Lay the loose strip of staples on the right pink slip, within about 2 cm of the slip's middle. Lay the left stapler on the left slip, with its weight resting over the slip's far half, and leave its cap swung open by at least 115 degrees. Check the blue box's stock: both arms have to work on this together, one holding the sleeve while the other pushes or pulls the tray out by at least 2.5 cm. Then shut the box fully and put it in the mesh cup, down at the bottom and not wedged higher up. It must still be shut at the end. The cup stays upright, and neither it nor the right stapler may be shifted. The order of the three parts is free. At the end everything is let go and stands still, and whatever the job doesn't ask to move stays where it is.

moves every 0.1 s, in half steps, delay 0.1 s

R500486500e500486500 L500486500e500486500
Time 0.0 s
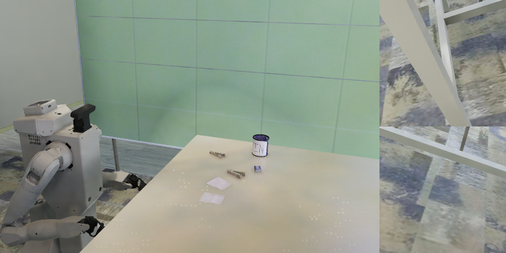C520 R423805659589537474484473405089e269808690 L460806774588536471459530414089e316809836 E500513

R501478502e501472502 L501468498e502472499
R501466502e501460502 L501456498e502460499
R500462500e500456500 L501452498e502456499
R498462501e498456501 L501450498e502456499
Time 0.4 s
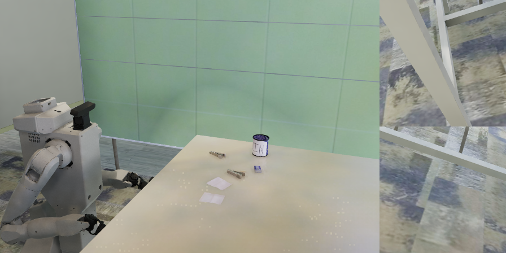C520 R423801659589537474484473405089e269804690 L460802774588536471459530414089e316805836 E500513

R498460501e499456502 L501450498e502456499
R500460500e501456502 L502452499e500456500
R501460502e501456502 L502452499e500454500
R500460500e500454500 L502452499e500456500
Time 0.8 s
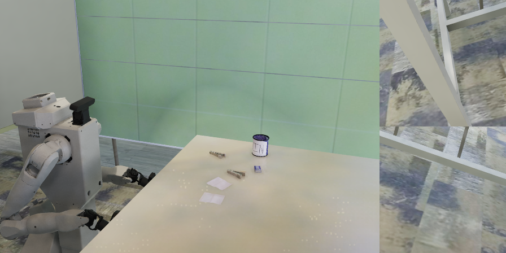C520 R423795659589537474484473405089e269797690 L460796774588536471459530414089e316798836 E500513

R500460500e500454500 L501452498e500456500
R500460500e500454500 L501452498e500456500
R499460502e501456502 L500452500e500456500
R499460502e499456502 L500452500e500456500
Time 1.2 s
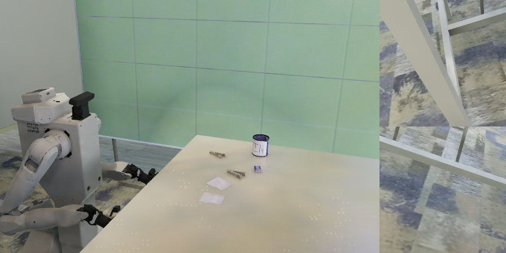C520 R423788659589537474484473405089e269790690 L460788774588536471459530414089e316791836 E500513

R500460500e501456502 L500454500e500454500
R500458500e500454500 L501454498e500454500
R500458500e500454500 L501454498e502454499
R500458500e500454500 L502452499e500456500
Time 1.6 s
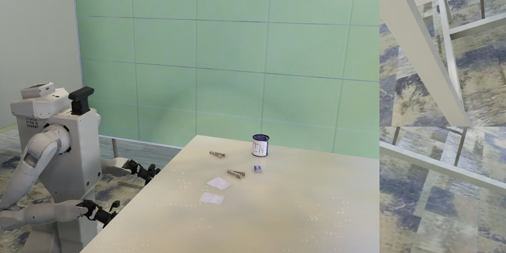C520 R423781659589537474484473405089e269783690 L460782774588536471459530414089e316784836 E500513

R501458502e500456500 L500452500e500456500
R501458502e500456500 L500452500e500456500
R500458500e501454502 L499454498e500454500
R498458501e499454502 L499454498e500454500
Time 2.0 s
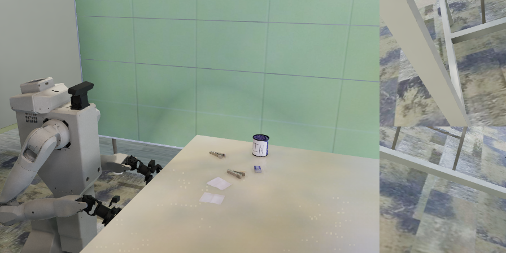C520 R423774659589537474484473405089e269777690 L460775774588536471459530414089e316777836 E500513

R498460501e498454501 L502454499e502456499
R500460500e500456500 L502454499e502456501
R500458500e500456500 L502452499e502456501
R501458502e501454502 L500452500e500454500
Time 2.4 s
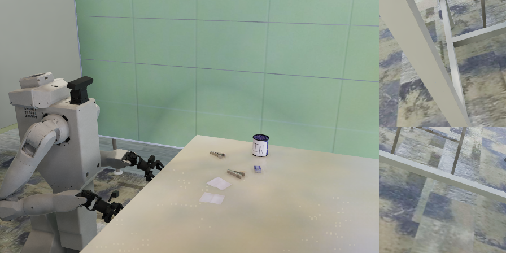C520 R423767659589537474484473405089e269769690 L460768774588536471459530414089e316770836 E500513

R500458500e501454502 L500454500e500454500
R500458500e500454500 L500454500e500454500
R501458502e500454500 L502452499e502456499
R501458502e500456500 L502452499e502456499
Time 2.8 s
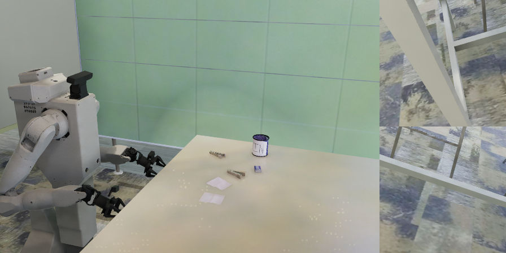C520 R423760659589537474484473405089e269762690 L460760774588536471459530414089e316763836 E500513

R500458500e501456502 L500454500e502456499
R498460501e499454502 L499454498e500456500
R498458501e498454501 L499454498e500456500
R500458500e500454500 L502454499e502454499
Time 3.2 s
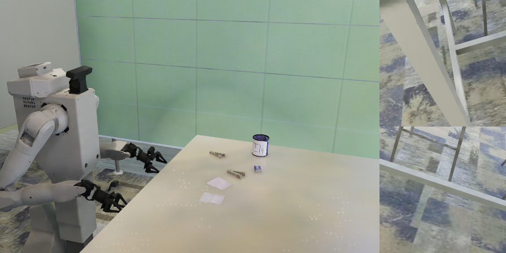C520 R423753659589537474484473405089e269756690 L460754774588536471459530414089e316756836 E500513

R500458500e500454500 L502454499e500454500
R500458500e501454502 L500454500e500456500
R500458500e501456502 L500454500e500456500
R500460500e500456500 L500454500e500456500
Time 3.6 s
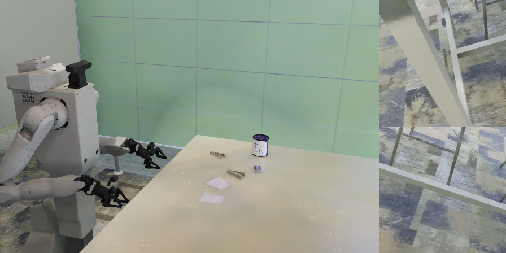C520 R423746659589537474484473405089e269748690 L460746774588536471459530414089e316749836 E500513

R498460501e500454500 L502454499e502456499
R498460501e498454501 L502454499e502454499
R500458500e500454500 L499454498e500454500
R500458500e500454500 L499454498e500454500
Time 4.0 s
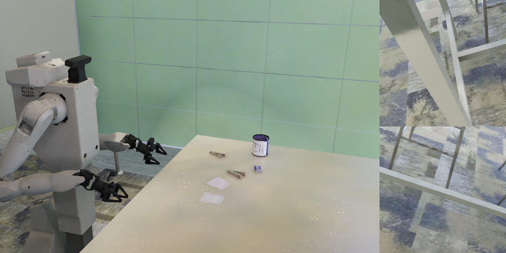C520 R423739659589537474484473405089e269742690 L460740774588536471459530414089e316742836 E500513

R501458502e501456502 L500454500e500456500
R501458502e501456502 L502454499e502456499
R500458500e500456500 L500454500e500456500
R500458500e500454500 L500454500e500454500
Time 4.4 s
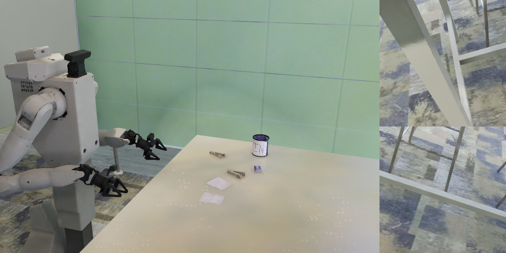C520 R423732659589537474484473405089e269735690 L460733774588536471459530414089e316735836 E500513

R500458500e500454500 L500454500e500454500
R500458500e501454502 L502454499e502454499
R498458501e499454502 L502454499e502456499
R498458501e500454500 L500454500e500456500
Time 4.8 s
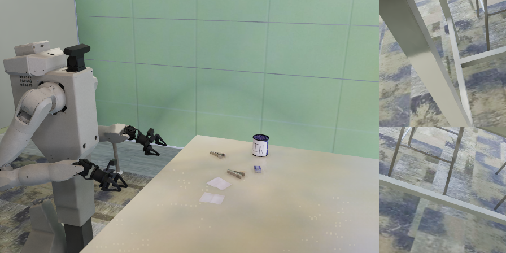C520 R423725659589537474484473405089e269727690 L460725774588536471459530414089e316728836 E500513

R500458500e500456500 L499454498e500456500
R500458500e500456500 L499454498e500454500
R500458500e501454502 L502454499e502454499
R500458500e500454500 L500454500e500454500
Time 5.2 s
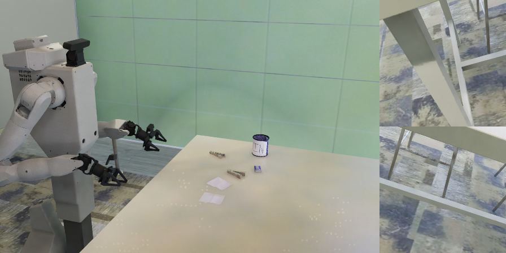C520 R423718659589537474484473405089e269721690 L460719774588536471459530414089e316721836 E500513

R500458500e500454500 L500454500e500454500
R500458500e500456500 L500454500e500456500
R500458500e501456502 L502454499e502456499
R500460500e501456502 L502454499e502456499
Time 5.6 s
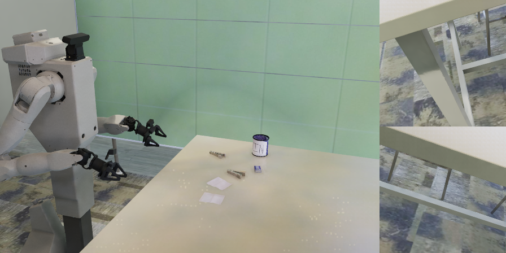C520 R423711659589537474484473405089e269714690 L460712774588536471459530414089e316714836 E500513

R499472502e498466501 L500466500e500466500
R498484501e500480500 L499480498e500480500
R500496500e500490500 L499492498e500490500
Re501494502 L500496500e500494500
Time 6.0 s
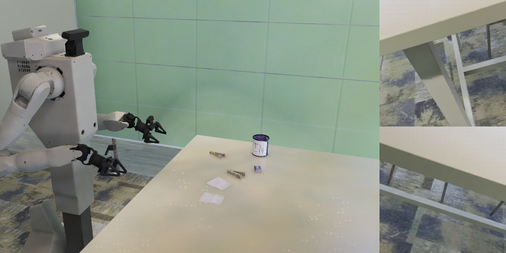C520 R423706659589536474484473405089e269709689 L460707774588536471459530414089e316710836 E500513

Re501494502 Le500494500
Re499494502 Le500496500
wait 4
R502490508492488502500 L498490501503506495500
R505484517485476505500 L497484503508512491500
R507478517479470506500 L494482506511516488500
R509476514479472506500 L495482510511516488500
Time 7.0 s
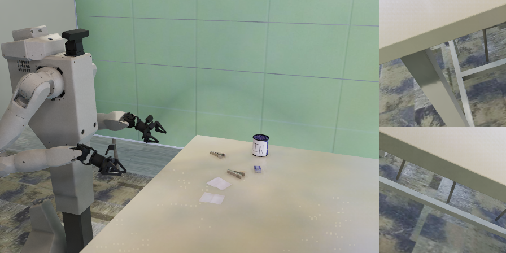C520 R423706662591538482494468405089e268707682 L460706773588534467456533417089e317708840 E500513

R509474516478472505500 L492482507511516488500
R510474520478470505500 L494482506511516488500
R508476519479470506500 L494482506509516489500
R510474518478470505500 L494482506510516491500
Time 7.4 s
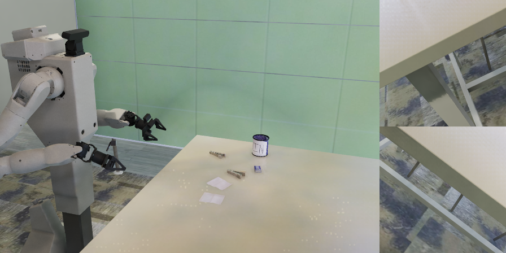C520 R424703666591541495515456411089e268703664 L459702774586529459450542424089e319704850 E500513

R510474518478472505500 L491482505512516490500
R510476518480470504500 L493480504511516488500
R510474518480470504500 L494482506511516488500
R511474515478472505500 L492484507511516488500
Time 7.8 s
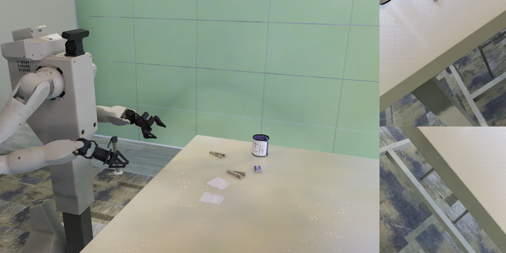C520 R426699670589545508534447423089e272696647 L458699775584525451446551433089e321699859 E500513

R510474518478470505500 L492484507509516489500
R509472516478470505500 L491484505510516491500
R510474514478472505500 L493484504512516490500
R511474515480472504500 L493482504511516488500
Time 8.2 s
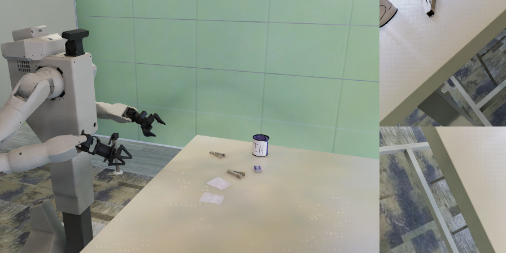C520 R427696674584550520551439439089e279689632 L457696777580522444443559443089e323694867 E500513

R512472517478468505500 L493482504509516489500
R512472517476468505500 L491484505510516491500
R517468514476468503500 L491484505512516490500
R518468511476468503500 L494484506511516488500
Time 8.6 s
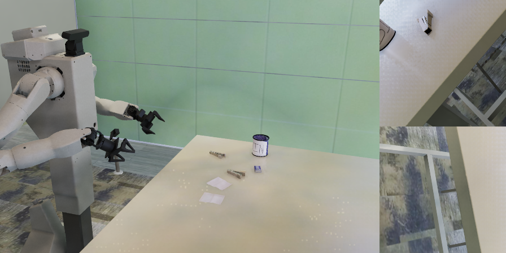C520 R428692680576558531565435461089e289681620 L456692778575520437443567453089e326689873 E500513

R518470511476468503500 L493484504509518489500
R519472509480472502500 L493486504510516491500
R518476505485480500500 L495492504506510494500
R519474507484480501500 L495492504506510494500
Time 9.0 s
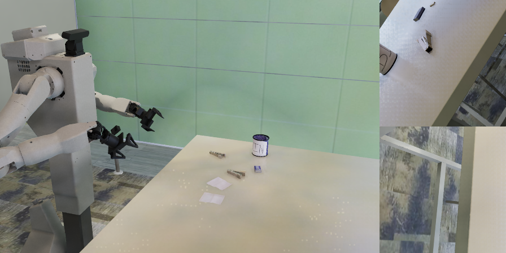C520 R430689683566565538573434484089e300676613 L455688778569518430444574463089e328685879 E500513

R518476511480474504500 L495490506510512491500e504486511
R517480516483472505500 L495486506511516488500e506484513
R525472505487480498500 L497490505506508494500
R525472507485480498500 L495494506507508496500
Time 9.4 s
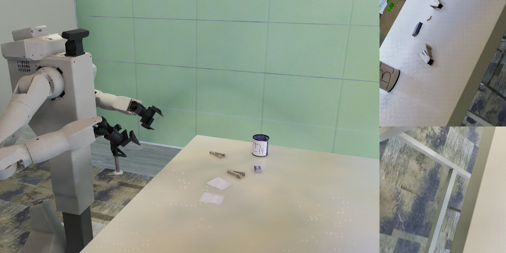C520 R432687685558571540577436504089e310674610 L454686778564517425446580472089e330682881 E500513

R521480514482476503500 L493488504508514491500
R525480520483472505500 L494482506509516489500
R536468514484472501500 L496486507512516490500e509488508
R537468512484474501500 L494488506512516490500e506494505
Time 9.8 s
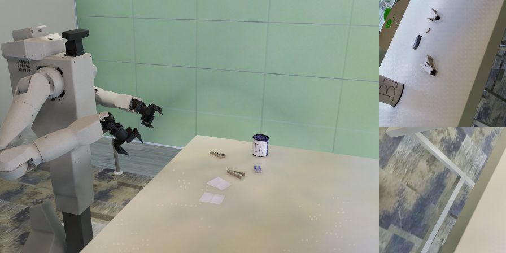C520 R435686688547578541577441524089e321674610 L453683779557517420449584482089e331679884 E500513

R532476515484474501500 L497484505509514489500
R532478517484474501500 L497484505507514489500
R534480515486476502500 L495486506509516489500
R536478514486478502500 L496484507511516488500e510494505
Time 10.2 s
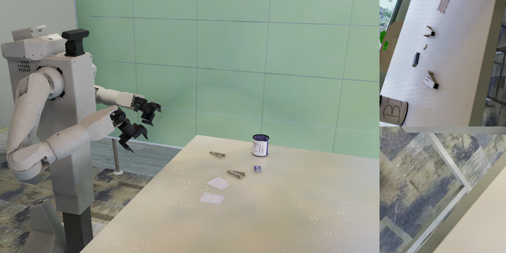C520 R440683690537584539572447545089e335675612 L452680780550518415454589492089e333678885 E500513

R538480514486476502500 L494486506512516490500e508498500
R539482517484474503500 L495482506509514489500
R543480518484472503500 L498480507507514488500
R544478520484472503500e581454506 L498482507509514489500
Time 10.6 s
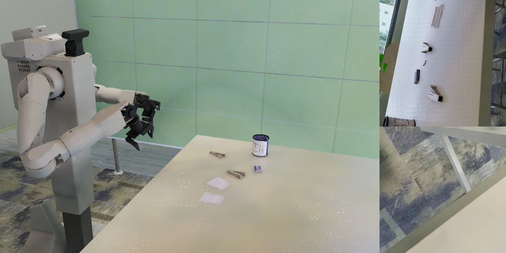C520 R446682692527590535564456563089e349673616 L450678781542520411461592503089e335677887 E500513

R543478518484472503500e580442501 L498484507511514488500
R545478511480470504500e582434502 L497482505511516488500e515498502
R552474507478468505500e586434509 L495486506509516489500e516502499
R553470517478466505500e589434517 L500478506507514488500
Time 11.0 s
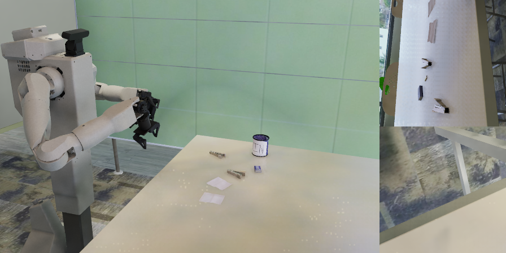C520 R452682695517594529553466578089e362666617 L449675782533524409469594514089e339674889 E500513

R552472520478466505500e588434521 L498478507509514489500
R552472520478466503500e583434525 L497482505509516489500
R551472518480466502500e579432526 L497480505509516489500
R550472518480468504500 L498482507509514489500
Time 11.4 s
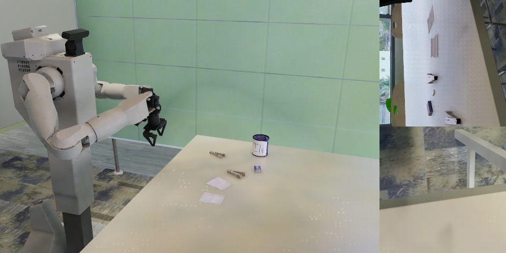C520 R459680697509598520538478590089e374657620 L448672783526526407478595520089e342673890 E500513

R545474516482474503500 L498482507509514489500
R535478519488478502500e550436518 L499486504510512491500
R524488518490482503500e538430507 L501488504508510491500
R516488505492490502500e525436499 L501490502505506494500
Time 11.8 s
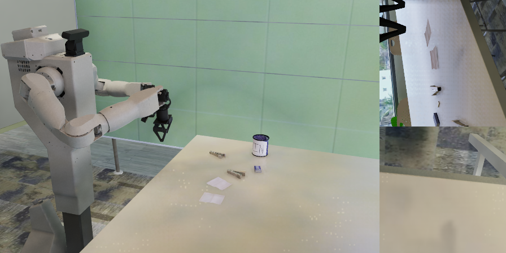C520 R467678701502600509518491598089e387647625 L447669784518530406487595528089e346670892 E500513

R522476497493492498500 L501492502503504497500
R522474504495490497500 L501492502503504497500
R516490510494488502500e523446507 L501490504503506495500
R512498513495488504500e523436506 L501490504503506495500
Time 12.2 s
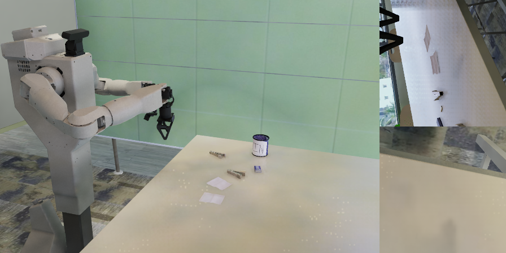C520 R471676701502600504512496599089e391638626 L446668784516532406491595531089e347668893 E500513

R514492506492488502500e523436507 L501490504505506494500e512476513
R522470504495492497500 L501490502503504495500e512474513
R514474506 L500494500
R504492505e504480501
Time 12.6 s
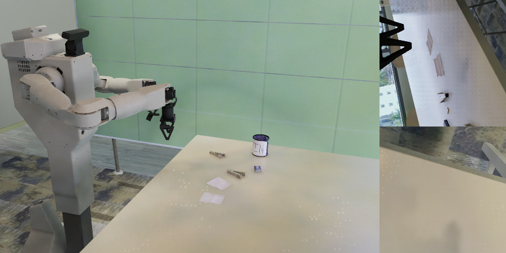C520 R473675702500600500505500600089e395629627 L447666785514533407496594533089e349666895 E500513

R497504503e502486499
hold
R502492501
R501494502
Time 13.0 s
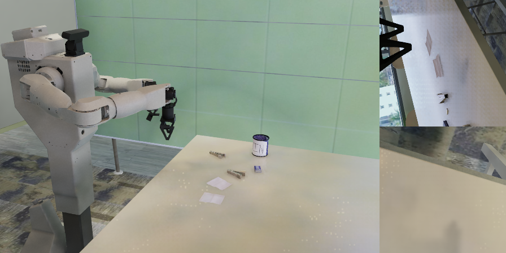C520 R473676702499600500505500600089e395628627 L447666785514533407496594533089e350665895 E500513

hold
hold
E500704
E500704
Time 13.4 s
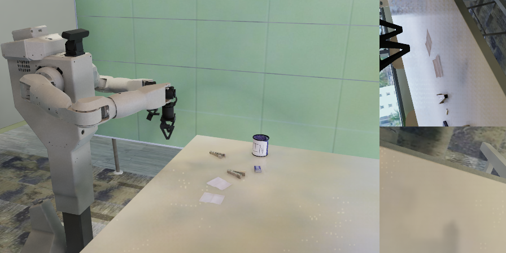C520 R473676702499600500505500600089e395628627 L447666785514533407496594533089e350665895 E500519

E500659
E500584
E500520
hold
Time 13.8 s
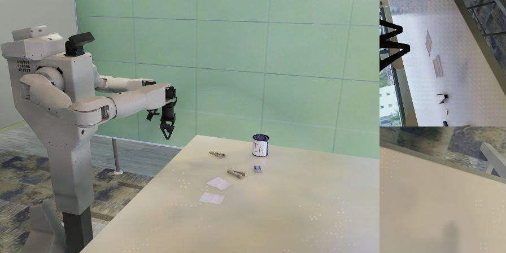C520 R473676702499600500505500600089e395628627 L447666785514533407496594533089e350665895 E500555

hold
B505501500
B510501500
B514502500
B518503500
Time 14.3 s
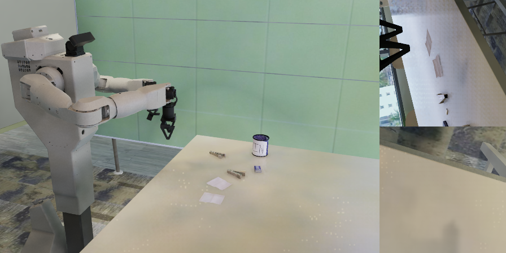C520 R474676702499600500505500600089e396628627 L448666785514533407496594533089e351665895 E500555

B519503500
B520503500
B520503500
B520503500
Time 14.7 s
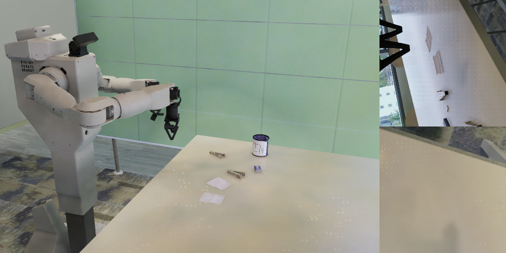C520 R478676701499600500505500600089e401628626 L452666784514533407496594533089e355665894 E500555

B519503500
B519504499
B519504500
B519504500
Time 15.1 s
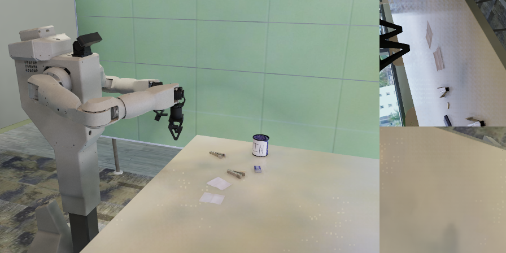C520 R483676700499600500505500600089e406628625 L457666783514533407496594533089e360665893 E500555

B520503500
B520503500
B520503500
B520503500
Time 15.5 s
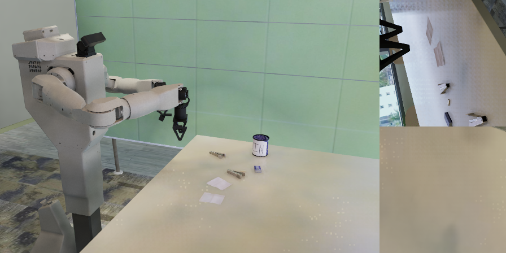C520 R489676699499600500505500600089e411628624 L462666782514533407496594533089e365665892 E500555

B519503500
B519503500
B519503500
B520504500
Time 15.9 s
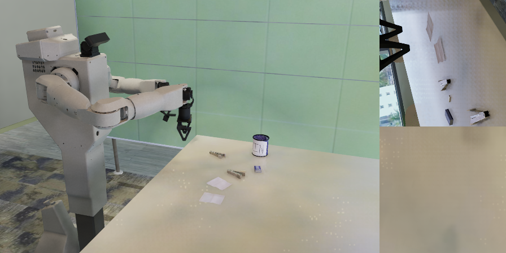C520 R494676698499600500505500600089e416628623 L467666781514533407496594533089e370665891 E500555

B520504500
B520504500
B520503500
B519503500
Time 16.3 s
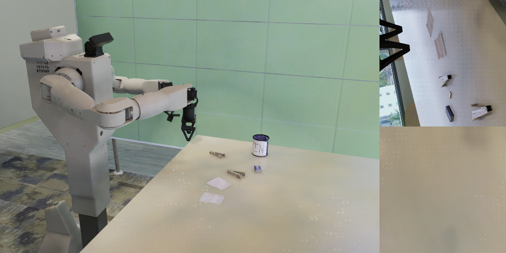C520 R499676697499600500505500600089e421628623 L472666780514533407496594533089e375665890 E500555

B519503500
B519503500
B520503500
B520503500
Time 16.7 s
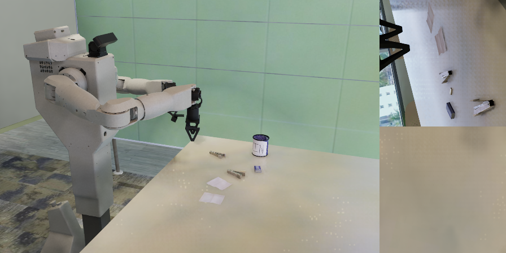C520 R504676696499600500505500600089e426628622 L477666779514533407496594533089e380665889 E500555

B520503500
B520504500
B519504500
B519504500
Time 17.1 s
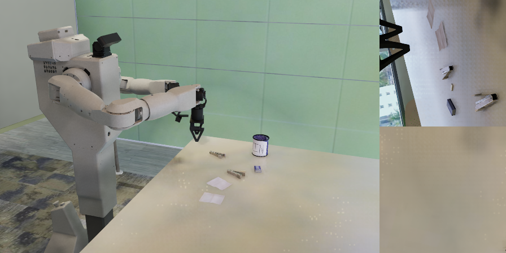C520 R509676695499600500505500600089e431628621 L483666778514533407496594533089e385665888 E500555

B519503500
B520503500
B520503500
B520503500
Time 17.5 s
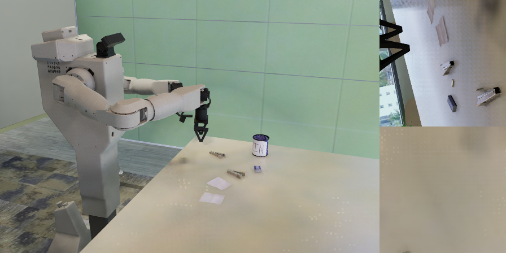C520 R514676695499600500505500600089e436628620 L487666777514533407496594533089e390665887 E500555

B520503500
B519503500
B519503500
B519504500
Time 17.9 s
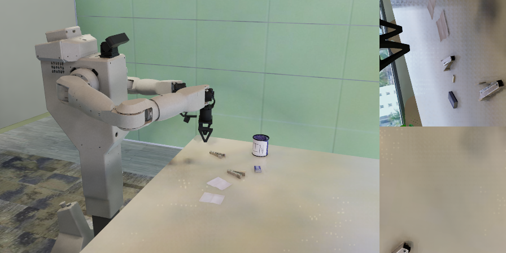C520 R519676694499600500505500600089e441628619 L493666776514533407496594533089e395665886 E500555

B519504500
B520504500
B520503500
B520503500
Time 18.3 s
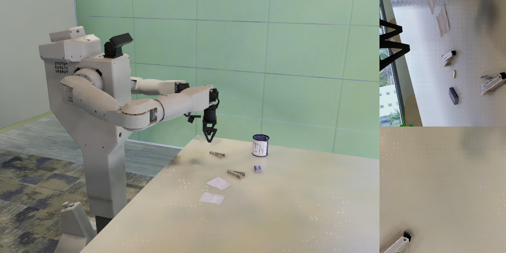C520 R524676693499600500505500600089e446628618 L498666776514533407496594533089e400665886 E500555

B520503500
B520503500
B519503500
B519503500
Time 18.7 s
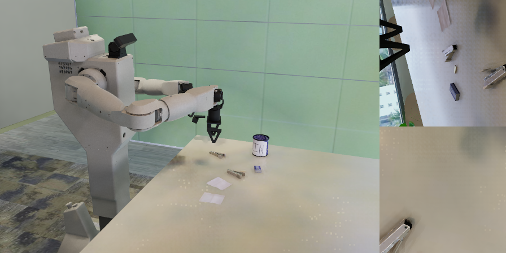C520 R529676692499600500505500600089e451628617 L503666775514533407496594533089e405665885 E500555

B519503500
B519503500
B520504500
B520504500
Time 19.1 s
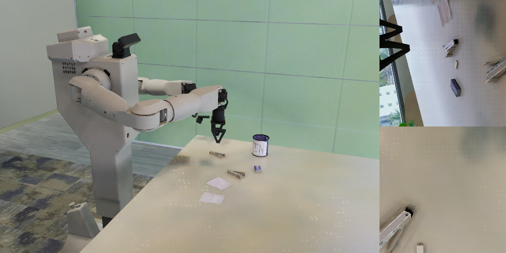C520 R534676691499600500505500600089e456628616 L507666774514533407496594533089e410665884 E500555

B520504500
B520503500
B520503500
B519503500
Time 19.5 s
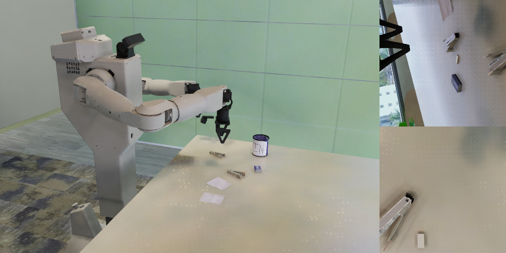C520 R539676690499600500505500600089e461628615 L513666773514533407496594533089e416665883 E500555

B519503500
B519503500
B519503500
B520503500
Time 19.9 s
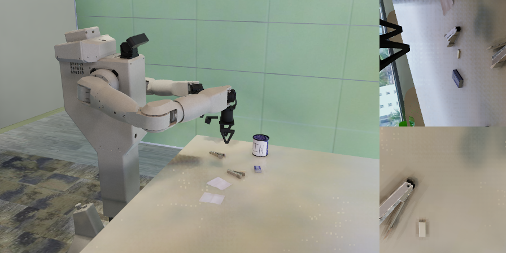C520 R544676689499600500505500600089e466628614 L518666772514533407496594533089e420665882 E500555

B520504500
B520504500
B520504500
B520503500
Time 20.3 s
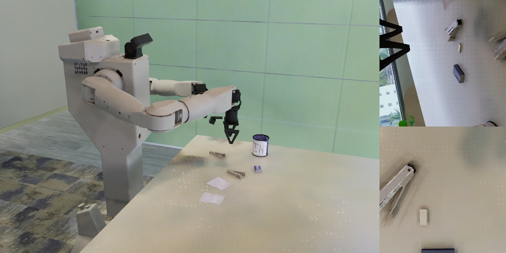C520 R549676688499600500505500600089e471628614 L523666771514533407496594533089e426665881 E500555

B519503500
B519503500
B519503500
B519503500
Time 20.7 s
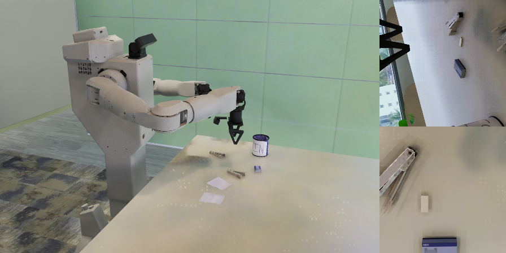C520 R554676687499600500505500600089e476628613 L528666770514533407496594533089e431665880 E500555

B520503500
B520503500
B520504500
B520504500
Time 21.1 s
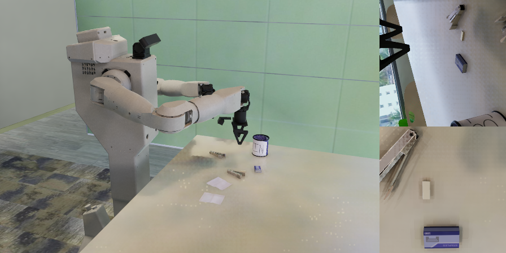C520 R559676686499600500505500600089e481628612 L533666769514533407496594533089e436665879 E500555

B520504500
B519503500
B514502500
B509502500
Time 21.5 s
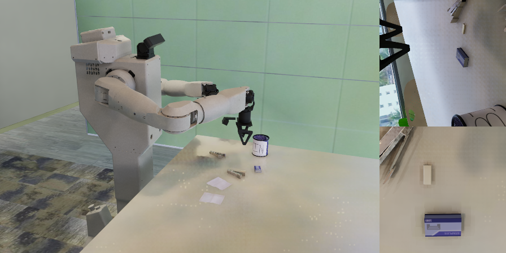C520 R564676686499600500505500600089e486628611 L538666768514533407496594533089e440665879 E500555

B505502500
hold
hold
hold
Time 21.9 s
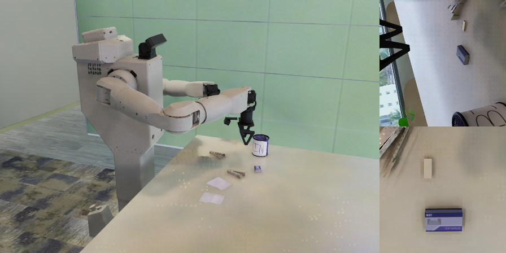C520 R565676685499600500505500600089e487628611 L539666768514533407496594533089e442665878 E500555

hold
R498526492499502498495
R497556484499504498495
R492558481499504503490e490496488
R487568479499504504490e488494487
R497550476497504499490
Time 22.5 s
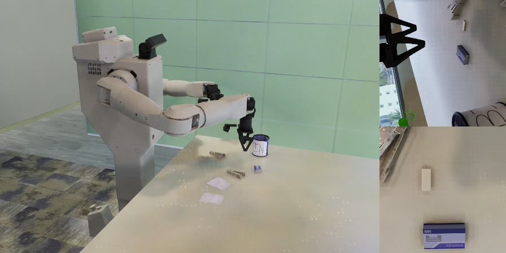C520 R564687685498600500505500600077e486630610 L539666768514533407496594533089e442665878 E500555

R507528481501504496490
R498530486500504500490
R495534491501504502490
R496534493501502502490
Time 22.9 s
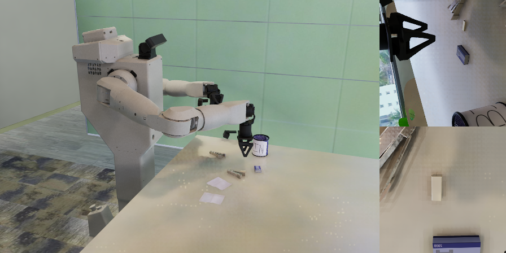C520 R565692682501600500507500600061e485632609 L539666768514533407496594533089e442665878 E500555

R500528492500502500490
R500522492500502500490
R498518494500502500490
R498516494500502500490
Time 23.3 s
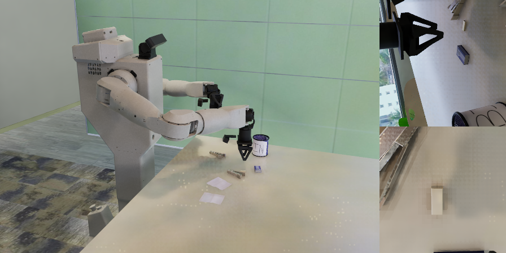C520 R565697682501600500507500600044e484635609 L539666768514533407496594533089e442665878 E500555

R498516494500502500490
R500518492498502501492
R498516492
R499508496
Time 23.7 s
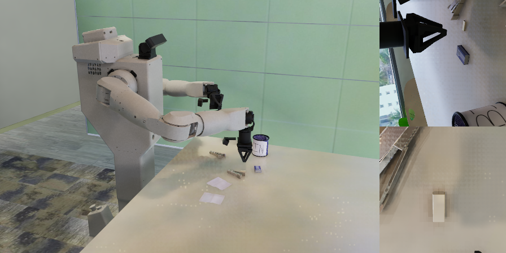C520 R565700682501600500507500600030e484636609 L539666768514533407496594533089e442665878 E500555

hold
hold
R501500496
R501500496
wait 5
R499518498
R497534499
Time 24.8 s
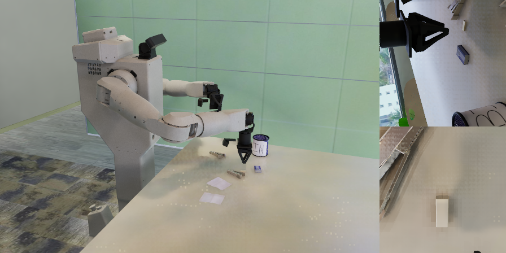C520 R565701681501600500508500600030e484637609 L539666768514533407496594533089e442665878 E500555

R495534497
R494530500
R497520499501502502500
R498518501e495522504
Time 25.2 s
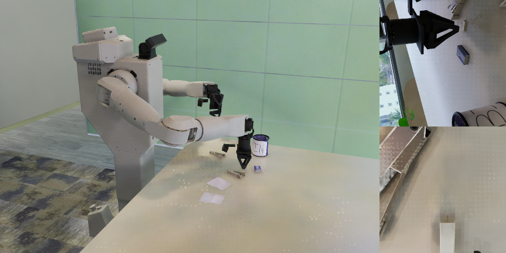C520 R564709680500600500509500600030e483641610 L539666768514533407496594533089e442665878 E500555

R501514502e495520504
R497516505
R495518504
R497514505
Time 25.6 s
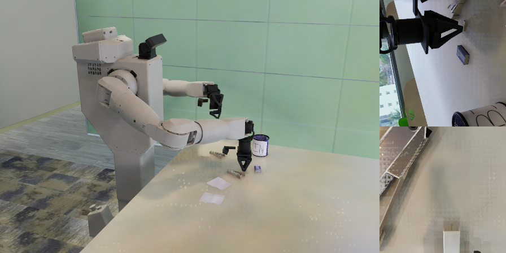C520 R564711680500600500510500599030e482644610 L539666768514533407496594533089e442665878 E500555

R501512502
R499506503
hold
R499498504
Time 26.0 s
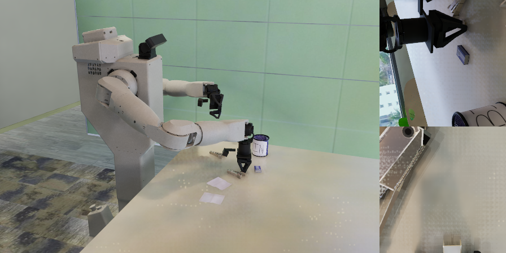C520 R564714680500600500510500599030e482645610 L539666768514533407496594533089e442665878 E500555

R499498504
R499496504
hold
hold
hold
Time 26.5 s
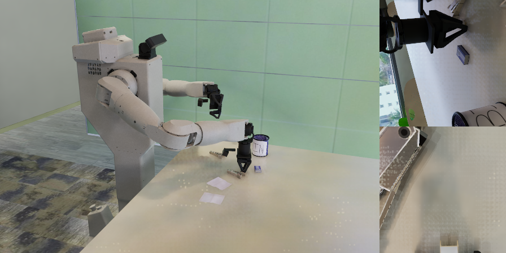C520 R564714680500600500510500600030e482645611 L539666768514533407496594533089e442665878 E500555

R500500500
R500504500
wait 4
R500500500
hold
R500500500500500500495
R500498500500500500495
R500498500502500499490
R499498503502500499490
R499500503502500499490
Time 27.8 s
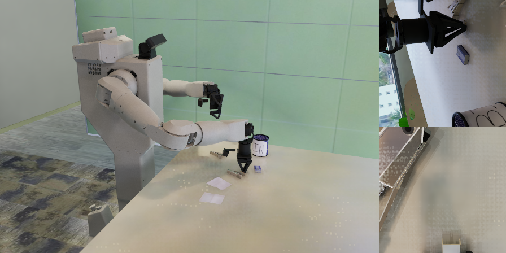C520 R565714680501600499509501600019e482645611 L539666768514533407496594533089e442665878 E500555

R498498501502500499492
R498498501503500501493
R496500501501502502495
R496498501501500502495
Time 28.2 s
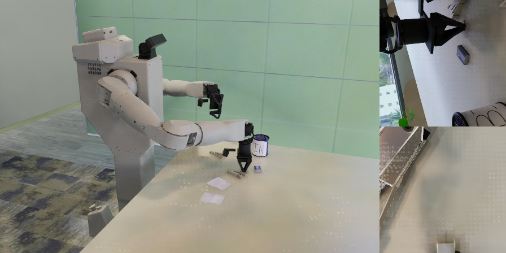C520 R565714680501600499509501600008e482645611 L539666768514533407496594533089e442665878 E500555

R496498501501500502495
R498498501500500500505
hold
hold
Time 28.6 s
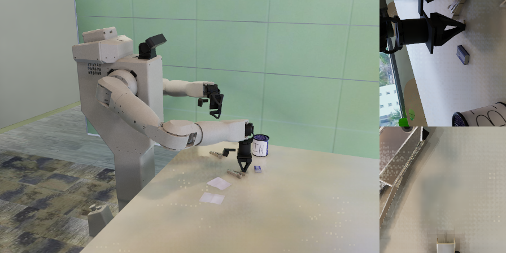C520 R565714680501600500510500600008e482645611 L539666768514533407496594533089e442665878 E500555

hold
R499454498
R497412499
R493398477499504498500
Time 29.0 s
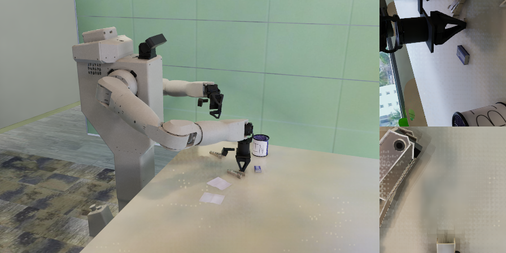C520 R562712682498600501508500600008e482644610 L539666768514533407496594533089e442665878 E500555

R501394449498510492500
R486434427496514495500
R471466421497516497500
R462486424498516501500
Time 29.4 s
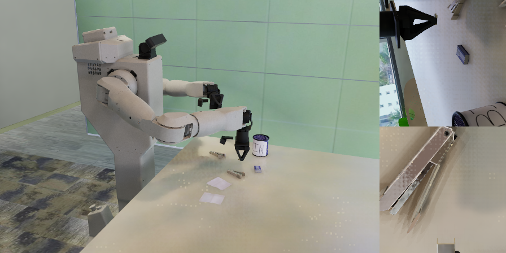C520 R560696674500600501514499599008e478636603 L539666768514533407496594533089e442665878 E500555

R476488451498510501500
R481484451499510498500
R474482443499512496500e455478464
R466482431499514496500e443478457
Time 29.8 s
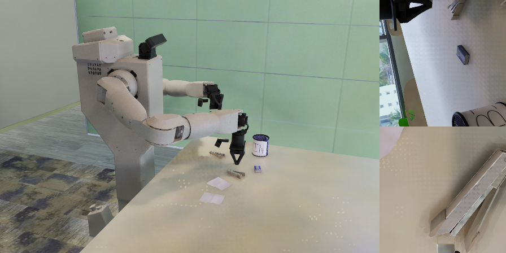C520 R553697665499600501521499598008e469635596 L539666768514533407496594533089e442665878 E500555

R480484441498510499500
R485478444497510497500
R477478444497512497500
R467478435499514496500
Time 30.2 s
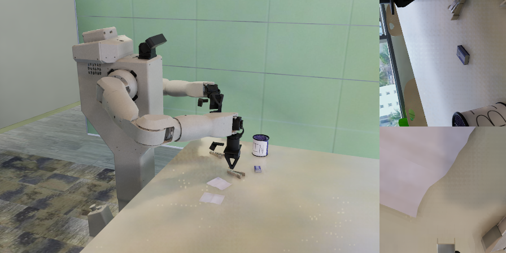C520 R547697655498600501528500596008e461633591 L539666768514533407496594533089e442665878 E500555

R482480443499510498500
R482482443497512499500
R476480443497512497500
R467478435499514496500
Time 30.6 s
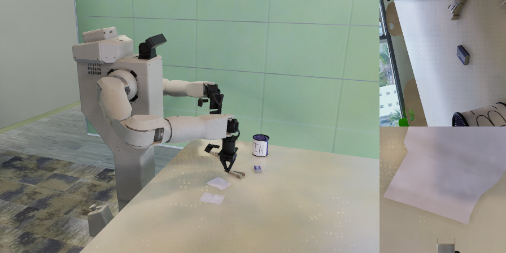C520 R541696645498600501535500594008e451632585 L539666768514533407496594533089e443665878 E500555

R481480445499512496500
R481482445497512499500
R474482443497512499500
R470480438499512498500
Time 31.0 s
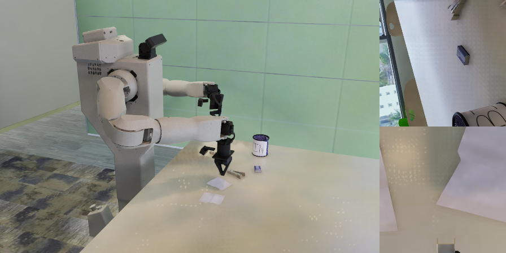C520 R536695636499600501542500591008e442631582 L539666768513533407496594533089e443665878 E500555

R480480443497510497500
R486480454497508497500
R488480462499508496500
R489482466499506496500
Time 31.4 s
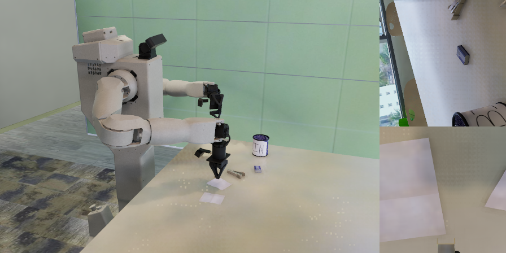C520 R529694626498600501548500588008e433629579 L539666768513533407496594533089e443665878 E500555

R489482464497506497500
R493484471497506499500
R497484476
R498484480
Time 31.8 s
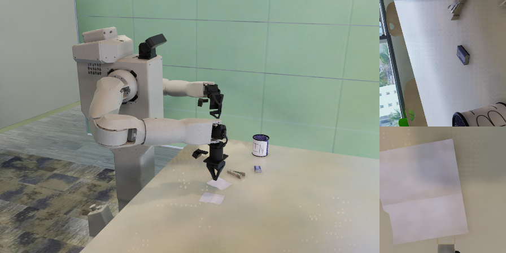C520 R527694622499600501551500586008e428628578 L539666768513533407496594533089e443665878 E500555

R498482480497504497500
R497482478497504497500
R497484478
R501484483
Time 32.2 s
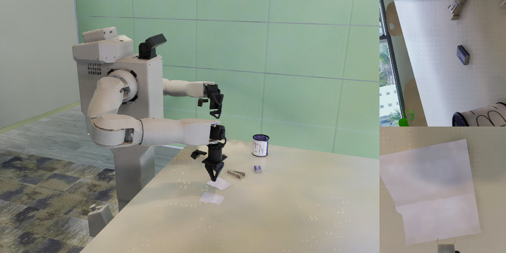C520 R525694619498600501552500585008e426628577 L539666768513533407496594533089e443665878 E500555

R505484490
R506484494
R506484494
R506484494
R508484493
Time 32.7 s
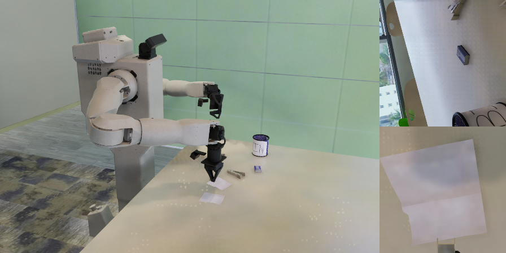C520 R525694618499600501553500585008e425628577 L539666768513533407496594533089e443665878 E500555

R506486494
R503492495
R499496496
hold
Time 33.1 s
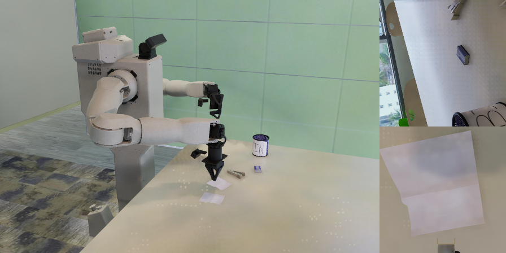C520 R525692618500600500553500585008e425628577 L539666768513533407496594533089e443665878 E500555

hold
hold
hold
R499528498500502500490
R497556497
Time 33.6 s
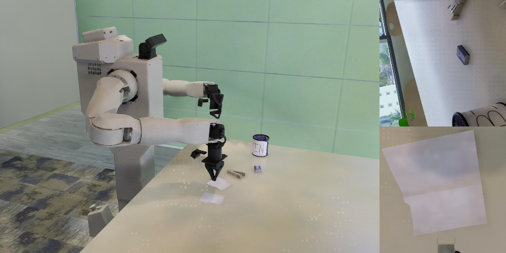C520 R526692617501600499553500585008e425628577 L539666768513533407496594533089e443665878 E500555

R494558502
R488560502
R497548503
R499540504e502524506
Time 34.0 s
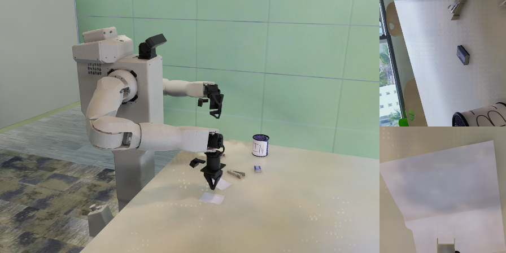C520 R524703616500600499553501585008e424631577 L539666768513533407496594533089e443665878 E500555

R501532504e502522506
R497532505
R492530507
R498518507
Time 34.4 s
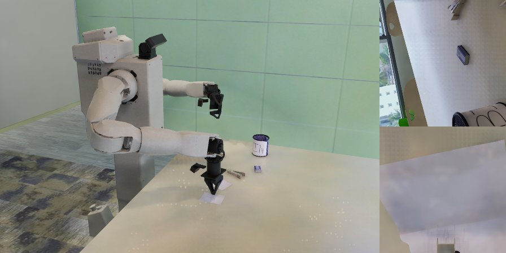C520 R524708615500600499554501584008e425634578 L539666768513533407496594533089e443665878 E500555

R502512506
R504512505
R502514506
R502514506
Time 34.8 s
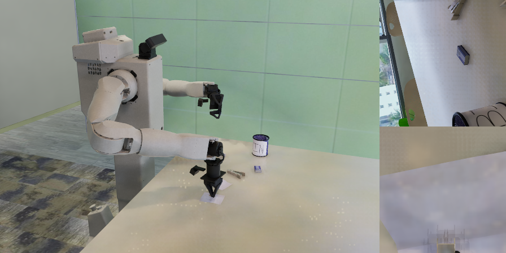C520 R525710615501600499553500585008e425635578 L539666768513533407496594533089e443665878 E500555

R500516506
R500510506
R502504506
R502502506502500499514
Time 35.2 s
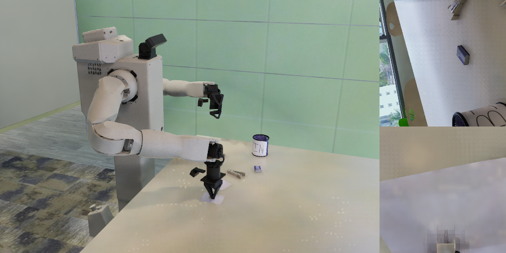C520 R524713615500600499553500585008e425635578 L539666768513533407496594533089e443665878 E500555

R502502506502500499512
R502502506502500499510
R501502504
hold
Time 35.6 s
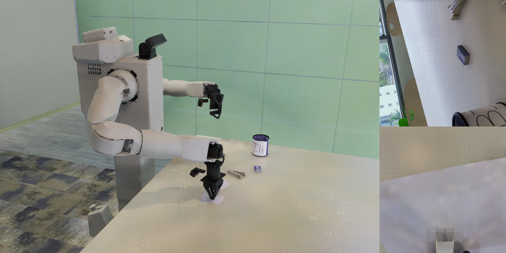C520 R525713616501600500553500585019e425635578 L539666768513533407496594533089e443665878 E500555

hold
hold
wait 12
R500452500
R500406500
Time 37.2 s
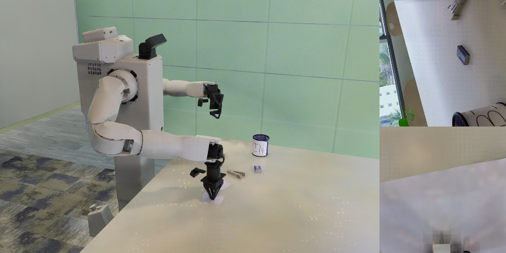C520 R524713616500600500554500584019e425635578 L539666768513533407496594533089e443665878 E500555

R505390515499500498494
R512392517498502494494
R505436544
R501466565500502500500
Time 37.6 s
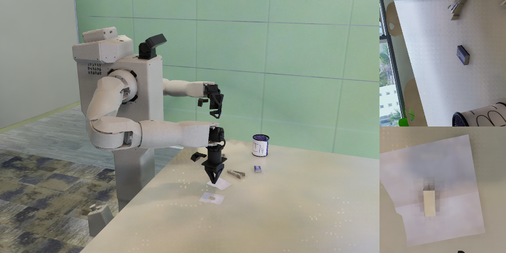C520 R526695620501600500554499584013e426631578 L539666768513533407496594533089e443665878 E500555

R498484561
R504486572503500501500
R504490572
R503492577500502500500
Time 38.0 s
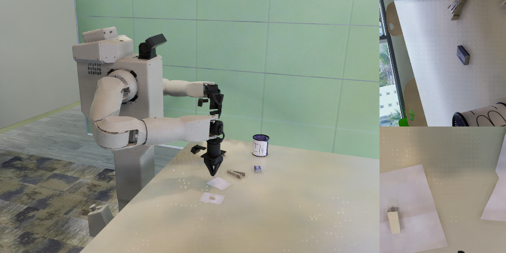C520 R525693632500600500557500582013e431631579 L539666768513533407496594533089e443665878 E500555

R501492552
R501494552
R502494560500502500500
R502494573
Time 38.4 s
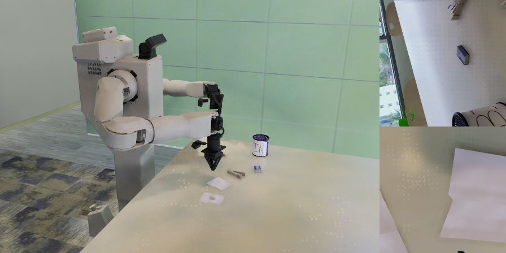C520 R526692643500600500558500581013e437632580 L539666768513533407496594533089e443665878 E500555

R500494554
R500494552501500502500
R499494559e545488515
R502494575500502500500e556488520
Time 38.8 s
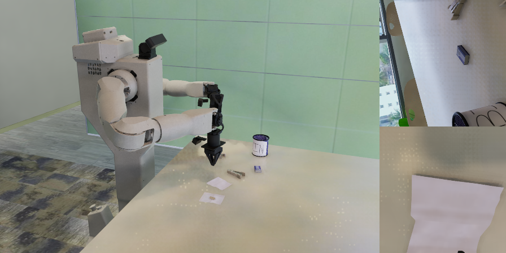C520 R526692654500600500560500580013e445633583 L539666768513533407496594533089e442665878 E500555

R506486555
R508482554
R504490560500502500500
R502492575499504503500
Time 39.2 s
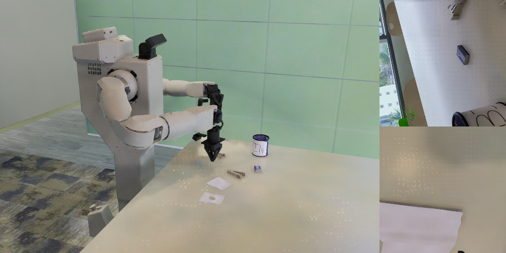C520 R527692666500600500561500580013e453633586 L539666768514533407496594533089e442665878 E500555

R503492556
R502492554
R501492558500502500500
R502492573e556490533
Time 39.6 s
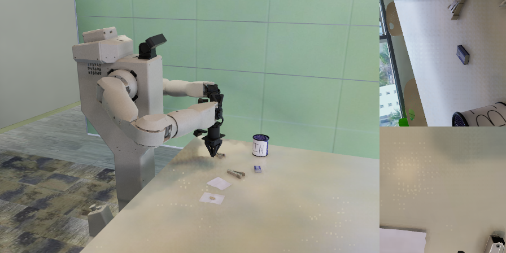C520 R527691677500600500562500578013e462634591 L539666768514533407496594533089e442665878 E500555

R500494554e541484523
R503490551502500499500
R506488559
R504490574500504500500
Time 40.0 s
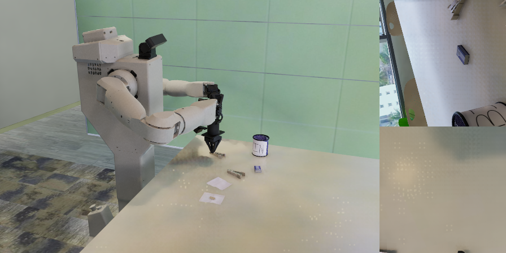C520 R528691688500600500563500577013e471633597 L539666768514533407496594533089e442665878 E500555

R500492554
R500492552
R501492558
R504492574500504500500e555486550
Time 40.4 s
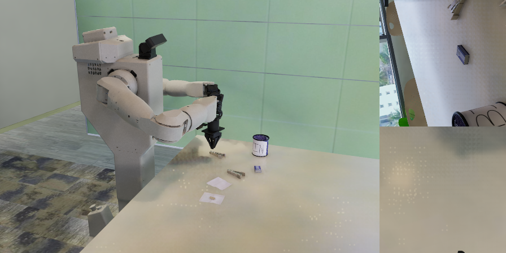C520 R528691700500600500565500576013e479634603 L539666768514533407496594533089e442665878 E500555

R501492556e540482536
R501490552
R505490551
R504494555500502500500
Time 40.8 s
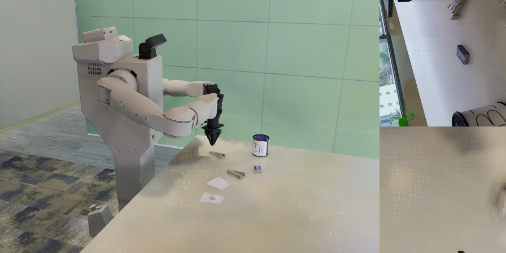C520 R528691710500600500565500576013e486633610 L539666768514533407496594533089e442665878 E500555

R500494554
R498494534
R503504516e513488515
R506512506e509490508
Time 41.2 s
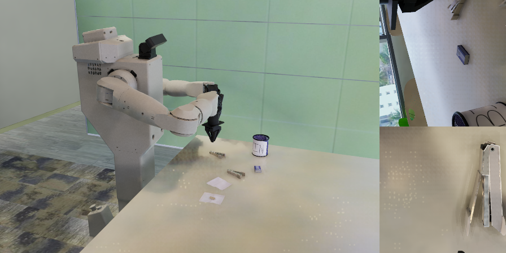C520 R529691720500600500566499575013e492634618 L539666768514533407496594533089e442665878 E500555

R509514501498502501500
R508508504
R504508507
R504510505
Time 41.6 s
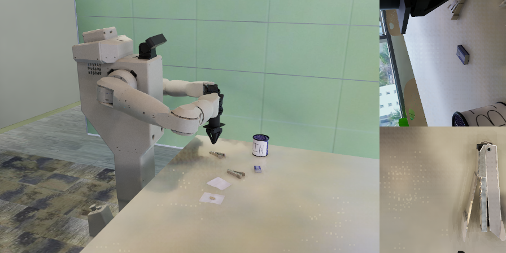C520 R531694721500600500567500575013e493633619 L539666768514533407496594533089e442665878 E500555

R505510503
R503510503
R501504504
hold
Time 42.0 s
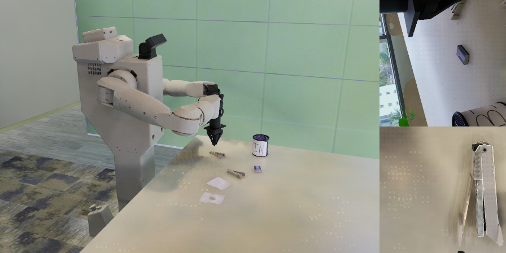C520 R532696721500600500567500574013e494634620 L539666768514533407496594533089e442665878 E500555

R500496500
R500496500
R500496500
R500496500
R500496500
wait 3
R513516496500506500500
R522530491500512500500
R522536491501512502500
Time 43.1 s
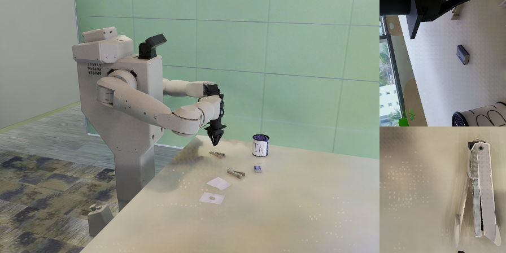C520 R533697721501600500568500573013e494635620 L539666768514533407496594533089e442665878 E500555

R507524496501506502500
R508516500500504500500e495526504
R510514499500506500500e495526504
R506516500501506502500
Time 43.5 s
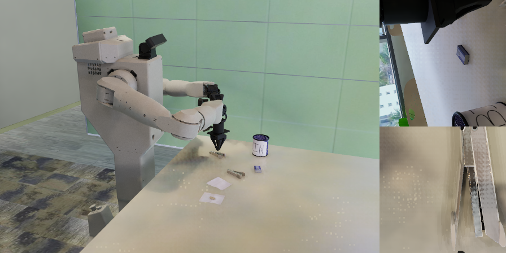C520 R537702720501600500572499569013e493639621 L539666768514533407496594533089e442665878 E500555

R505518496
R508512498500504500500
R508510500
R508512500500506500500
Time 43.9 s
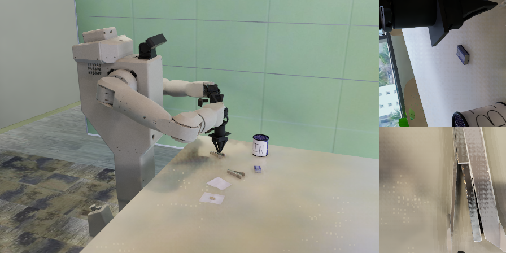C520 R538705719500600500574500567013e492642621 L539666768514533407496594533089e442665878 E500555

R506510500e495520504
R502506499e494518502
R496504501
hold
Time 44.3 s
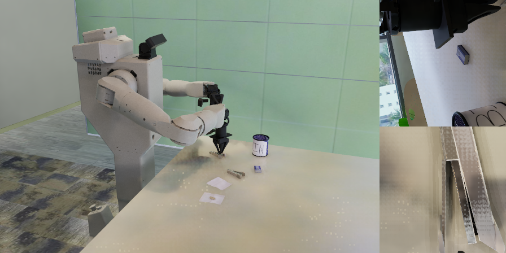C520 R539707719501600500576499566013e492645622 L539666768514533407496594533089e442665878 E500555

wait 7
R501504497
R505510494500504500500
R503516497
R502516499
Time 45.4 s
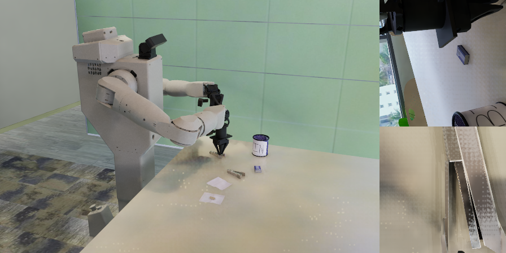C520 R540708719500600500576500565013e492645622 L539666768514533407496594533089e442665878 E500555

R498516501
R498516501
R501514502e492520502
R501514502e492522502
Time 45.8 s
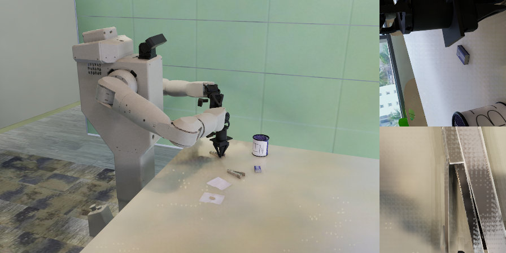C520 R540711718500600499577500564013e491647622 L539666768514533407496594533089e442665878 E500555

R495512504
R496506501
R501500502500498500487
R501498502500498500487
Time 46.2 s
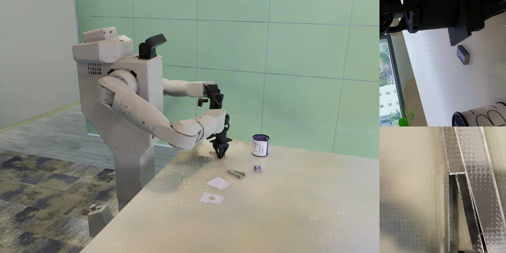C520 R539713718500600500577500564008e490650622 L539666768514533407496594533089e442665878 E500555

hold
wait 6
R500468500
R500438500
R502418499
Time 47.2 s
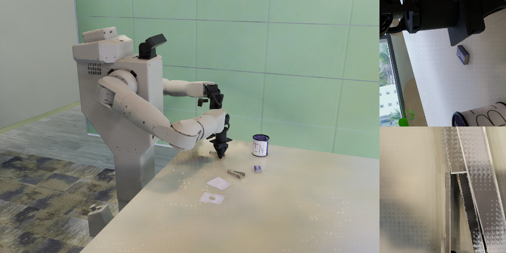C520 R539712718499600499576502565004e491649622 L539666768514533407496594533089e442665878 E500555

R508436500
R507446483503500497496
R503442470504498499496
R500450466e489450466 Le502486506
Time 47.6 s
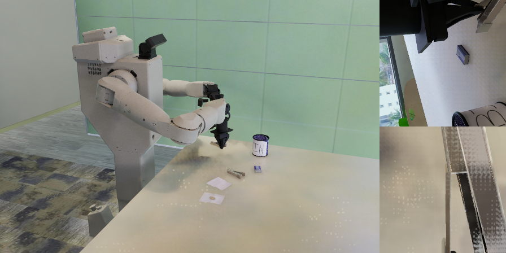C520 R540699718501600501575499566004e492643621 L539666768514533407496594533089e442665878 E500555

R511454453503496497496e480448456 Le502486506
R519450438506490494496
R515456426508490493496
R513470419507494496496 L506496473500504500495
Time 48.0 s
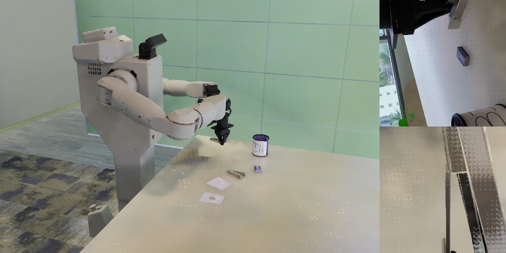C520 R541691710502600504570495571004e488636613 L539667768513533406495594532089e443664879 E500555

R510474424508492498496 L511494442500510500495
R509474426509490495496 L517488426502514499492
R507478448507496496496e463476461 L518478450501508496492
R506480446506496498496e462476464 L519478452501508496492e582430515
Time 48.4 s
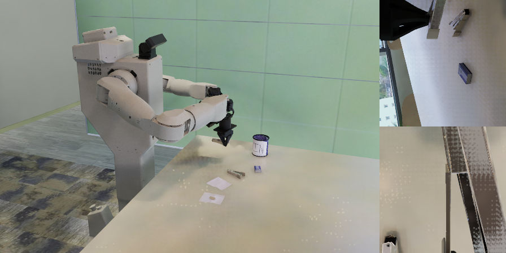C520 R543687698504599509565490575004e479634604 L539669759507533406494594533082e452660880 E500555

R510474438507492496496 L517486438499508498492e600406513
R514466431508490493496 L516498424504514499492e629376510
R509476441505496496496 L521482439503510495492e609398502
R508478445506496498496 L528476429501510496492e604462478
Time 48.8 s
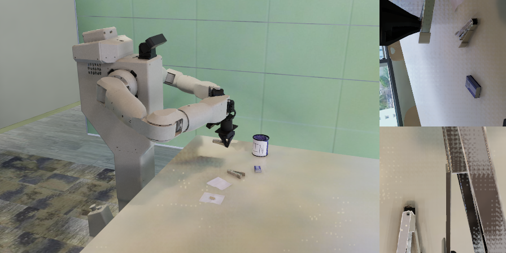C520 R544684685506599514559485579004e470631596 L541668749502533406496594533066e467650882 E500555

R509474443507492496496 L528482414501512496492e598532451
R512470431509490495496 L532482394499516498492e602584424
R511476440505496496496 L529482397499514498492e595588422
R511478440507498496496 L532478375497518499492e609612399
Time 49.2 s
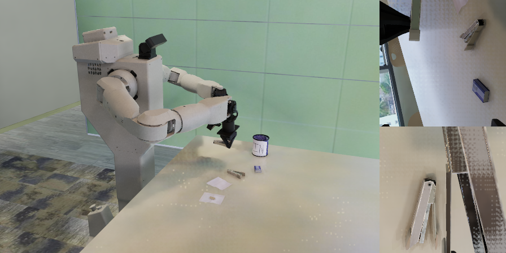C520 R546680675507598519553481582004e463629591 L543667744500534406499594534053e474649880 E500555

R509474441509492495496 L533476356497522497492e625626375
R507478460506494498496 L529474365497522497492e617610384
R508480445503498497496 L530472346497524497492e630616365
R504484467 L525472358499524496492e621598379
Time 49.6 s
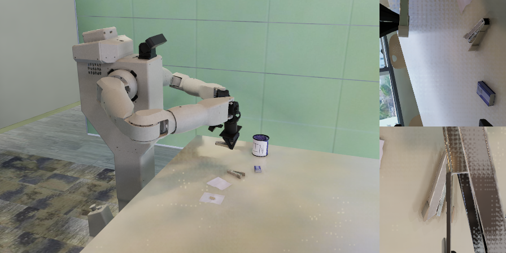C520 R548677665508597523549477584004e457628588 L545668739498533406498594533040e479657875 E500555

R502484480 L521470366499522496500e615582385
R505480463506496498496 L521470353499526496500e623584370
R509472443509490495496 L524468340499528496500e631584355
R511476448505498496496 L519468360499524496500e615566372
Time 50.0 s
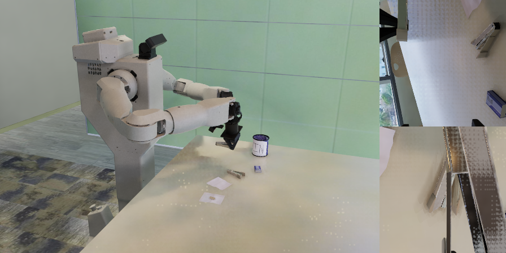C520 R548676661507596526543473586004e454628586 L548668730494533406499594533034e486665867 E500555

R508478445505498496496 L521468351499524496500e619562363
R504482465506496498496 L516468369497522497500e605548380
R503486482 L519468364497522497500e603542372
R501490491 L519468364497522497500e602538368
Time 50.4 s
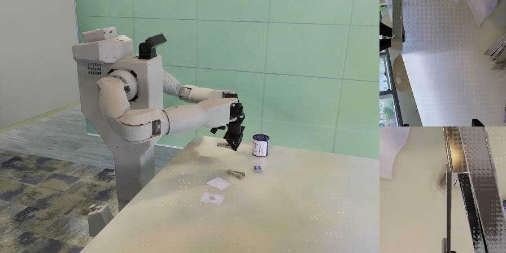C520 R550673652508595529540470587004e451627584 L550667718487533407502594533034e496672855 E500555

R499490498 L521468366497522497500e597530366
R499490498 L517470392497516497500e576518395
R501492496 L516472401497514497500e566510402
R501492497 L515474412496514499500
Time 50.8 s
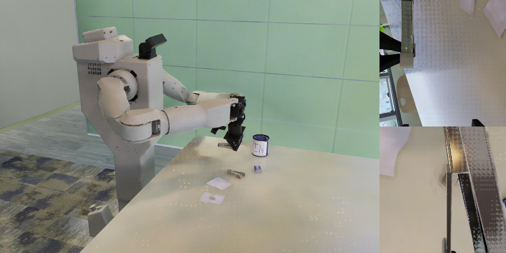C520 R550673652508595529541470586004e450627584 L553665700478533408506594533034e508677838 E500555

R499492498 L515480420496512501500
R499494498 L510488445498506501500
R499496498 L499494444497504499500
L493504437497506499500e522498449
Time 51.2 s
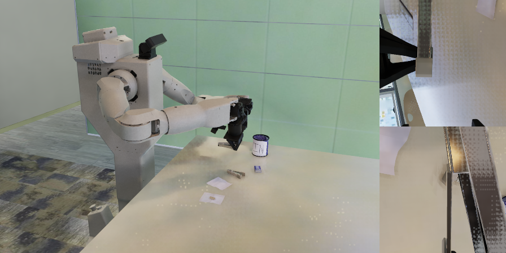C520 R550672651509595529541470586004e450626584 L555663686472532410508595531034e516679823 E500555

L493508429e525496446
L493496450
L495490462
L493500464
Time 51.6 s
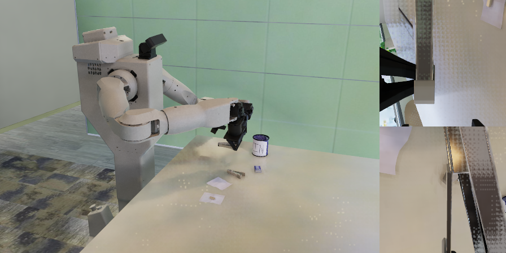C520 R550672651509595529541470586004e450626584 L552666675469532411509595531034e519680815 E500555

L491508465
L486504467e509492482
L488502474e512488490
L499500484
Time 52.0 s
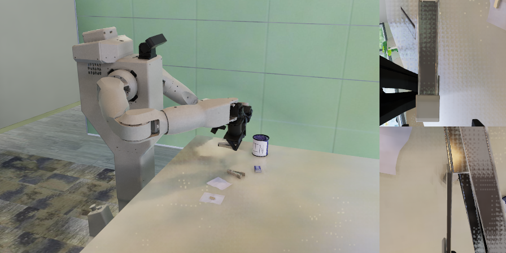C520 R550672651509595529541470586004e450626584 L550668669468532411509595530034e520681811 E500555

L504492486
L500496485
L495498483
L495498483e511486495
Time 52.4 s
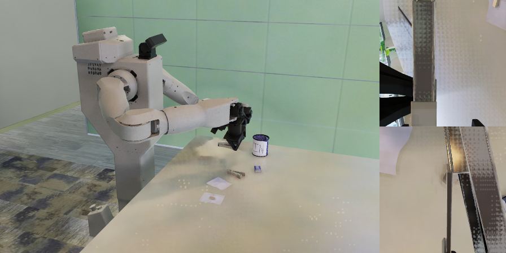C520 R550672651509595529541470586004e450626584 L550668666469532410509595531034e521680810 E500555

L496498489e513480500
L501496497
L509490503
L508494504
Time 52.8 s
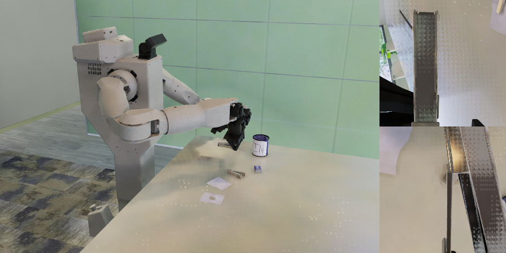C520 R550672651509595529541470586004e450626584 L548669664468532411509595530034e522679809 E500555

L504496501
L504496501
L503496501
L503496501
L500496500
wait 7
L496498487
L493498477
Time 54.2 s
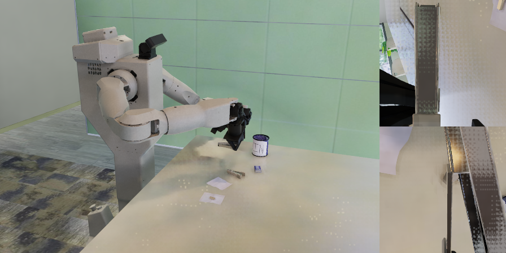C520 R550672651509595529541470586004e450626584 L549669664469531410509595530034e523679809 E500555

L490498476
L486498475
L490502480e511488488
L496502487e511482496
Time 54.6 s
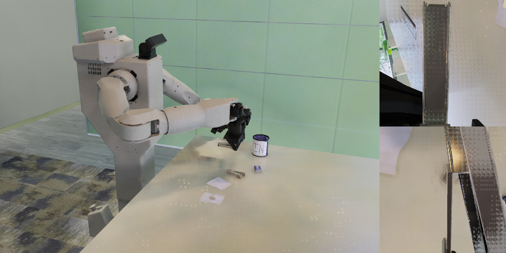C520 R550672651509595529541470586004e450626584 L548669660469531410509595530034e523679806 E500555

L497498490
L501494489
L496500487
L496504489
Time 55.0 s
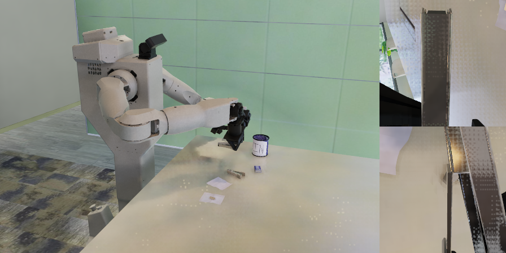C520 R550672651509595529541470586004e450626584 L548669658469532410509595530034e524677805 E500555

L493498490501502502466
L496498495501502502466e506490498
R502496499 L497500499500502500482
L499502498500500500483
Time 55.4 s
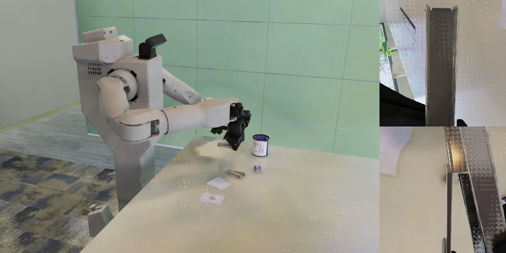C520 R550672651508595529541470586004e450626584 L547669657469531410509595530018e525677804 E500555

L497500497500500500483
L497498499501500502483
hold
hold
hold
hold
R500496500
hold
R501496502
R501496502
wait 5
R496500493501514504496 L500496506498486494490
R489502485502530508496 L500494515497474490490
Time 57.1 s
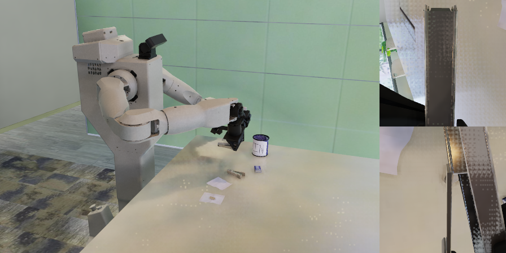C520 R550672650509595529543470585004e449626584 L548669657471532410509595531018e525677805 E500555

R482504483505534511496 L498492520495466491490
R479506486506534513496 L494494521495468491490
R477508486504534513496 L494496521497468490490
R476506489504532513496 L494494521496468489490
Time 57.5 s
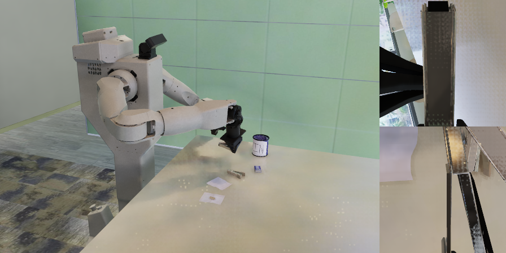C520 R548673647510595529565472571004e446626582 L549668660495531405508595531018e520680812 E500555

R473506487504532511496 L491494519496468489490
R471506488504534513496 L489496518497468490490
R470506492504534513496 L486496517497468490490
R470506492506532513496 L484496517496468489490
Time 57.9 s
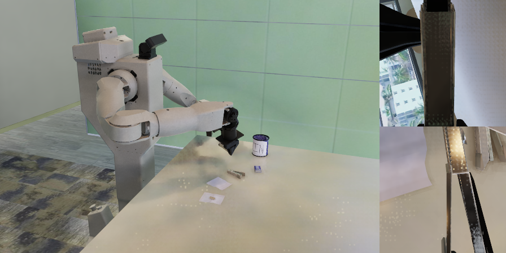C520 R544675643510595529583476551004e441626581 L549667664521528406508595530018e515684816 E500555

R467506496506532513496e473510494 L484496515496470489490
R468506497504532513496e475510495 L483498514497470490490
R466506498504532513496 L481502512500470492490
R464510499505532515496 L476502510498470492490
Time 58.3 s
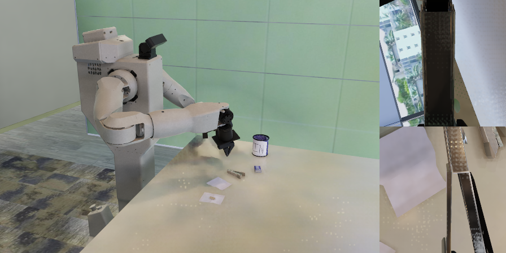C520 R540675642511595529594481528004e436628579 L548666667546523414509595530018e511688817 E500555

R476500503503518510496 L482498503499484496490e480520483
R478498503503514510496 L484498501499486496490
R478498505503518510496 L486496502498482494490
R476500503503518510496 L482498502498482494490
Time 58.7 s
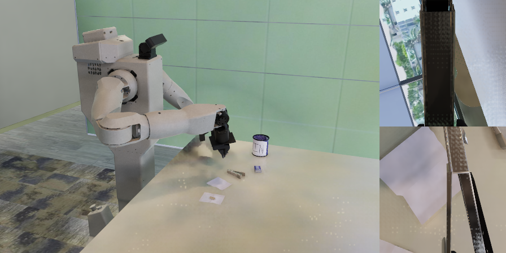C520 R536676641510595529598486511004e433628579 L546666670561519423509595530018e508692814 E500555

R475500506505518509496 L481498500498486494490
R475500506505518509496 L481498500498484494490
R476498505503518510496 L481498500498484494490
R479496507503512510496 L482496497499490496490
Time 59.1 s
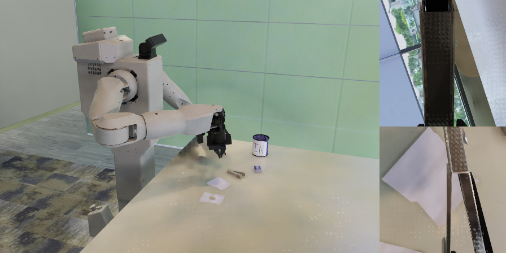C520 R533677641511595529599490495004e430628578 L544666671572515432508595530018e506695810 E500555

R485496507504504505496 L487496493e478520482
R491496505 L490498495e480516489
R491498505 L487502493
R491498505 L490502495
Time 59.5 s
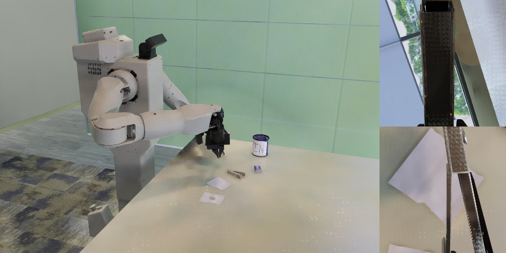C520 R532677641511595529599492491004e429628578 L543665671575513435509595530018e504697808 E500555

R494496506 L492500494
R494496506 L492498494
R495496506 L494498495
R497496505 L494498495
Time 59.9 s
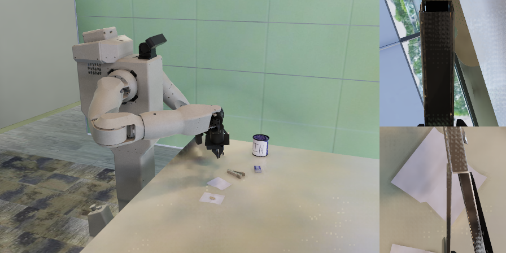C520 R531677641510595529599493491004e428628578 L543665671575514435509595530018e504697808 E500555

R497496505 L495498497
R497496505 L497498497
R499496504
R499496504 L497498499
R499496504
R499496504 L497498499
R499496504
R499496504
R499496504
R502496506
R499496504
R499496504 L497498499502500499514
R501496504 L497498499502500499511
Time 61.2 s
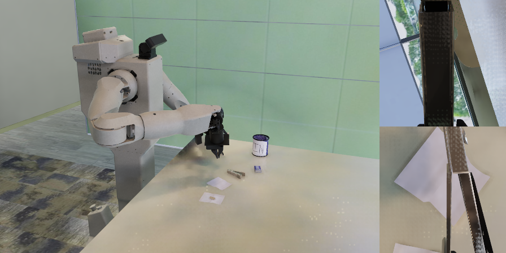C520 R531677641509595530599494491004e428628578 L543665671575513435509595530018e503697808 E500555

R501496504 L499498498500500500510
R505502490 L515488508496494501500
R502502487 L518488509
R501502491 L508494506
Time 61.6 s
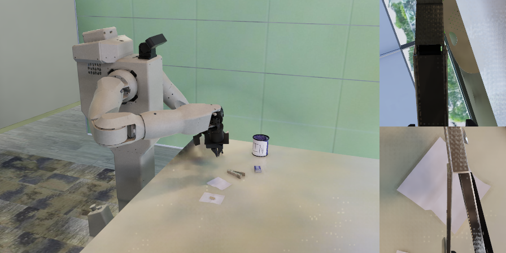C520 R531676643509595531599493492004e429628578 L541666670573514433509595530028e503698807 E500555

R500500494 L484486522
L462476539
L448466548
L468486533e466516519
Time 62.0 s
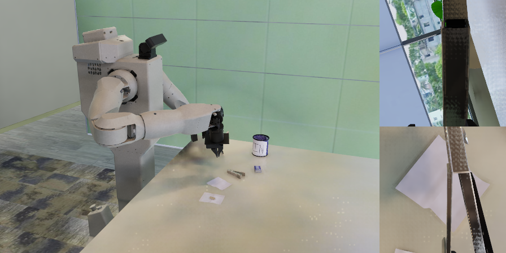C520 R531676643509595530599493492004e429628578 L536662674574514434509595530028e502698810 E500555

R509526489488490502496 L485488538501506502500e463512537
R516552478478482505496 L486488550500512506500
R517550486483484505496 L486486548500512506500
R517538495486482502496 L507494555499512504500
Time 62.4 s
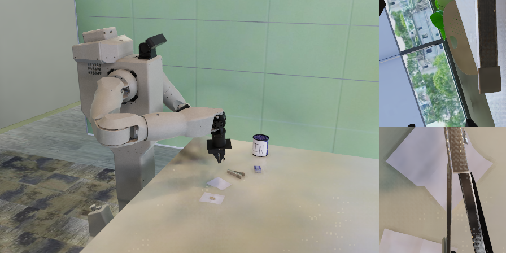C520 R533683638506598521600494499004e432628579 L531659682569516430507595529028e498698818 E500555

R511520495492488500496 L507504537499510504500
R514526490490490501496 L512520546504512505500
R508516493492492502496 L508514533501512504500
R510526493489490504496 L515510548500512506500
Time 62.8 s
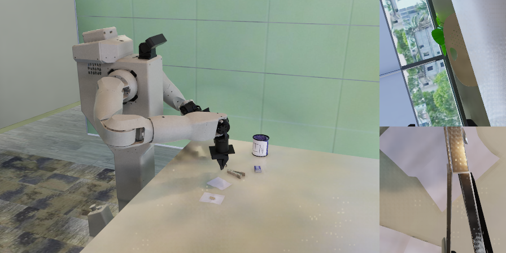C520 R535690636503599514600495508004e436630580 L533660689562517423507596527028e496693831 E500555

R514540490486486502496 L516516560500520508500
R519554488484482503496 L517522570502522508500
R511536495490490503496 L515522556504514507500e474450577
R510528497490490501496 L514520552502514508500e474450571
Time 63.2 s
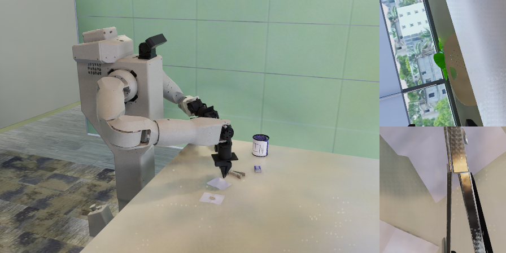C520 R537698633501600504598498517004e441631581 L536661699551519416506597525028e492684847 E500555

R506538498494492500496 L512518553500518508500
R503528503e506522506 L514520544502512506500
R503532503e504528507 L523524556504512505500
R499546503499498503496 L515516554500520508500
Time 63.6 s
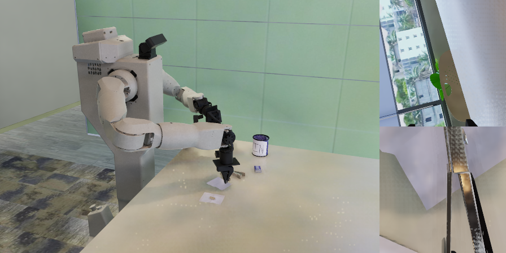C520 R539703632502600501598498521004e443634583 L537663708540520410505597523028e488673860 E500555

R494542502 L520522571504522511500
R495522506 L532526578503520510500
R503506503 L525524568502520508500
R507498502 L516518545504510505500
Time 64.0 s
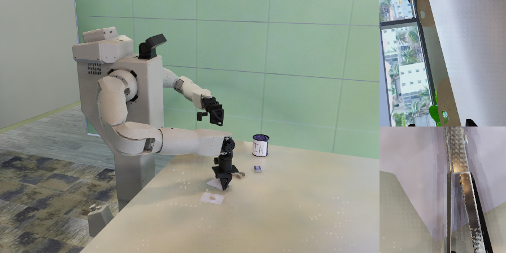C520 R538712632499600500598501522004e443638583 L540666719522520405502598521028e485659871 E500555

R505500503 L513512536502508506500
R503502503 L509506531499512504500
R503502503e499512504 L509508531501510504500
Re499512503 L516508531503506503500
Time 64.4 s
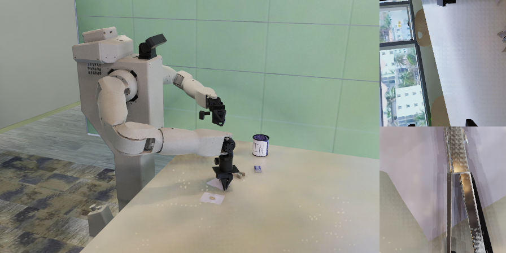C520 R539711632500600500598500522004e443638584 L541668726513521403500598521028e484652875 E500555

R497506505 L510502524501506502500
R493508504 L508502519499504503500
R497504503 L508504519501504502500
L507504517501504502500
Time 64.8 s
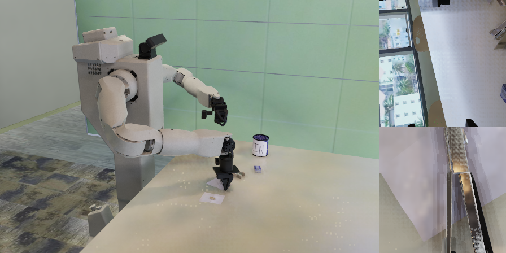C520 R539712632500600500598500522004e443639584 L543670730508521403500598521028e483648877 E500555

R501500502 L507502517501504502500
L507500515
L505498509
L504498505
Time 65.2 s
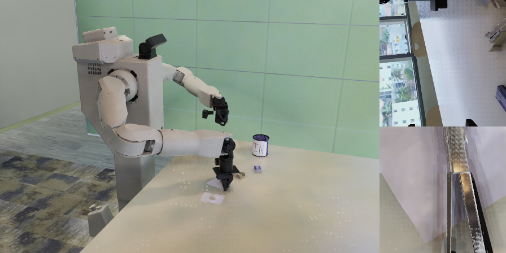C520 R539712632500600500598500522004e443640584 L543670732506522403499598522028e483646877 E500555

R501498504500500500514 L503498503
R501498502500500500506
L503498501
hold
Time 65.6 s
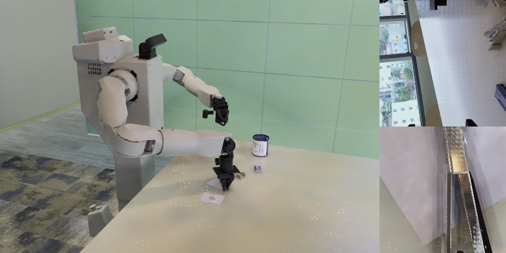C520 R539712632500600500598500522011e443640584 L544670733506522403499598522028e483646877 E500555

hold
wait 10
R500478500
R500458500
R500424500
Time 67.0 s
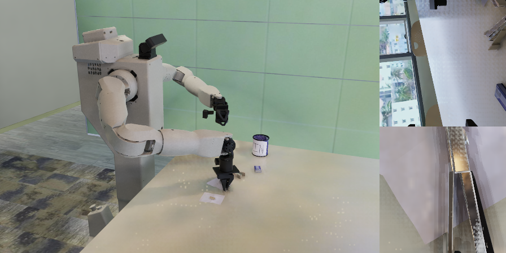C520 R539712632499600500597501522009e443639584 L544670733506522403499598522028e483646878 E500555

R504394501
R516396505503502497537
R526414517508504498537
R538452534513508500523
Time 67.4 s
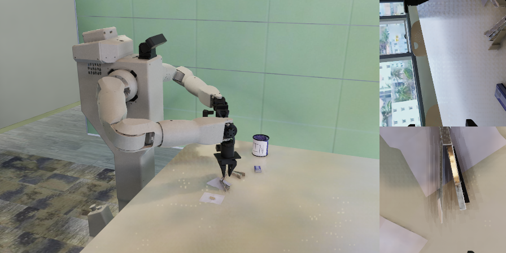C520 R540694633500600502598499522032e445634583 L544670733506522403499598522028e483646877 E500555

R549482550515508502500
R543496550513506502500
R544500553515506502500
R549500552517508501500e549500524
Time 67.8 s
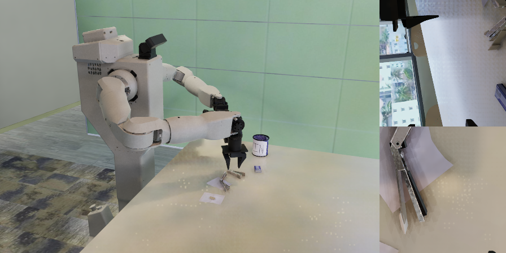C520 R548690641500599511599499516045e452634586 L544670733506522403499598522028e483646877 E500555

R553502551515508502500e550500526
R550502554516508504500
R558496558517508501500
R554498554517508501500
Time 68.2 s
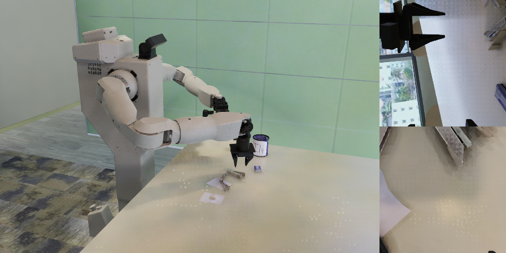C520 R558691651499597522599499510045e461636591 L544670733506522403499598522028e483646877 E500555

R551504556517508501500
R551508557518508503500
R549508556516508504500
R551506557515508502500
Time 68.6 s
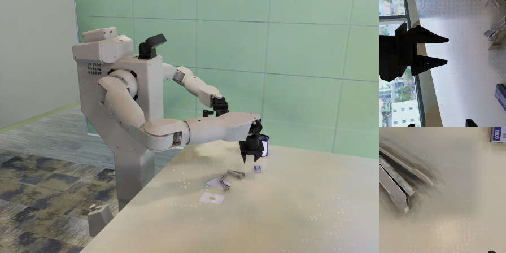C520 R569691660500594533600499503045e470640598 L544670733506522403499598522028e483646877 E500555

R549504556517508501500
R543506552515508502500
R530508537509506501500
R515514529504502501500
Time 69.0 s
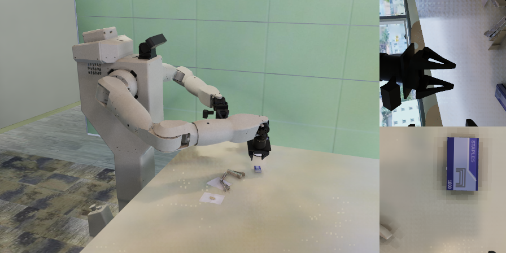C520 R578692670502591542600499498045e477644605 L544670733506522403499598522028e483646877 E500555

R509516522
R506518519504502501500
R503516516
R502512514
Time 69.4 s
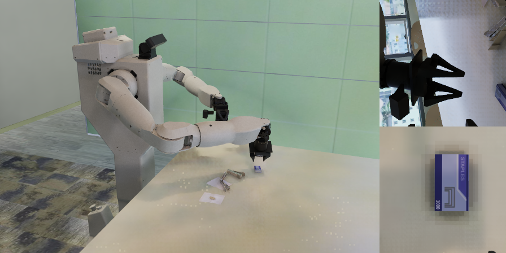C520 R580696673502590544600499497045e479646608 L544670733506522403499598522028e483646877 E500555

R504508511
R504508513
R502508514
R502510512
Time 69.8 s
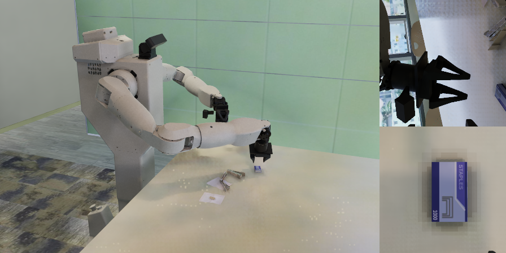C520 R581698675502589545600499496045e480647609 L544670733506522403499598522028e483646877 E500555

R500506508
R501502504
hold
hold
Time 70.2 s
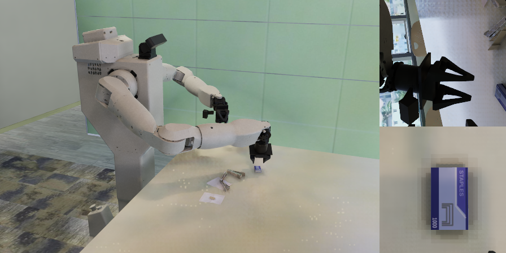C520 R581699676502589545600499496045e480648610 L544670733506522403499598522028e483646877 E500555

R501498504
R501498504
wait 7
R502518512
R504536520
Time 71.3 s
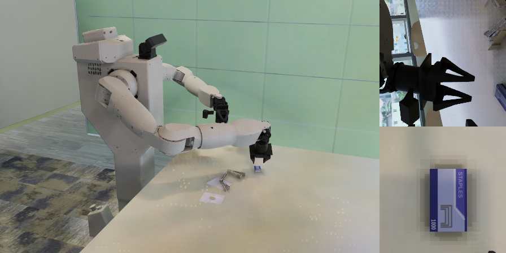C520 R582700676503589545600499496045e480649610 L544670733506522403499598522028e483646877 E500555

R500534521
R495534518
R500526515
R504524511
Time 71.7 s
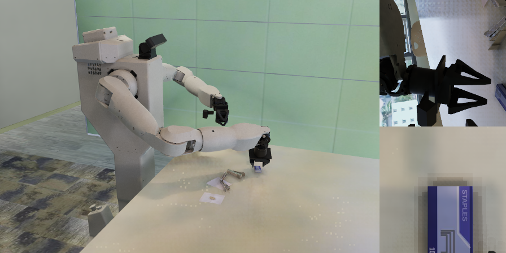C520 R582707680502589545600500496045e481652613 L544670733506522403499598522028e483646877 E500555

R504520511
R502512508
R498512507
R499512504
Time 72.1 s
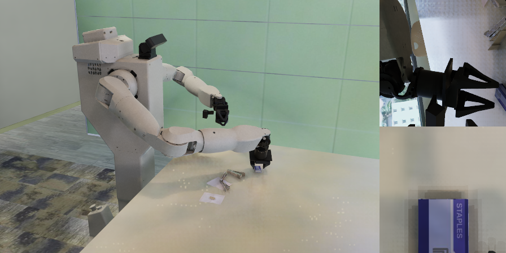C520 R583710682502589545600499496045e482653615 L544670733506522403499598522028e483646877 E500555

R499510504
R499510504
R500512506
R499510504
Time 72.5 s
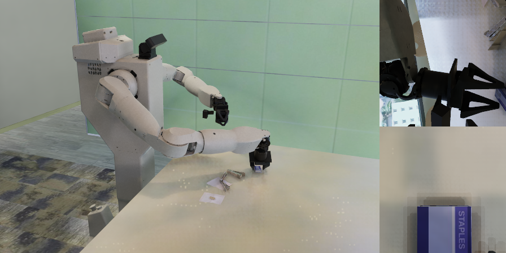C520 R583712683502589545600499496045e482654615 L544670733506522403499598522028e483646877 E500555

R499506503
hold
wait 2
R498502501502500499494
R498500501502500499494
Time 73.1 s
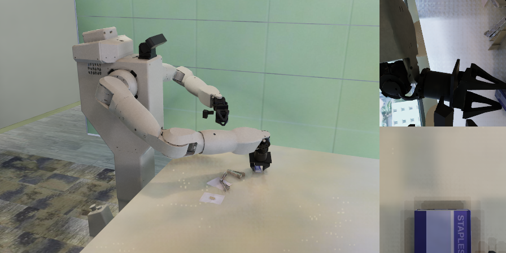C520 R583713684503589545600499496044e483655616 L544670733506522403499598522028e483646877 E500555

R498500501501500502488
R499502498500500500488
R500500500500500500488
R502500499500500500488
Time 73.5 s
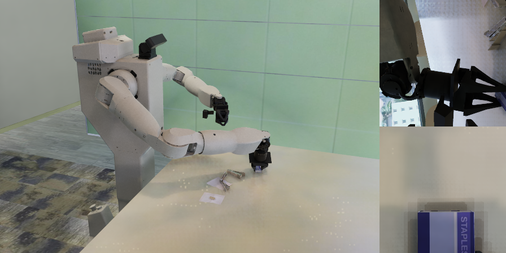C520 R583713684502589546600500496031e482655616 L544670733506522403499598522028e483646877 E500555

R502500499500500500494
R502500499500500500494
R500470494499500498494
R500442485499500498504
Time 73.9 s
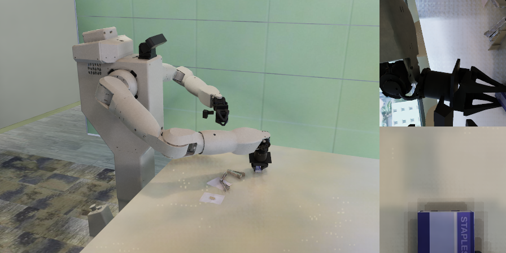C520 R583713684502589546600500496031e482654616 L544670733506522403499598522028e483646877 E500555

R498422482
R495410478
R492400481
R488422489504500501500
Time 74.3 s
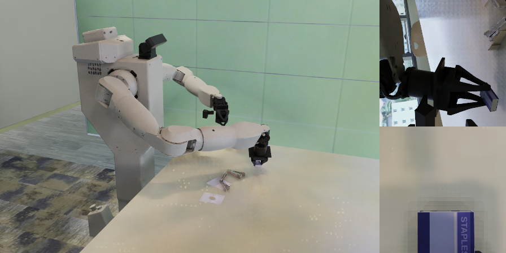C520 R581703682502589545600499496031e481651613 L544670733506522403499598522028e483646877 E500555

R470436497507498502500
R454438506509496501500
R453448502508496504500e470498472
R449456503509496501500e466504473
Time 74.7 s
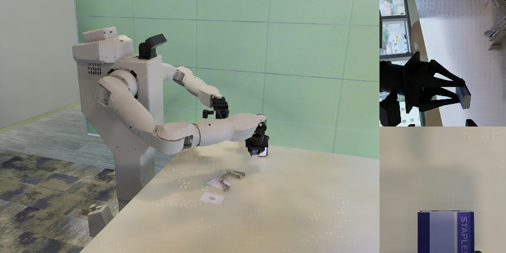C520 R576691683502587549600499498031e478647608 L544670733506522403499598522028e483646877 E500555

R441460512511496501500
R429466514511496503500
R434466510509496503500 L501502475
R461472504507498502500 L502504472
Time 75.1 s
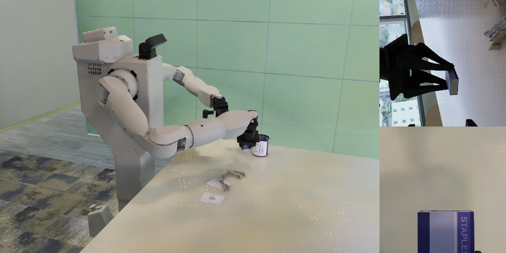C520 R567686686501584553600499500031e473649603 L544670733506522403499598522028e483646877 E500555

R462470505507498502500 L501500448
R451464511509496501500 L501506435
R456468507507496502500 L504498446
R455472503507496502500 L501496441494502500500
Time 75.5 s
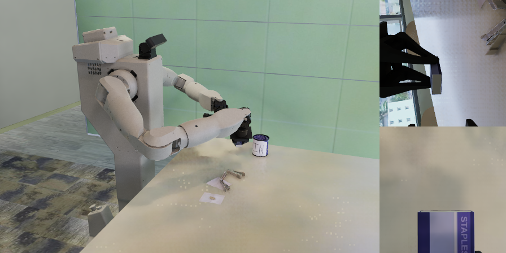C520 R557681689499581558600499503031e467649599 L544674724506523403498597523028e486658871 E500555

R450468507509496501500 L503502443
R447464510509496501500e468508485 L507500441
R458470507507498502500e474508489 L501498448
R472482504 L501494470
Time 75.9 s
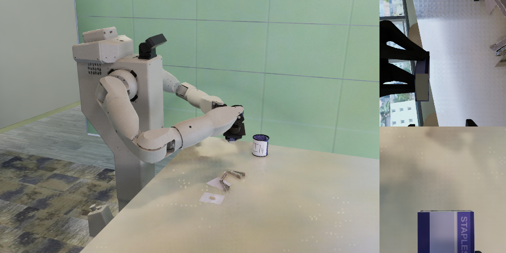C520 R549676691499578562600498505031e462650597 L545675714505522403498598522028e489669862 E500555

R483490499 L506496477
R492488496 L501498477
R494488495 L503500476
R494488495 L499498477
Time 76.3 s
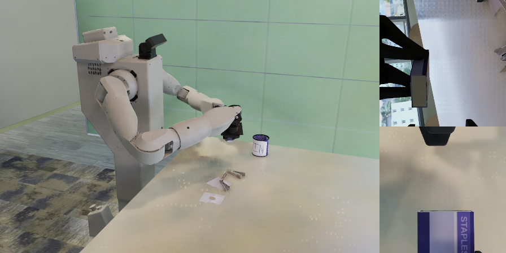C520 R547676692498578563600499505031e461651596 L545676709505522402499598521028e491673858 E500555

R495486497 L500498481
R497490497 L503498482
R497492499 L501498483
R497494499 L501498483
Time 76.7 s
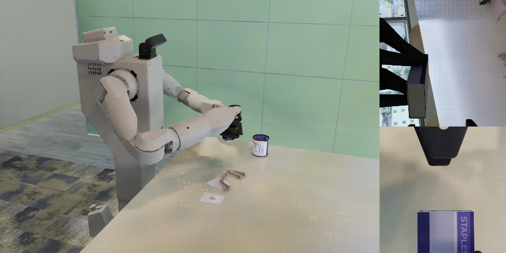C520 R547676691497578563600500505031e461651596 L545676706505521402499598521028e492676855 E500555

R500494500 L501496489
R500496500 L500496494
L501496497
L501496497
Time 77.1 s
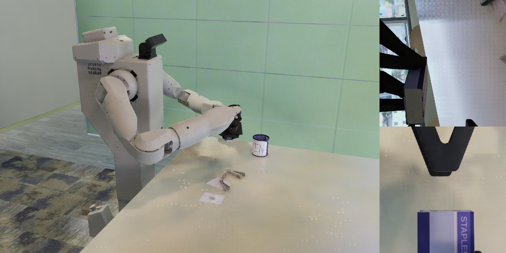C520 R546675691497578563600500505031e460651596 L545677704505521402499598521028e492678853 E500555

L501496497
L499496498
L499496498
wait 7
L500498494
L500500487
L500498485
L502498485
L502500487
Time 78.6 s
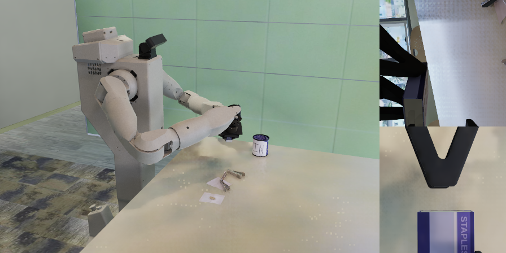C520 R546675691497578563600500505031e460651596 L545677702505521402499598521028e493679851 E500555

L502500485
L501500491
L501496497
L503496501
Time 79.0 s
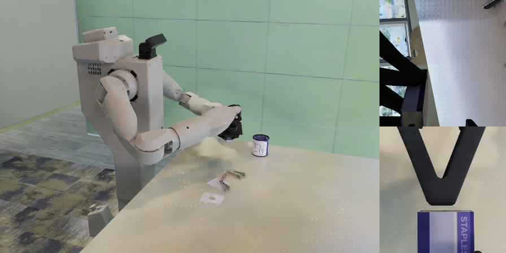C520 R546675691497578563600500505031e460651596 L545677699505521402499598521028e494681849 E500555

L503498501
L503498501
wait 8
L500494500
L503494501
L501494502
hold
hold
hold
hold
hold
hold
L501496502
L501498497
L502498493
L501498489
L502500487
L501500489
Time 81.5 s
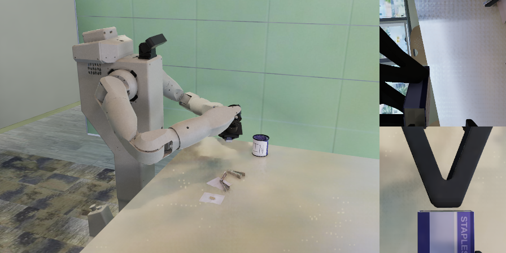C520 R546675691497578563600500505031e460651596 L546677699505521402499598521028e494681849 E500555

L498500494
hold
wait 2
L498500494
L499500490
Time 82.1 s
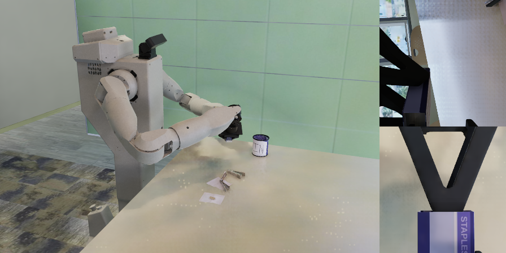C520 R546675691497578563600500505031e460651596 L546677698505521402499598521028e495682847 E500555

L500500487
L500500487
L500500487
L500500487
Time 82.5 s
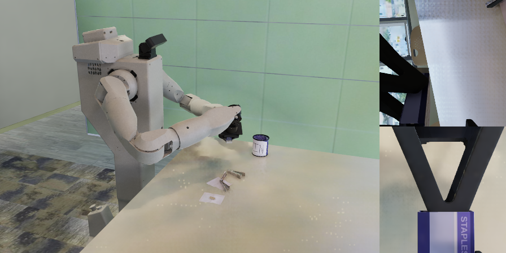C520 R546675691497578563600500505031e460651596 L546678696505521402499598521028e495683846 E500555

L500500492
L499498496
L499494511
L499492523
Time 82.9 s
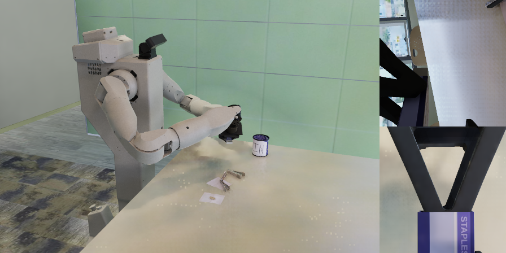C520 R546675691497578563600500505031e460651596 L546678695505521402499598521028e495683845 E500555

L497492532
L502492539
L498480521
L500468506
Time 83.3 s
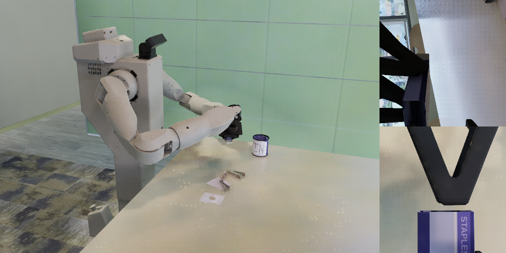C520 R546675691497578563600500505031e460651596 L547677700506522403499598522028e495680849 E500555

L500472492
L502482485
L501494483
L501498483
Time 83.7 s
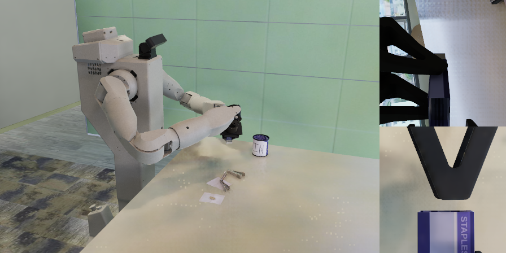C520 R546675691497578563600500505031e460651596 L546673699505521402499598521028e496680848 E500555

L499500484
L502500485
L501498491
L503496497
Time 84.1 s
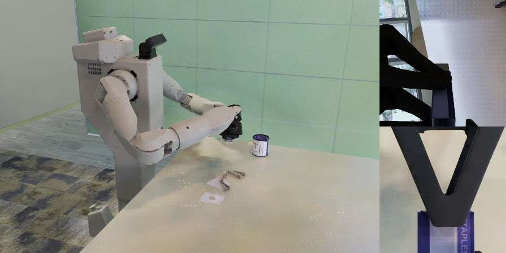C520 R546675691497578563600500505031e460651596 L546674696505521402499598521028e497682846 E500555

L503496501500500500492
L503496501500500500492
L503498501500500500486
L503498501500500500488
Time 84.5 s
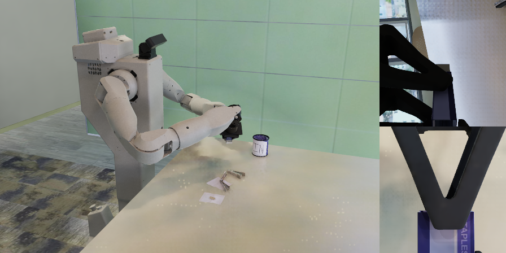C520 R546675691497578563600500505031e460651596 L546674696505521402499598521017e497682845 E500555

L502496499500500500490
L502496499500500500491
L502496499500500500495
L500496500500500500495
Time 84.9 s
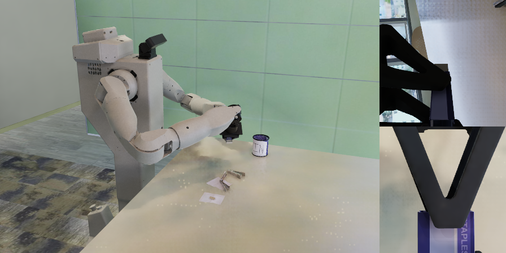C520 R546675691497578563600500505031e460651596 L546674696505521402499598521013e497682845 E500555

L500498500500500500495
hold
hold
hold
R500498500500500500514
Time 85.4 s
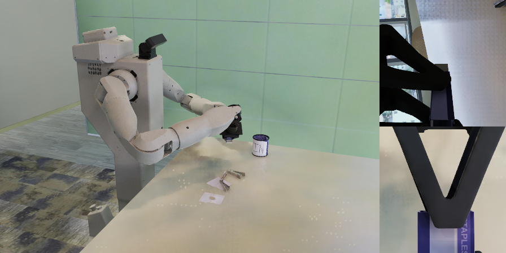C520 R546675691497578563600500505031e460651596 L546674696505521402499598521013e497682845 E500555

R500498500500500500509
R500496500500500500505
hold
L498496501
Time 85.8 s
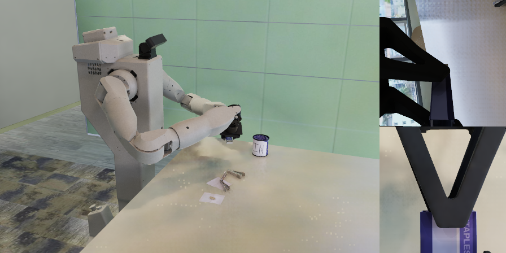C520 R546675691497578563600500505040e460651596 L546674696505522402499598521013e497682845 E500555

L498496501
R503504482
R502510466
R503514455
R502514453
R502512466
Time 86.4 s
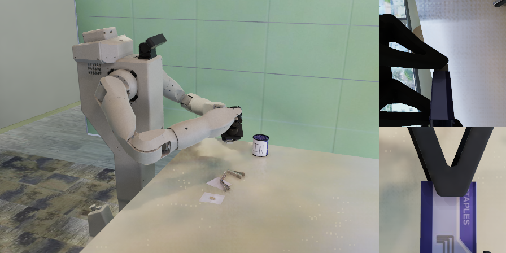C520 R547676686497577563600499506040e458651594 L546674696505522402499598521013e497682845 E500555

R501506483
R500500494
R499500498500500500495
R499500498500500500495
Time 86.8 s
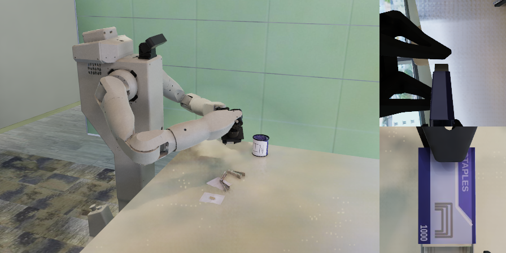C520 R547678683497577563600500505039e457651593 L546674696505522402499598521013e497682845 E500555

R499498498500500500492
R499498498500500500492
R499500498500500500492 L500498500500500500492
R499498498500500500492 L502498499500500500491
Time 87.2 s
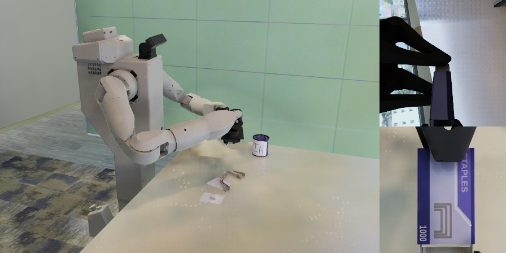C520 R547678683497577563600500505030e457651593 L546674696505522402499598522013e497682845 E500555

R499498498500500500495 L502498499500500500495
R500498500500500500495 L500496500500500500495
R500500492500500500506 L500496500500500500495
R501500483
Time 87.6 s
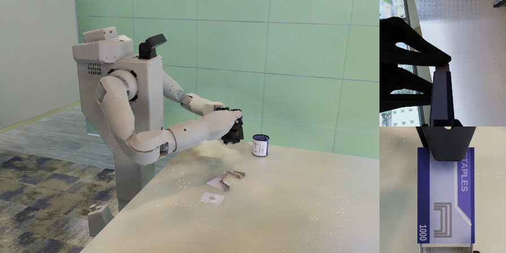C520 R547678683497577563600500505029e456651593 L546674696505522403499598522013e497682845 E500555

R500502481
R500500487
R501500489
R500500487
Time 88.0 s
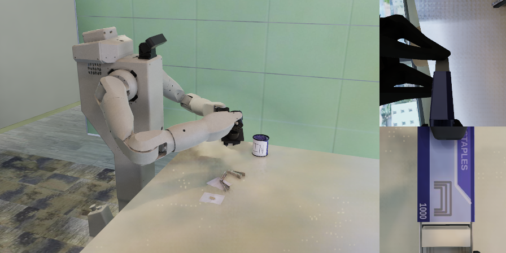C520 R547679680497577563600500505029e455650593 L546674696505522403499598522013e497682845 E500555

R501500483
R502500485
R501498491
hold
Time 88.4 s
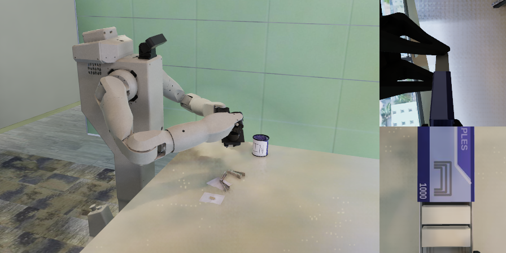C520 R547679678497578563600500505029e454650592 L546674696505522403499598522013e497682845 E500555

hold
hold
R500498500500500500514
R500498500500500500508
hold
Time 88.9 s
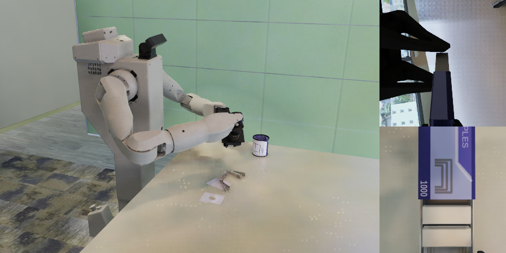C520 R547679677497577563600500505036e454650592 L546674696505522403498598522013e497682845 E500555

hold
hold
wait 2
R501500483
R503504468
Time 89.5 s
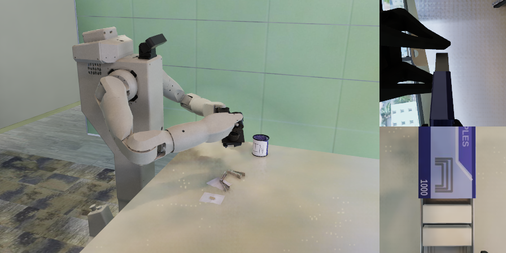C520 R547679677497577563600500506037e454650592 L546674696505522403498598522013e497682845 E500555

R502504472
R500500487
R498498501500500500495
R497496503500498500495
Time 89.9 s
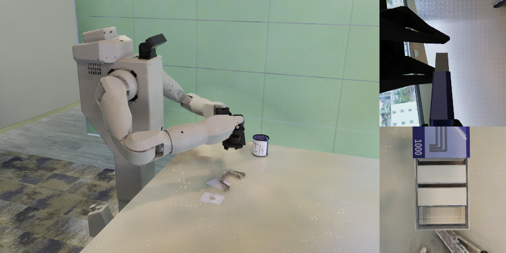C520 R548680672497578563600500504036e452650591 L546674696505522403498598522014e497682845 E500555

R499496503500498500492
R499496503500498500492
R501496502499500498492
R501498502500500500492
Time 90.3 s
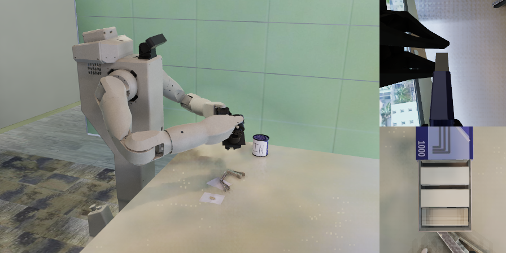C520 R547680673497578563600500505024e452650591 L546674696505522403498598522014e497682845 E500555

R499498503500500500492
R500496500500500500492
R500496500500500500494
hold
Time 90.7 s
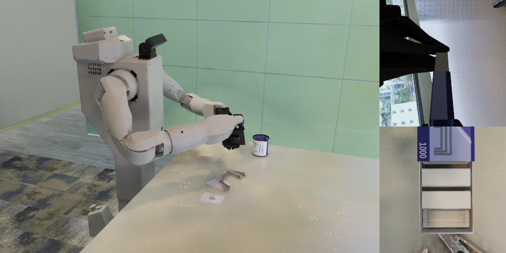C520 R547680673497578563600500505011e452650591 L546674696505522403498598522014e497682845 E500555

hold
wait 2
R500494515
R498492528
R499490538
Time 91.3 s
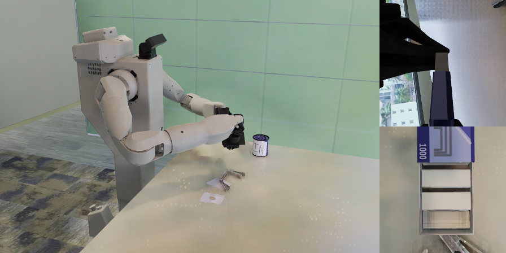C520 R547680673497578563600500505009e453650591 L546674696505522403498598522014e497682845 E500555

R498490542
R498488542
R496488543
R498490534
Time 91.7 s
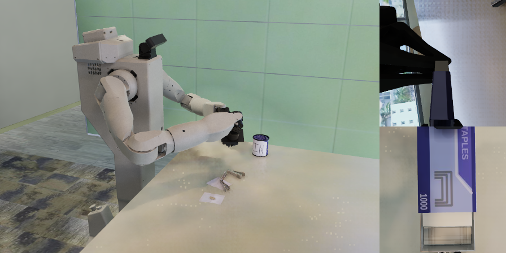C520 R547679680497578563600500504009e455651593 L546674696505522403499598522014e497682845 E500555

R498492526
R498494521
R498494520
R498494521
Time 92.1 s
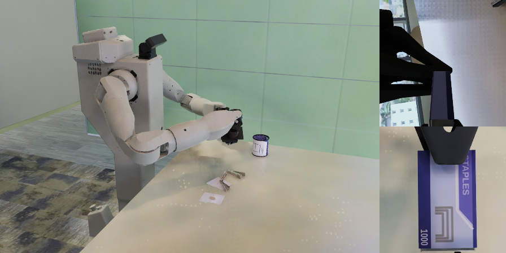C520 R547678684497578563600500504009e457651594 L546674696505522403499598522014e497682845 E500555

R498494521
R498494520
R495494518
R495492497
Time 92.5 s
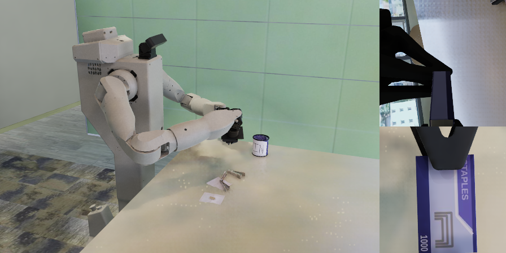C520 R547678684498579562600500503009e457651594 L547674696506522403499597522014e497682846 E500555

R495492483
R496492474
R497494478
R502494479e491502497
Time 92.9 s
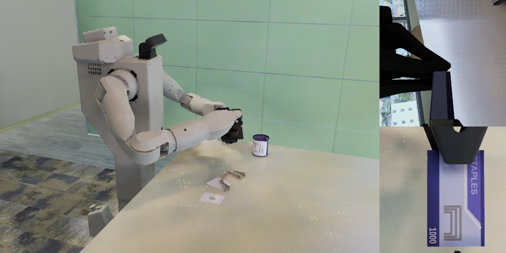C520 R546678683496578563600500506009e457651593 L547674696505522403499598522014e497682846 E500555

R502494479e491502497
R502496479
R498504480
R499502482
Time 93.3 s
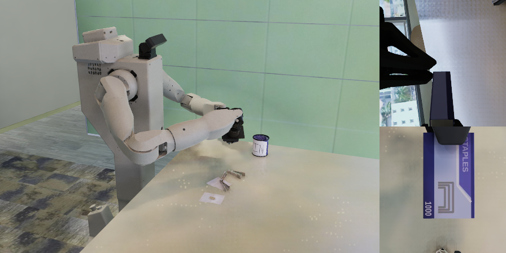C520 R547676679497578563600499505009e455650593 L547674696505522403499598522014e497682846 E500555

R500500481
R499500482
R500498485
R500498492
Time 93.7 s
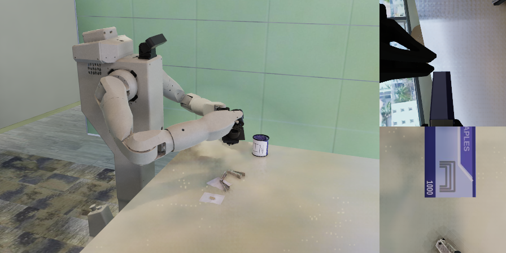C520 R547676677497578563600499505009e454650592 L547674696505522403499598522014e497682845 E500555

hold
hold
hold
R489494470500500500531 L512498511513500500490
R477490444500500500531 L525498520523500501490
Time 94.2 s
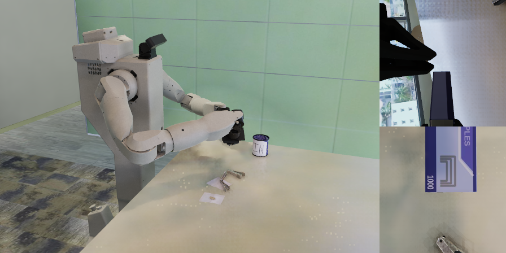C520 R547676676497578563600499506015e453650591 L547675696505524403498597523014e497681845 E500555

R477490438500502500518 L529488520519498500490
R476490436 L532484524521498500490
R472490437 L532492528525498501490
R475492447 L530488524521498500490
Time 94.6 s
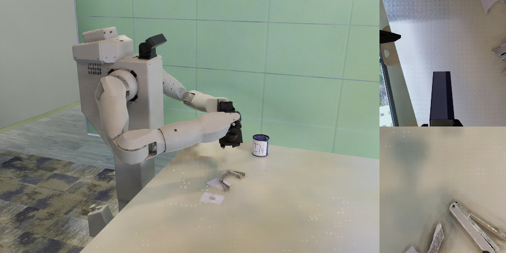C520 R543675664497578563600499505039e446647587 L550674700504539408496592539014e502677846 E500555

R475490441 L532488524521498500490
R473488439 L533492525525498501490
R477490444 L530492522521498500490
R488494468 L535488525523498499490
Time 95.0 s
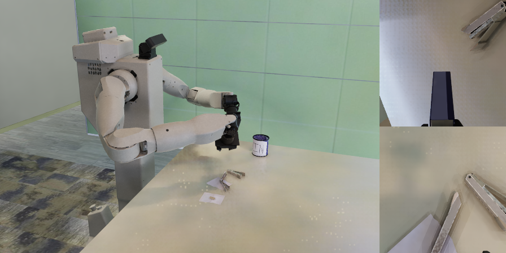C520 R538673652497578563600499506039e438644584 L556673704505554416495584553014e508671845 E500555

R496496493 L539494532530498503490
R500498506 L546488534532496503490
R500498506e501484497 L547480531532496501490
R500498506e503482495 L545480530532498501490
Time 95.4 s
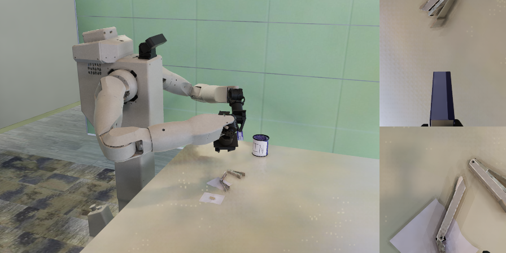C520 R536673649497578563600500505039e435643582 L563674711504571430492570571014e514665843 E500555

R503494501 L542484527530498501490
R506486498 L542484527532498501490
L543486531534498502490
R498506501 L547484530534498502490
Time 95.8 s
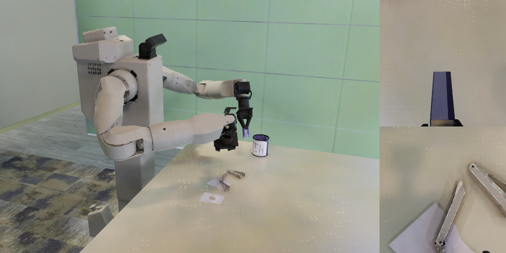C520 R537672650498578563600499505039e436642582 L571673718504587450490550586014e522659837 E500555

L551486530534498502490
L549492531534498502490
Re499482496 L547496530532498501490e535440479
Re499482496 L542502529528500502490e532434488
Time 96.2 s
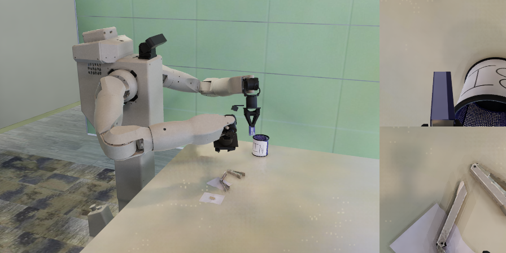C520 R536674650497577563600500505039e436641582 L580673725502596474487526596013e529653830 E500555

R501490497 L544502533525498501490e527438492
R502488499 L542492529518496499490
L531490520512498498490
R496504501 L522502516513500500490e512458498
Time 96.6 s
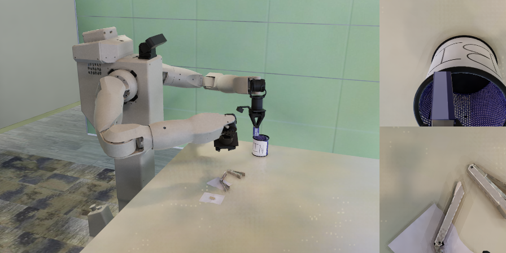C520 R537672650498578563600499505039e436640582 L586675731501599489486511598014e533645828 E500555

L516508512511500501490e513452500
L518498511508500500490
L523484512506498498490
L518494511506498498490e509458501
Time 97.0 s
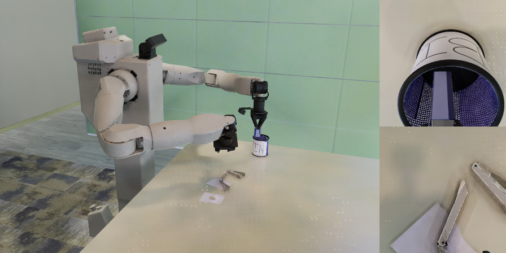C520 R536673650497578563600500505039e436639582 L589677732499600496486504599014e535639827 E500555

Re501484497 L512504511506500500490e509452503
Re501482497 L514498512506500500490
R503492497 L519482507
R504492499 L511486503e503470503
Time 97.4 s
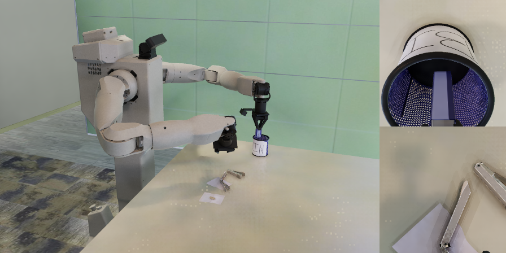C520 R536674650497578563600500505039e436638581 L591679734499600500486499599013e537634827 E500555

L501498504e502474506
L503494503
L504488501
R500496500 L503494501
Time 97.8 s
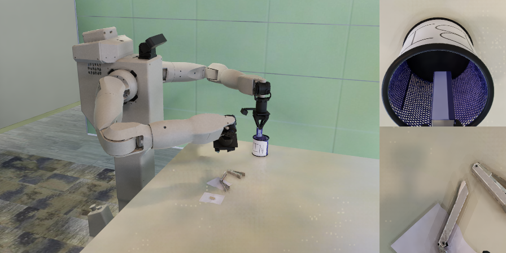C520 R536674650497578563600500505039e436638581 L591678734499600501486499599013e537631827 E500555

R500496500
hold
hold
hold
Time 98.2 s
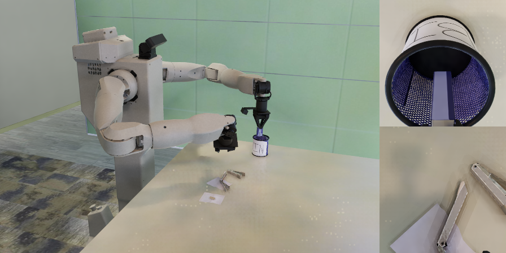C520 R536673650497578563600500505039e436638581 L591678734499600501486499599014e537631827 E500555

hold
hold
hold
L500496500
L500496500
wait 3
L506524498
L512550498
L509568501
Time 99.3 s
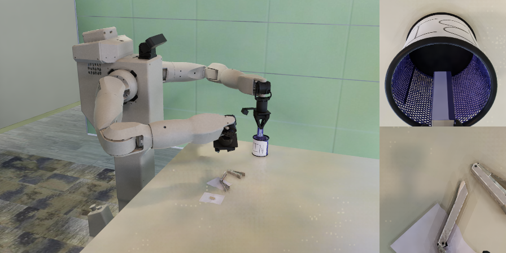C520 R536673650497578563600500505039e436638581 L593679734501600500486500599013e537631827 E500555

L498572501e501500496
L492548496e503486497
L501522496
L510504491
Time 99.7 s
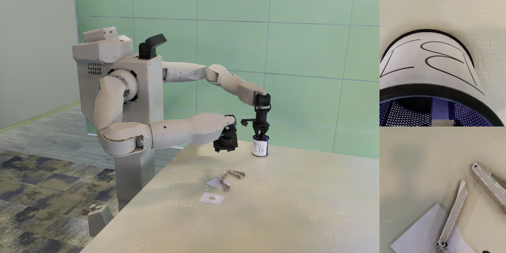C520 R536673650497578563600500505039e436638581 L592694736498600502486498599013e537633827 E500555

L504516492
L496524495
L495524497
L495520497
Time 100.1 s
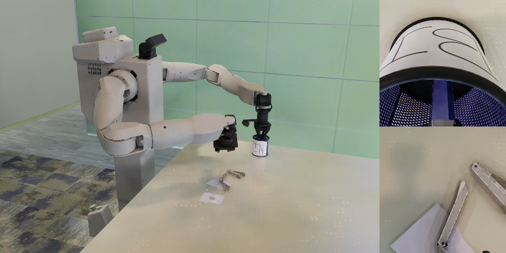C520 R536673650497578563600500505039e436638581 L594695735500600500485500599014e537633827 E500555

L497518497
L497514497
L497516497
L497516497
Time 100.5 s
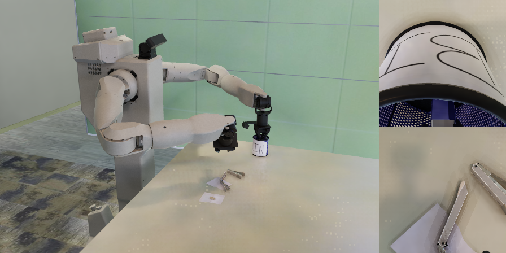C520 R536673650497578563600500505039e436638581 L594698735500600500485500599014e537634827 E500555

L497514497
L494510495
L496506495
L496504495500502500514
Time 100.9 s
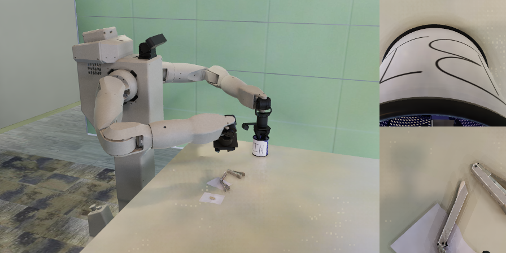C520 R536673650497578563600500505039e436638581 L594700735500600500485500599014e537635827 E500555

L497502497500502500507
L497502497
L497504497
L497502497
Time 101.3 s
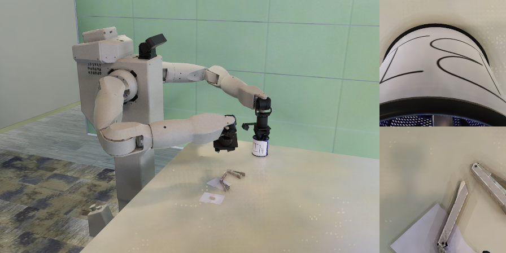C520 R536673650497578563600500505039e436638581 L594700735500600500486500599021e537635827 E500555

hold
hold
hold
hold
hold
hold
R502496499
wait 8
L498476501
L500452500
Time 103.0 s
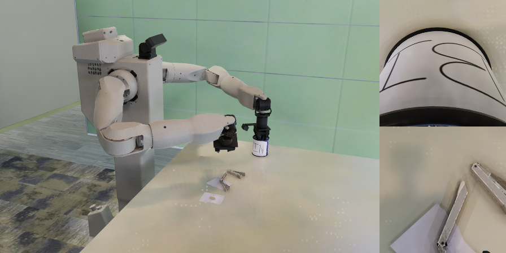C520 R536673650497578563600500505039e436638581 L593700735500600501486499599020e537634826 E500555

L503420501
L505390496
L516378499
L526380504e510428497
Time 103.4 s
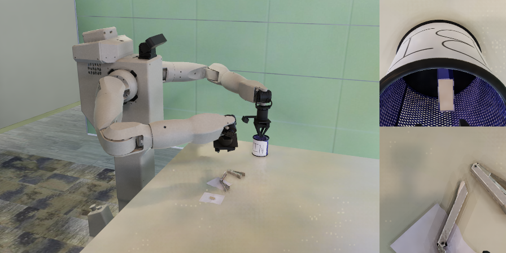C520 R536673650497578563600500505039e436638581 L593687734499600501487499599020e538630826 E500555

L520428504e506446498
L514462506
L503486503
L497500505
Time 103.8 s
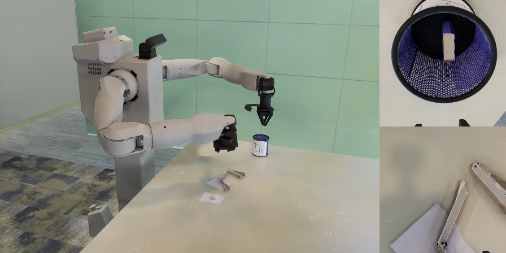C520 R536673650497578563600500505039e436638581 L596674734501600500487500599020e539622826 E500555

L499500504
L499498503
hold
hold
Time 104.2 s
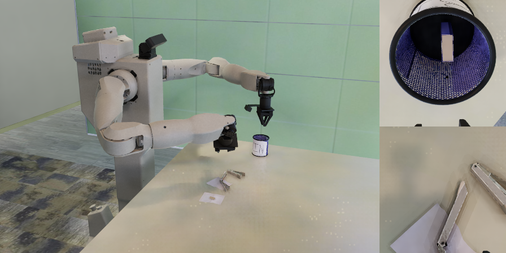C520 R536673650497578563600500505039e436638581 L596674734501600500487500599020e539622826 E500555

hold
hold
hold
hold
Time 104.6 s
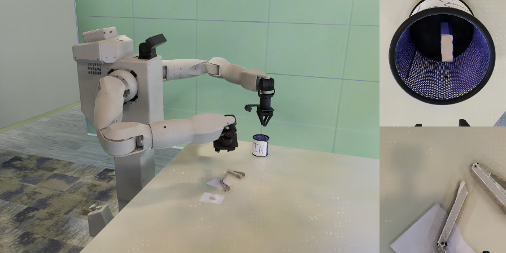C520 R536673650497578563600500505039e436638581 L596674734500600500487500599020e539622826 E500555

hold
hold
hold
hold
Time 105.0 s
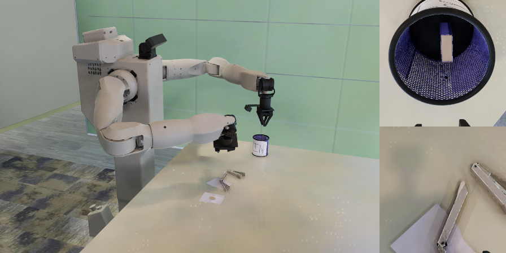C520 R536673650497578563600500505039e436638581 L596674734500600500487500599020e539622826 E500555

hold
hold
hold
hold
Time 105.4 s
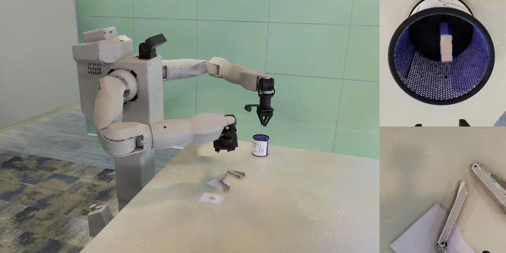C520 R536673650497578563600500505039e436638581 L596674734500600500486500599020e539622826 E500555

done
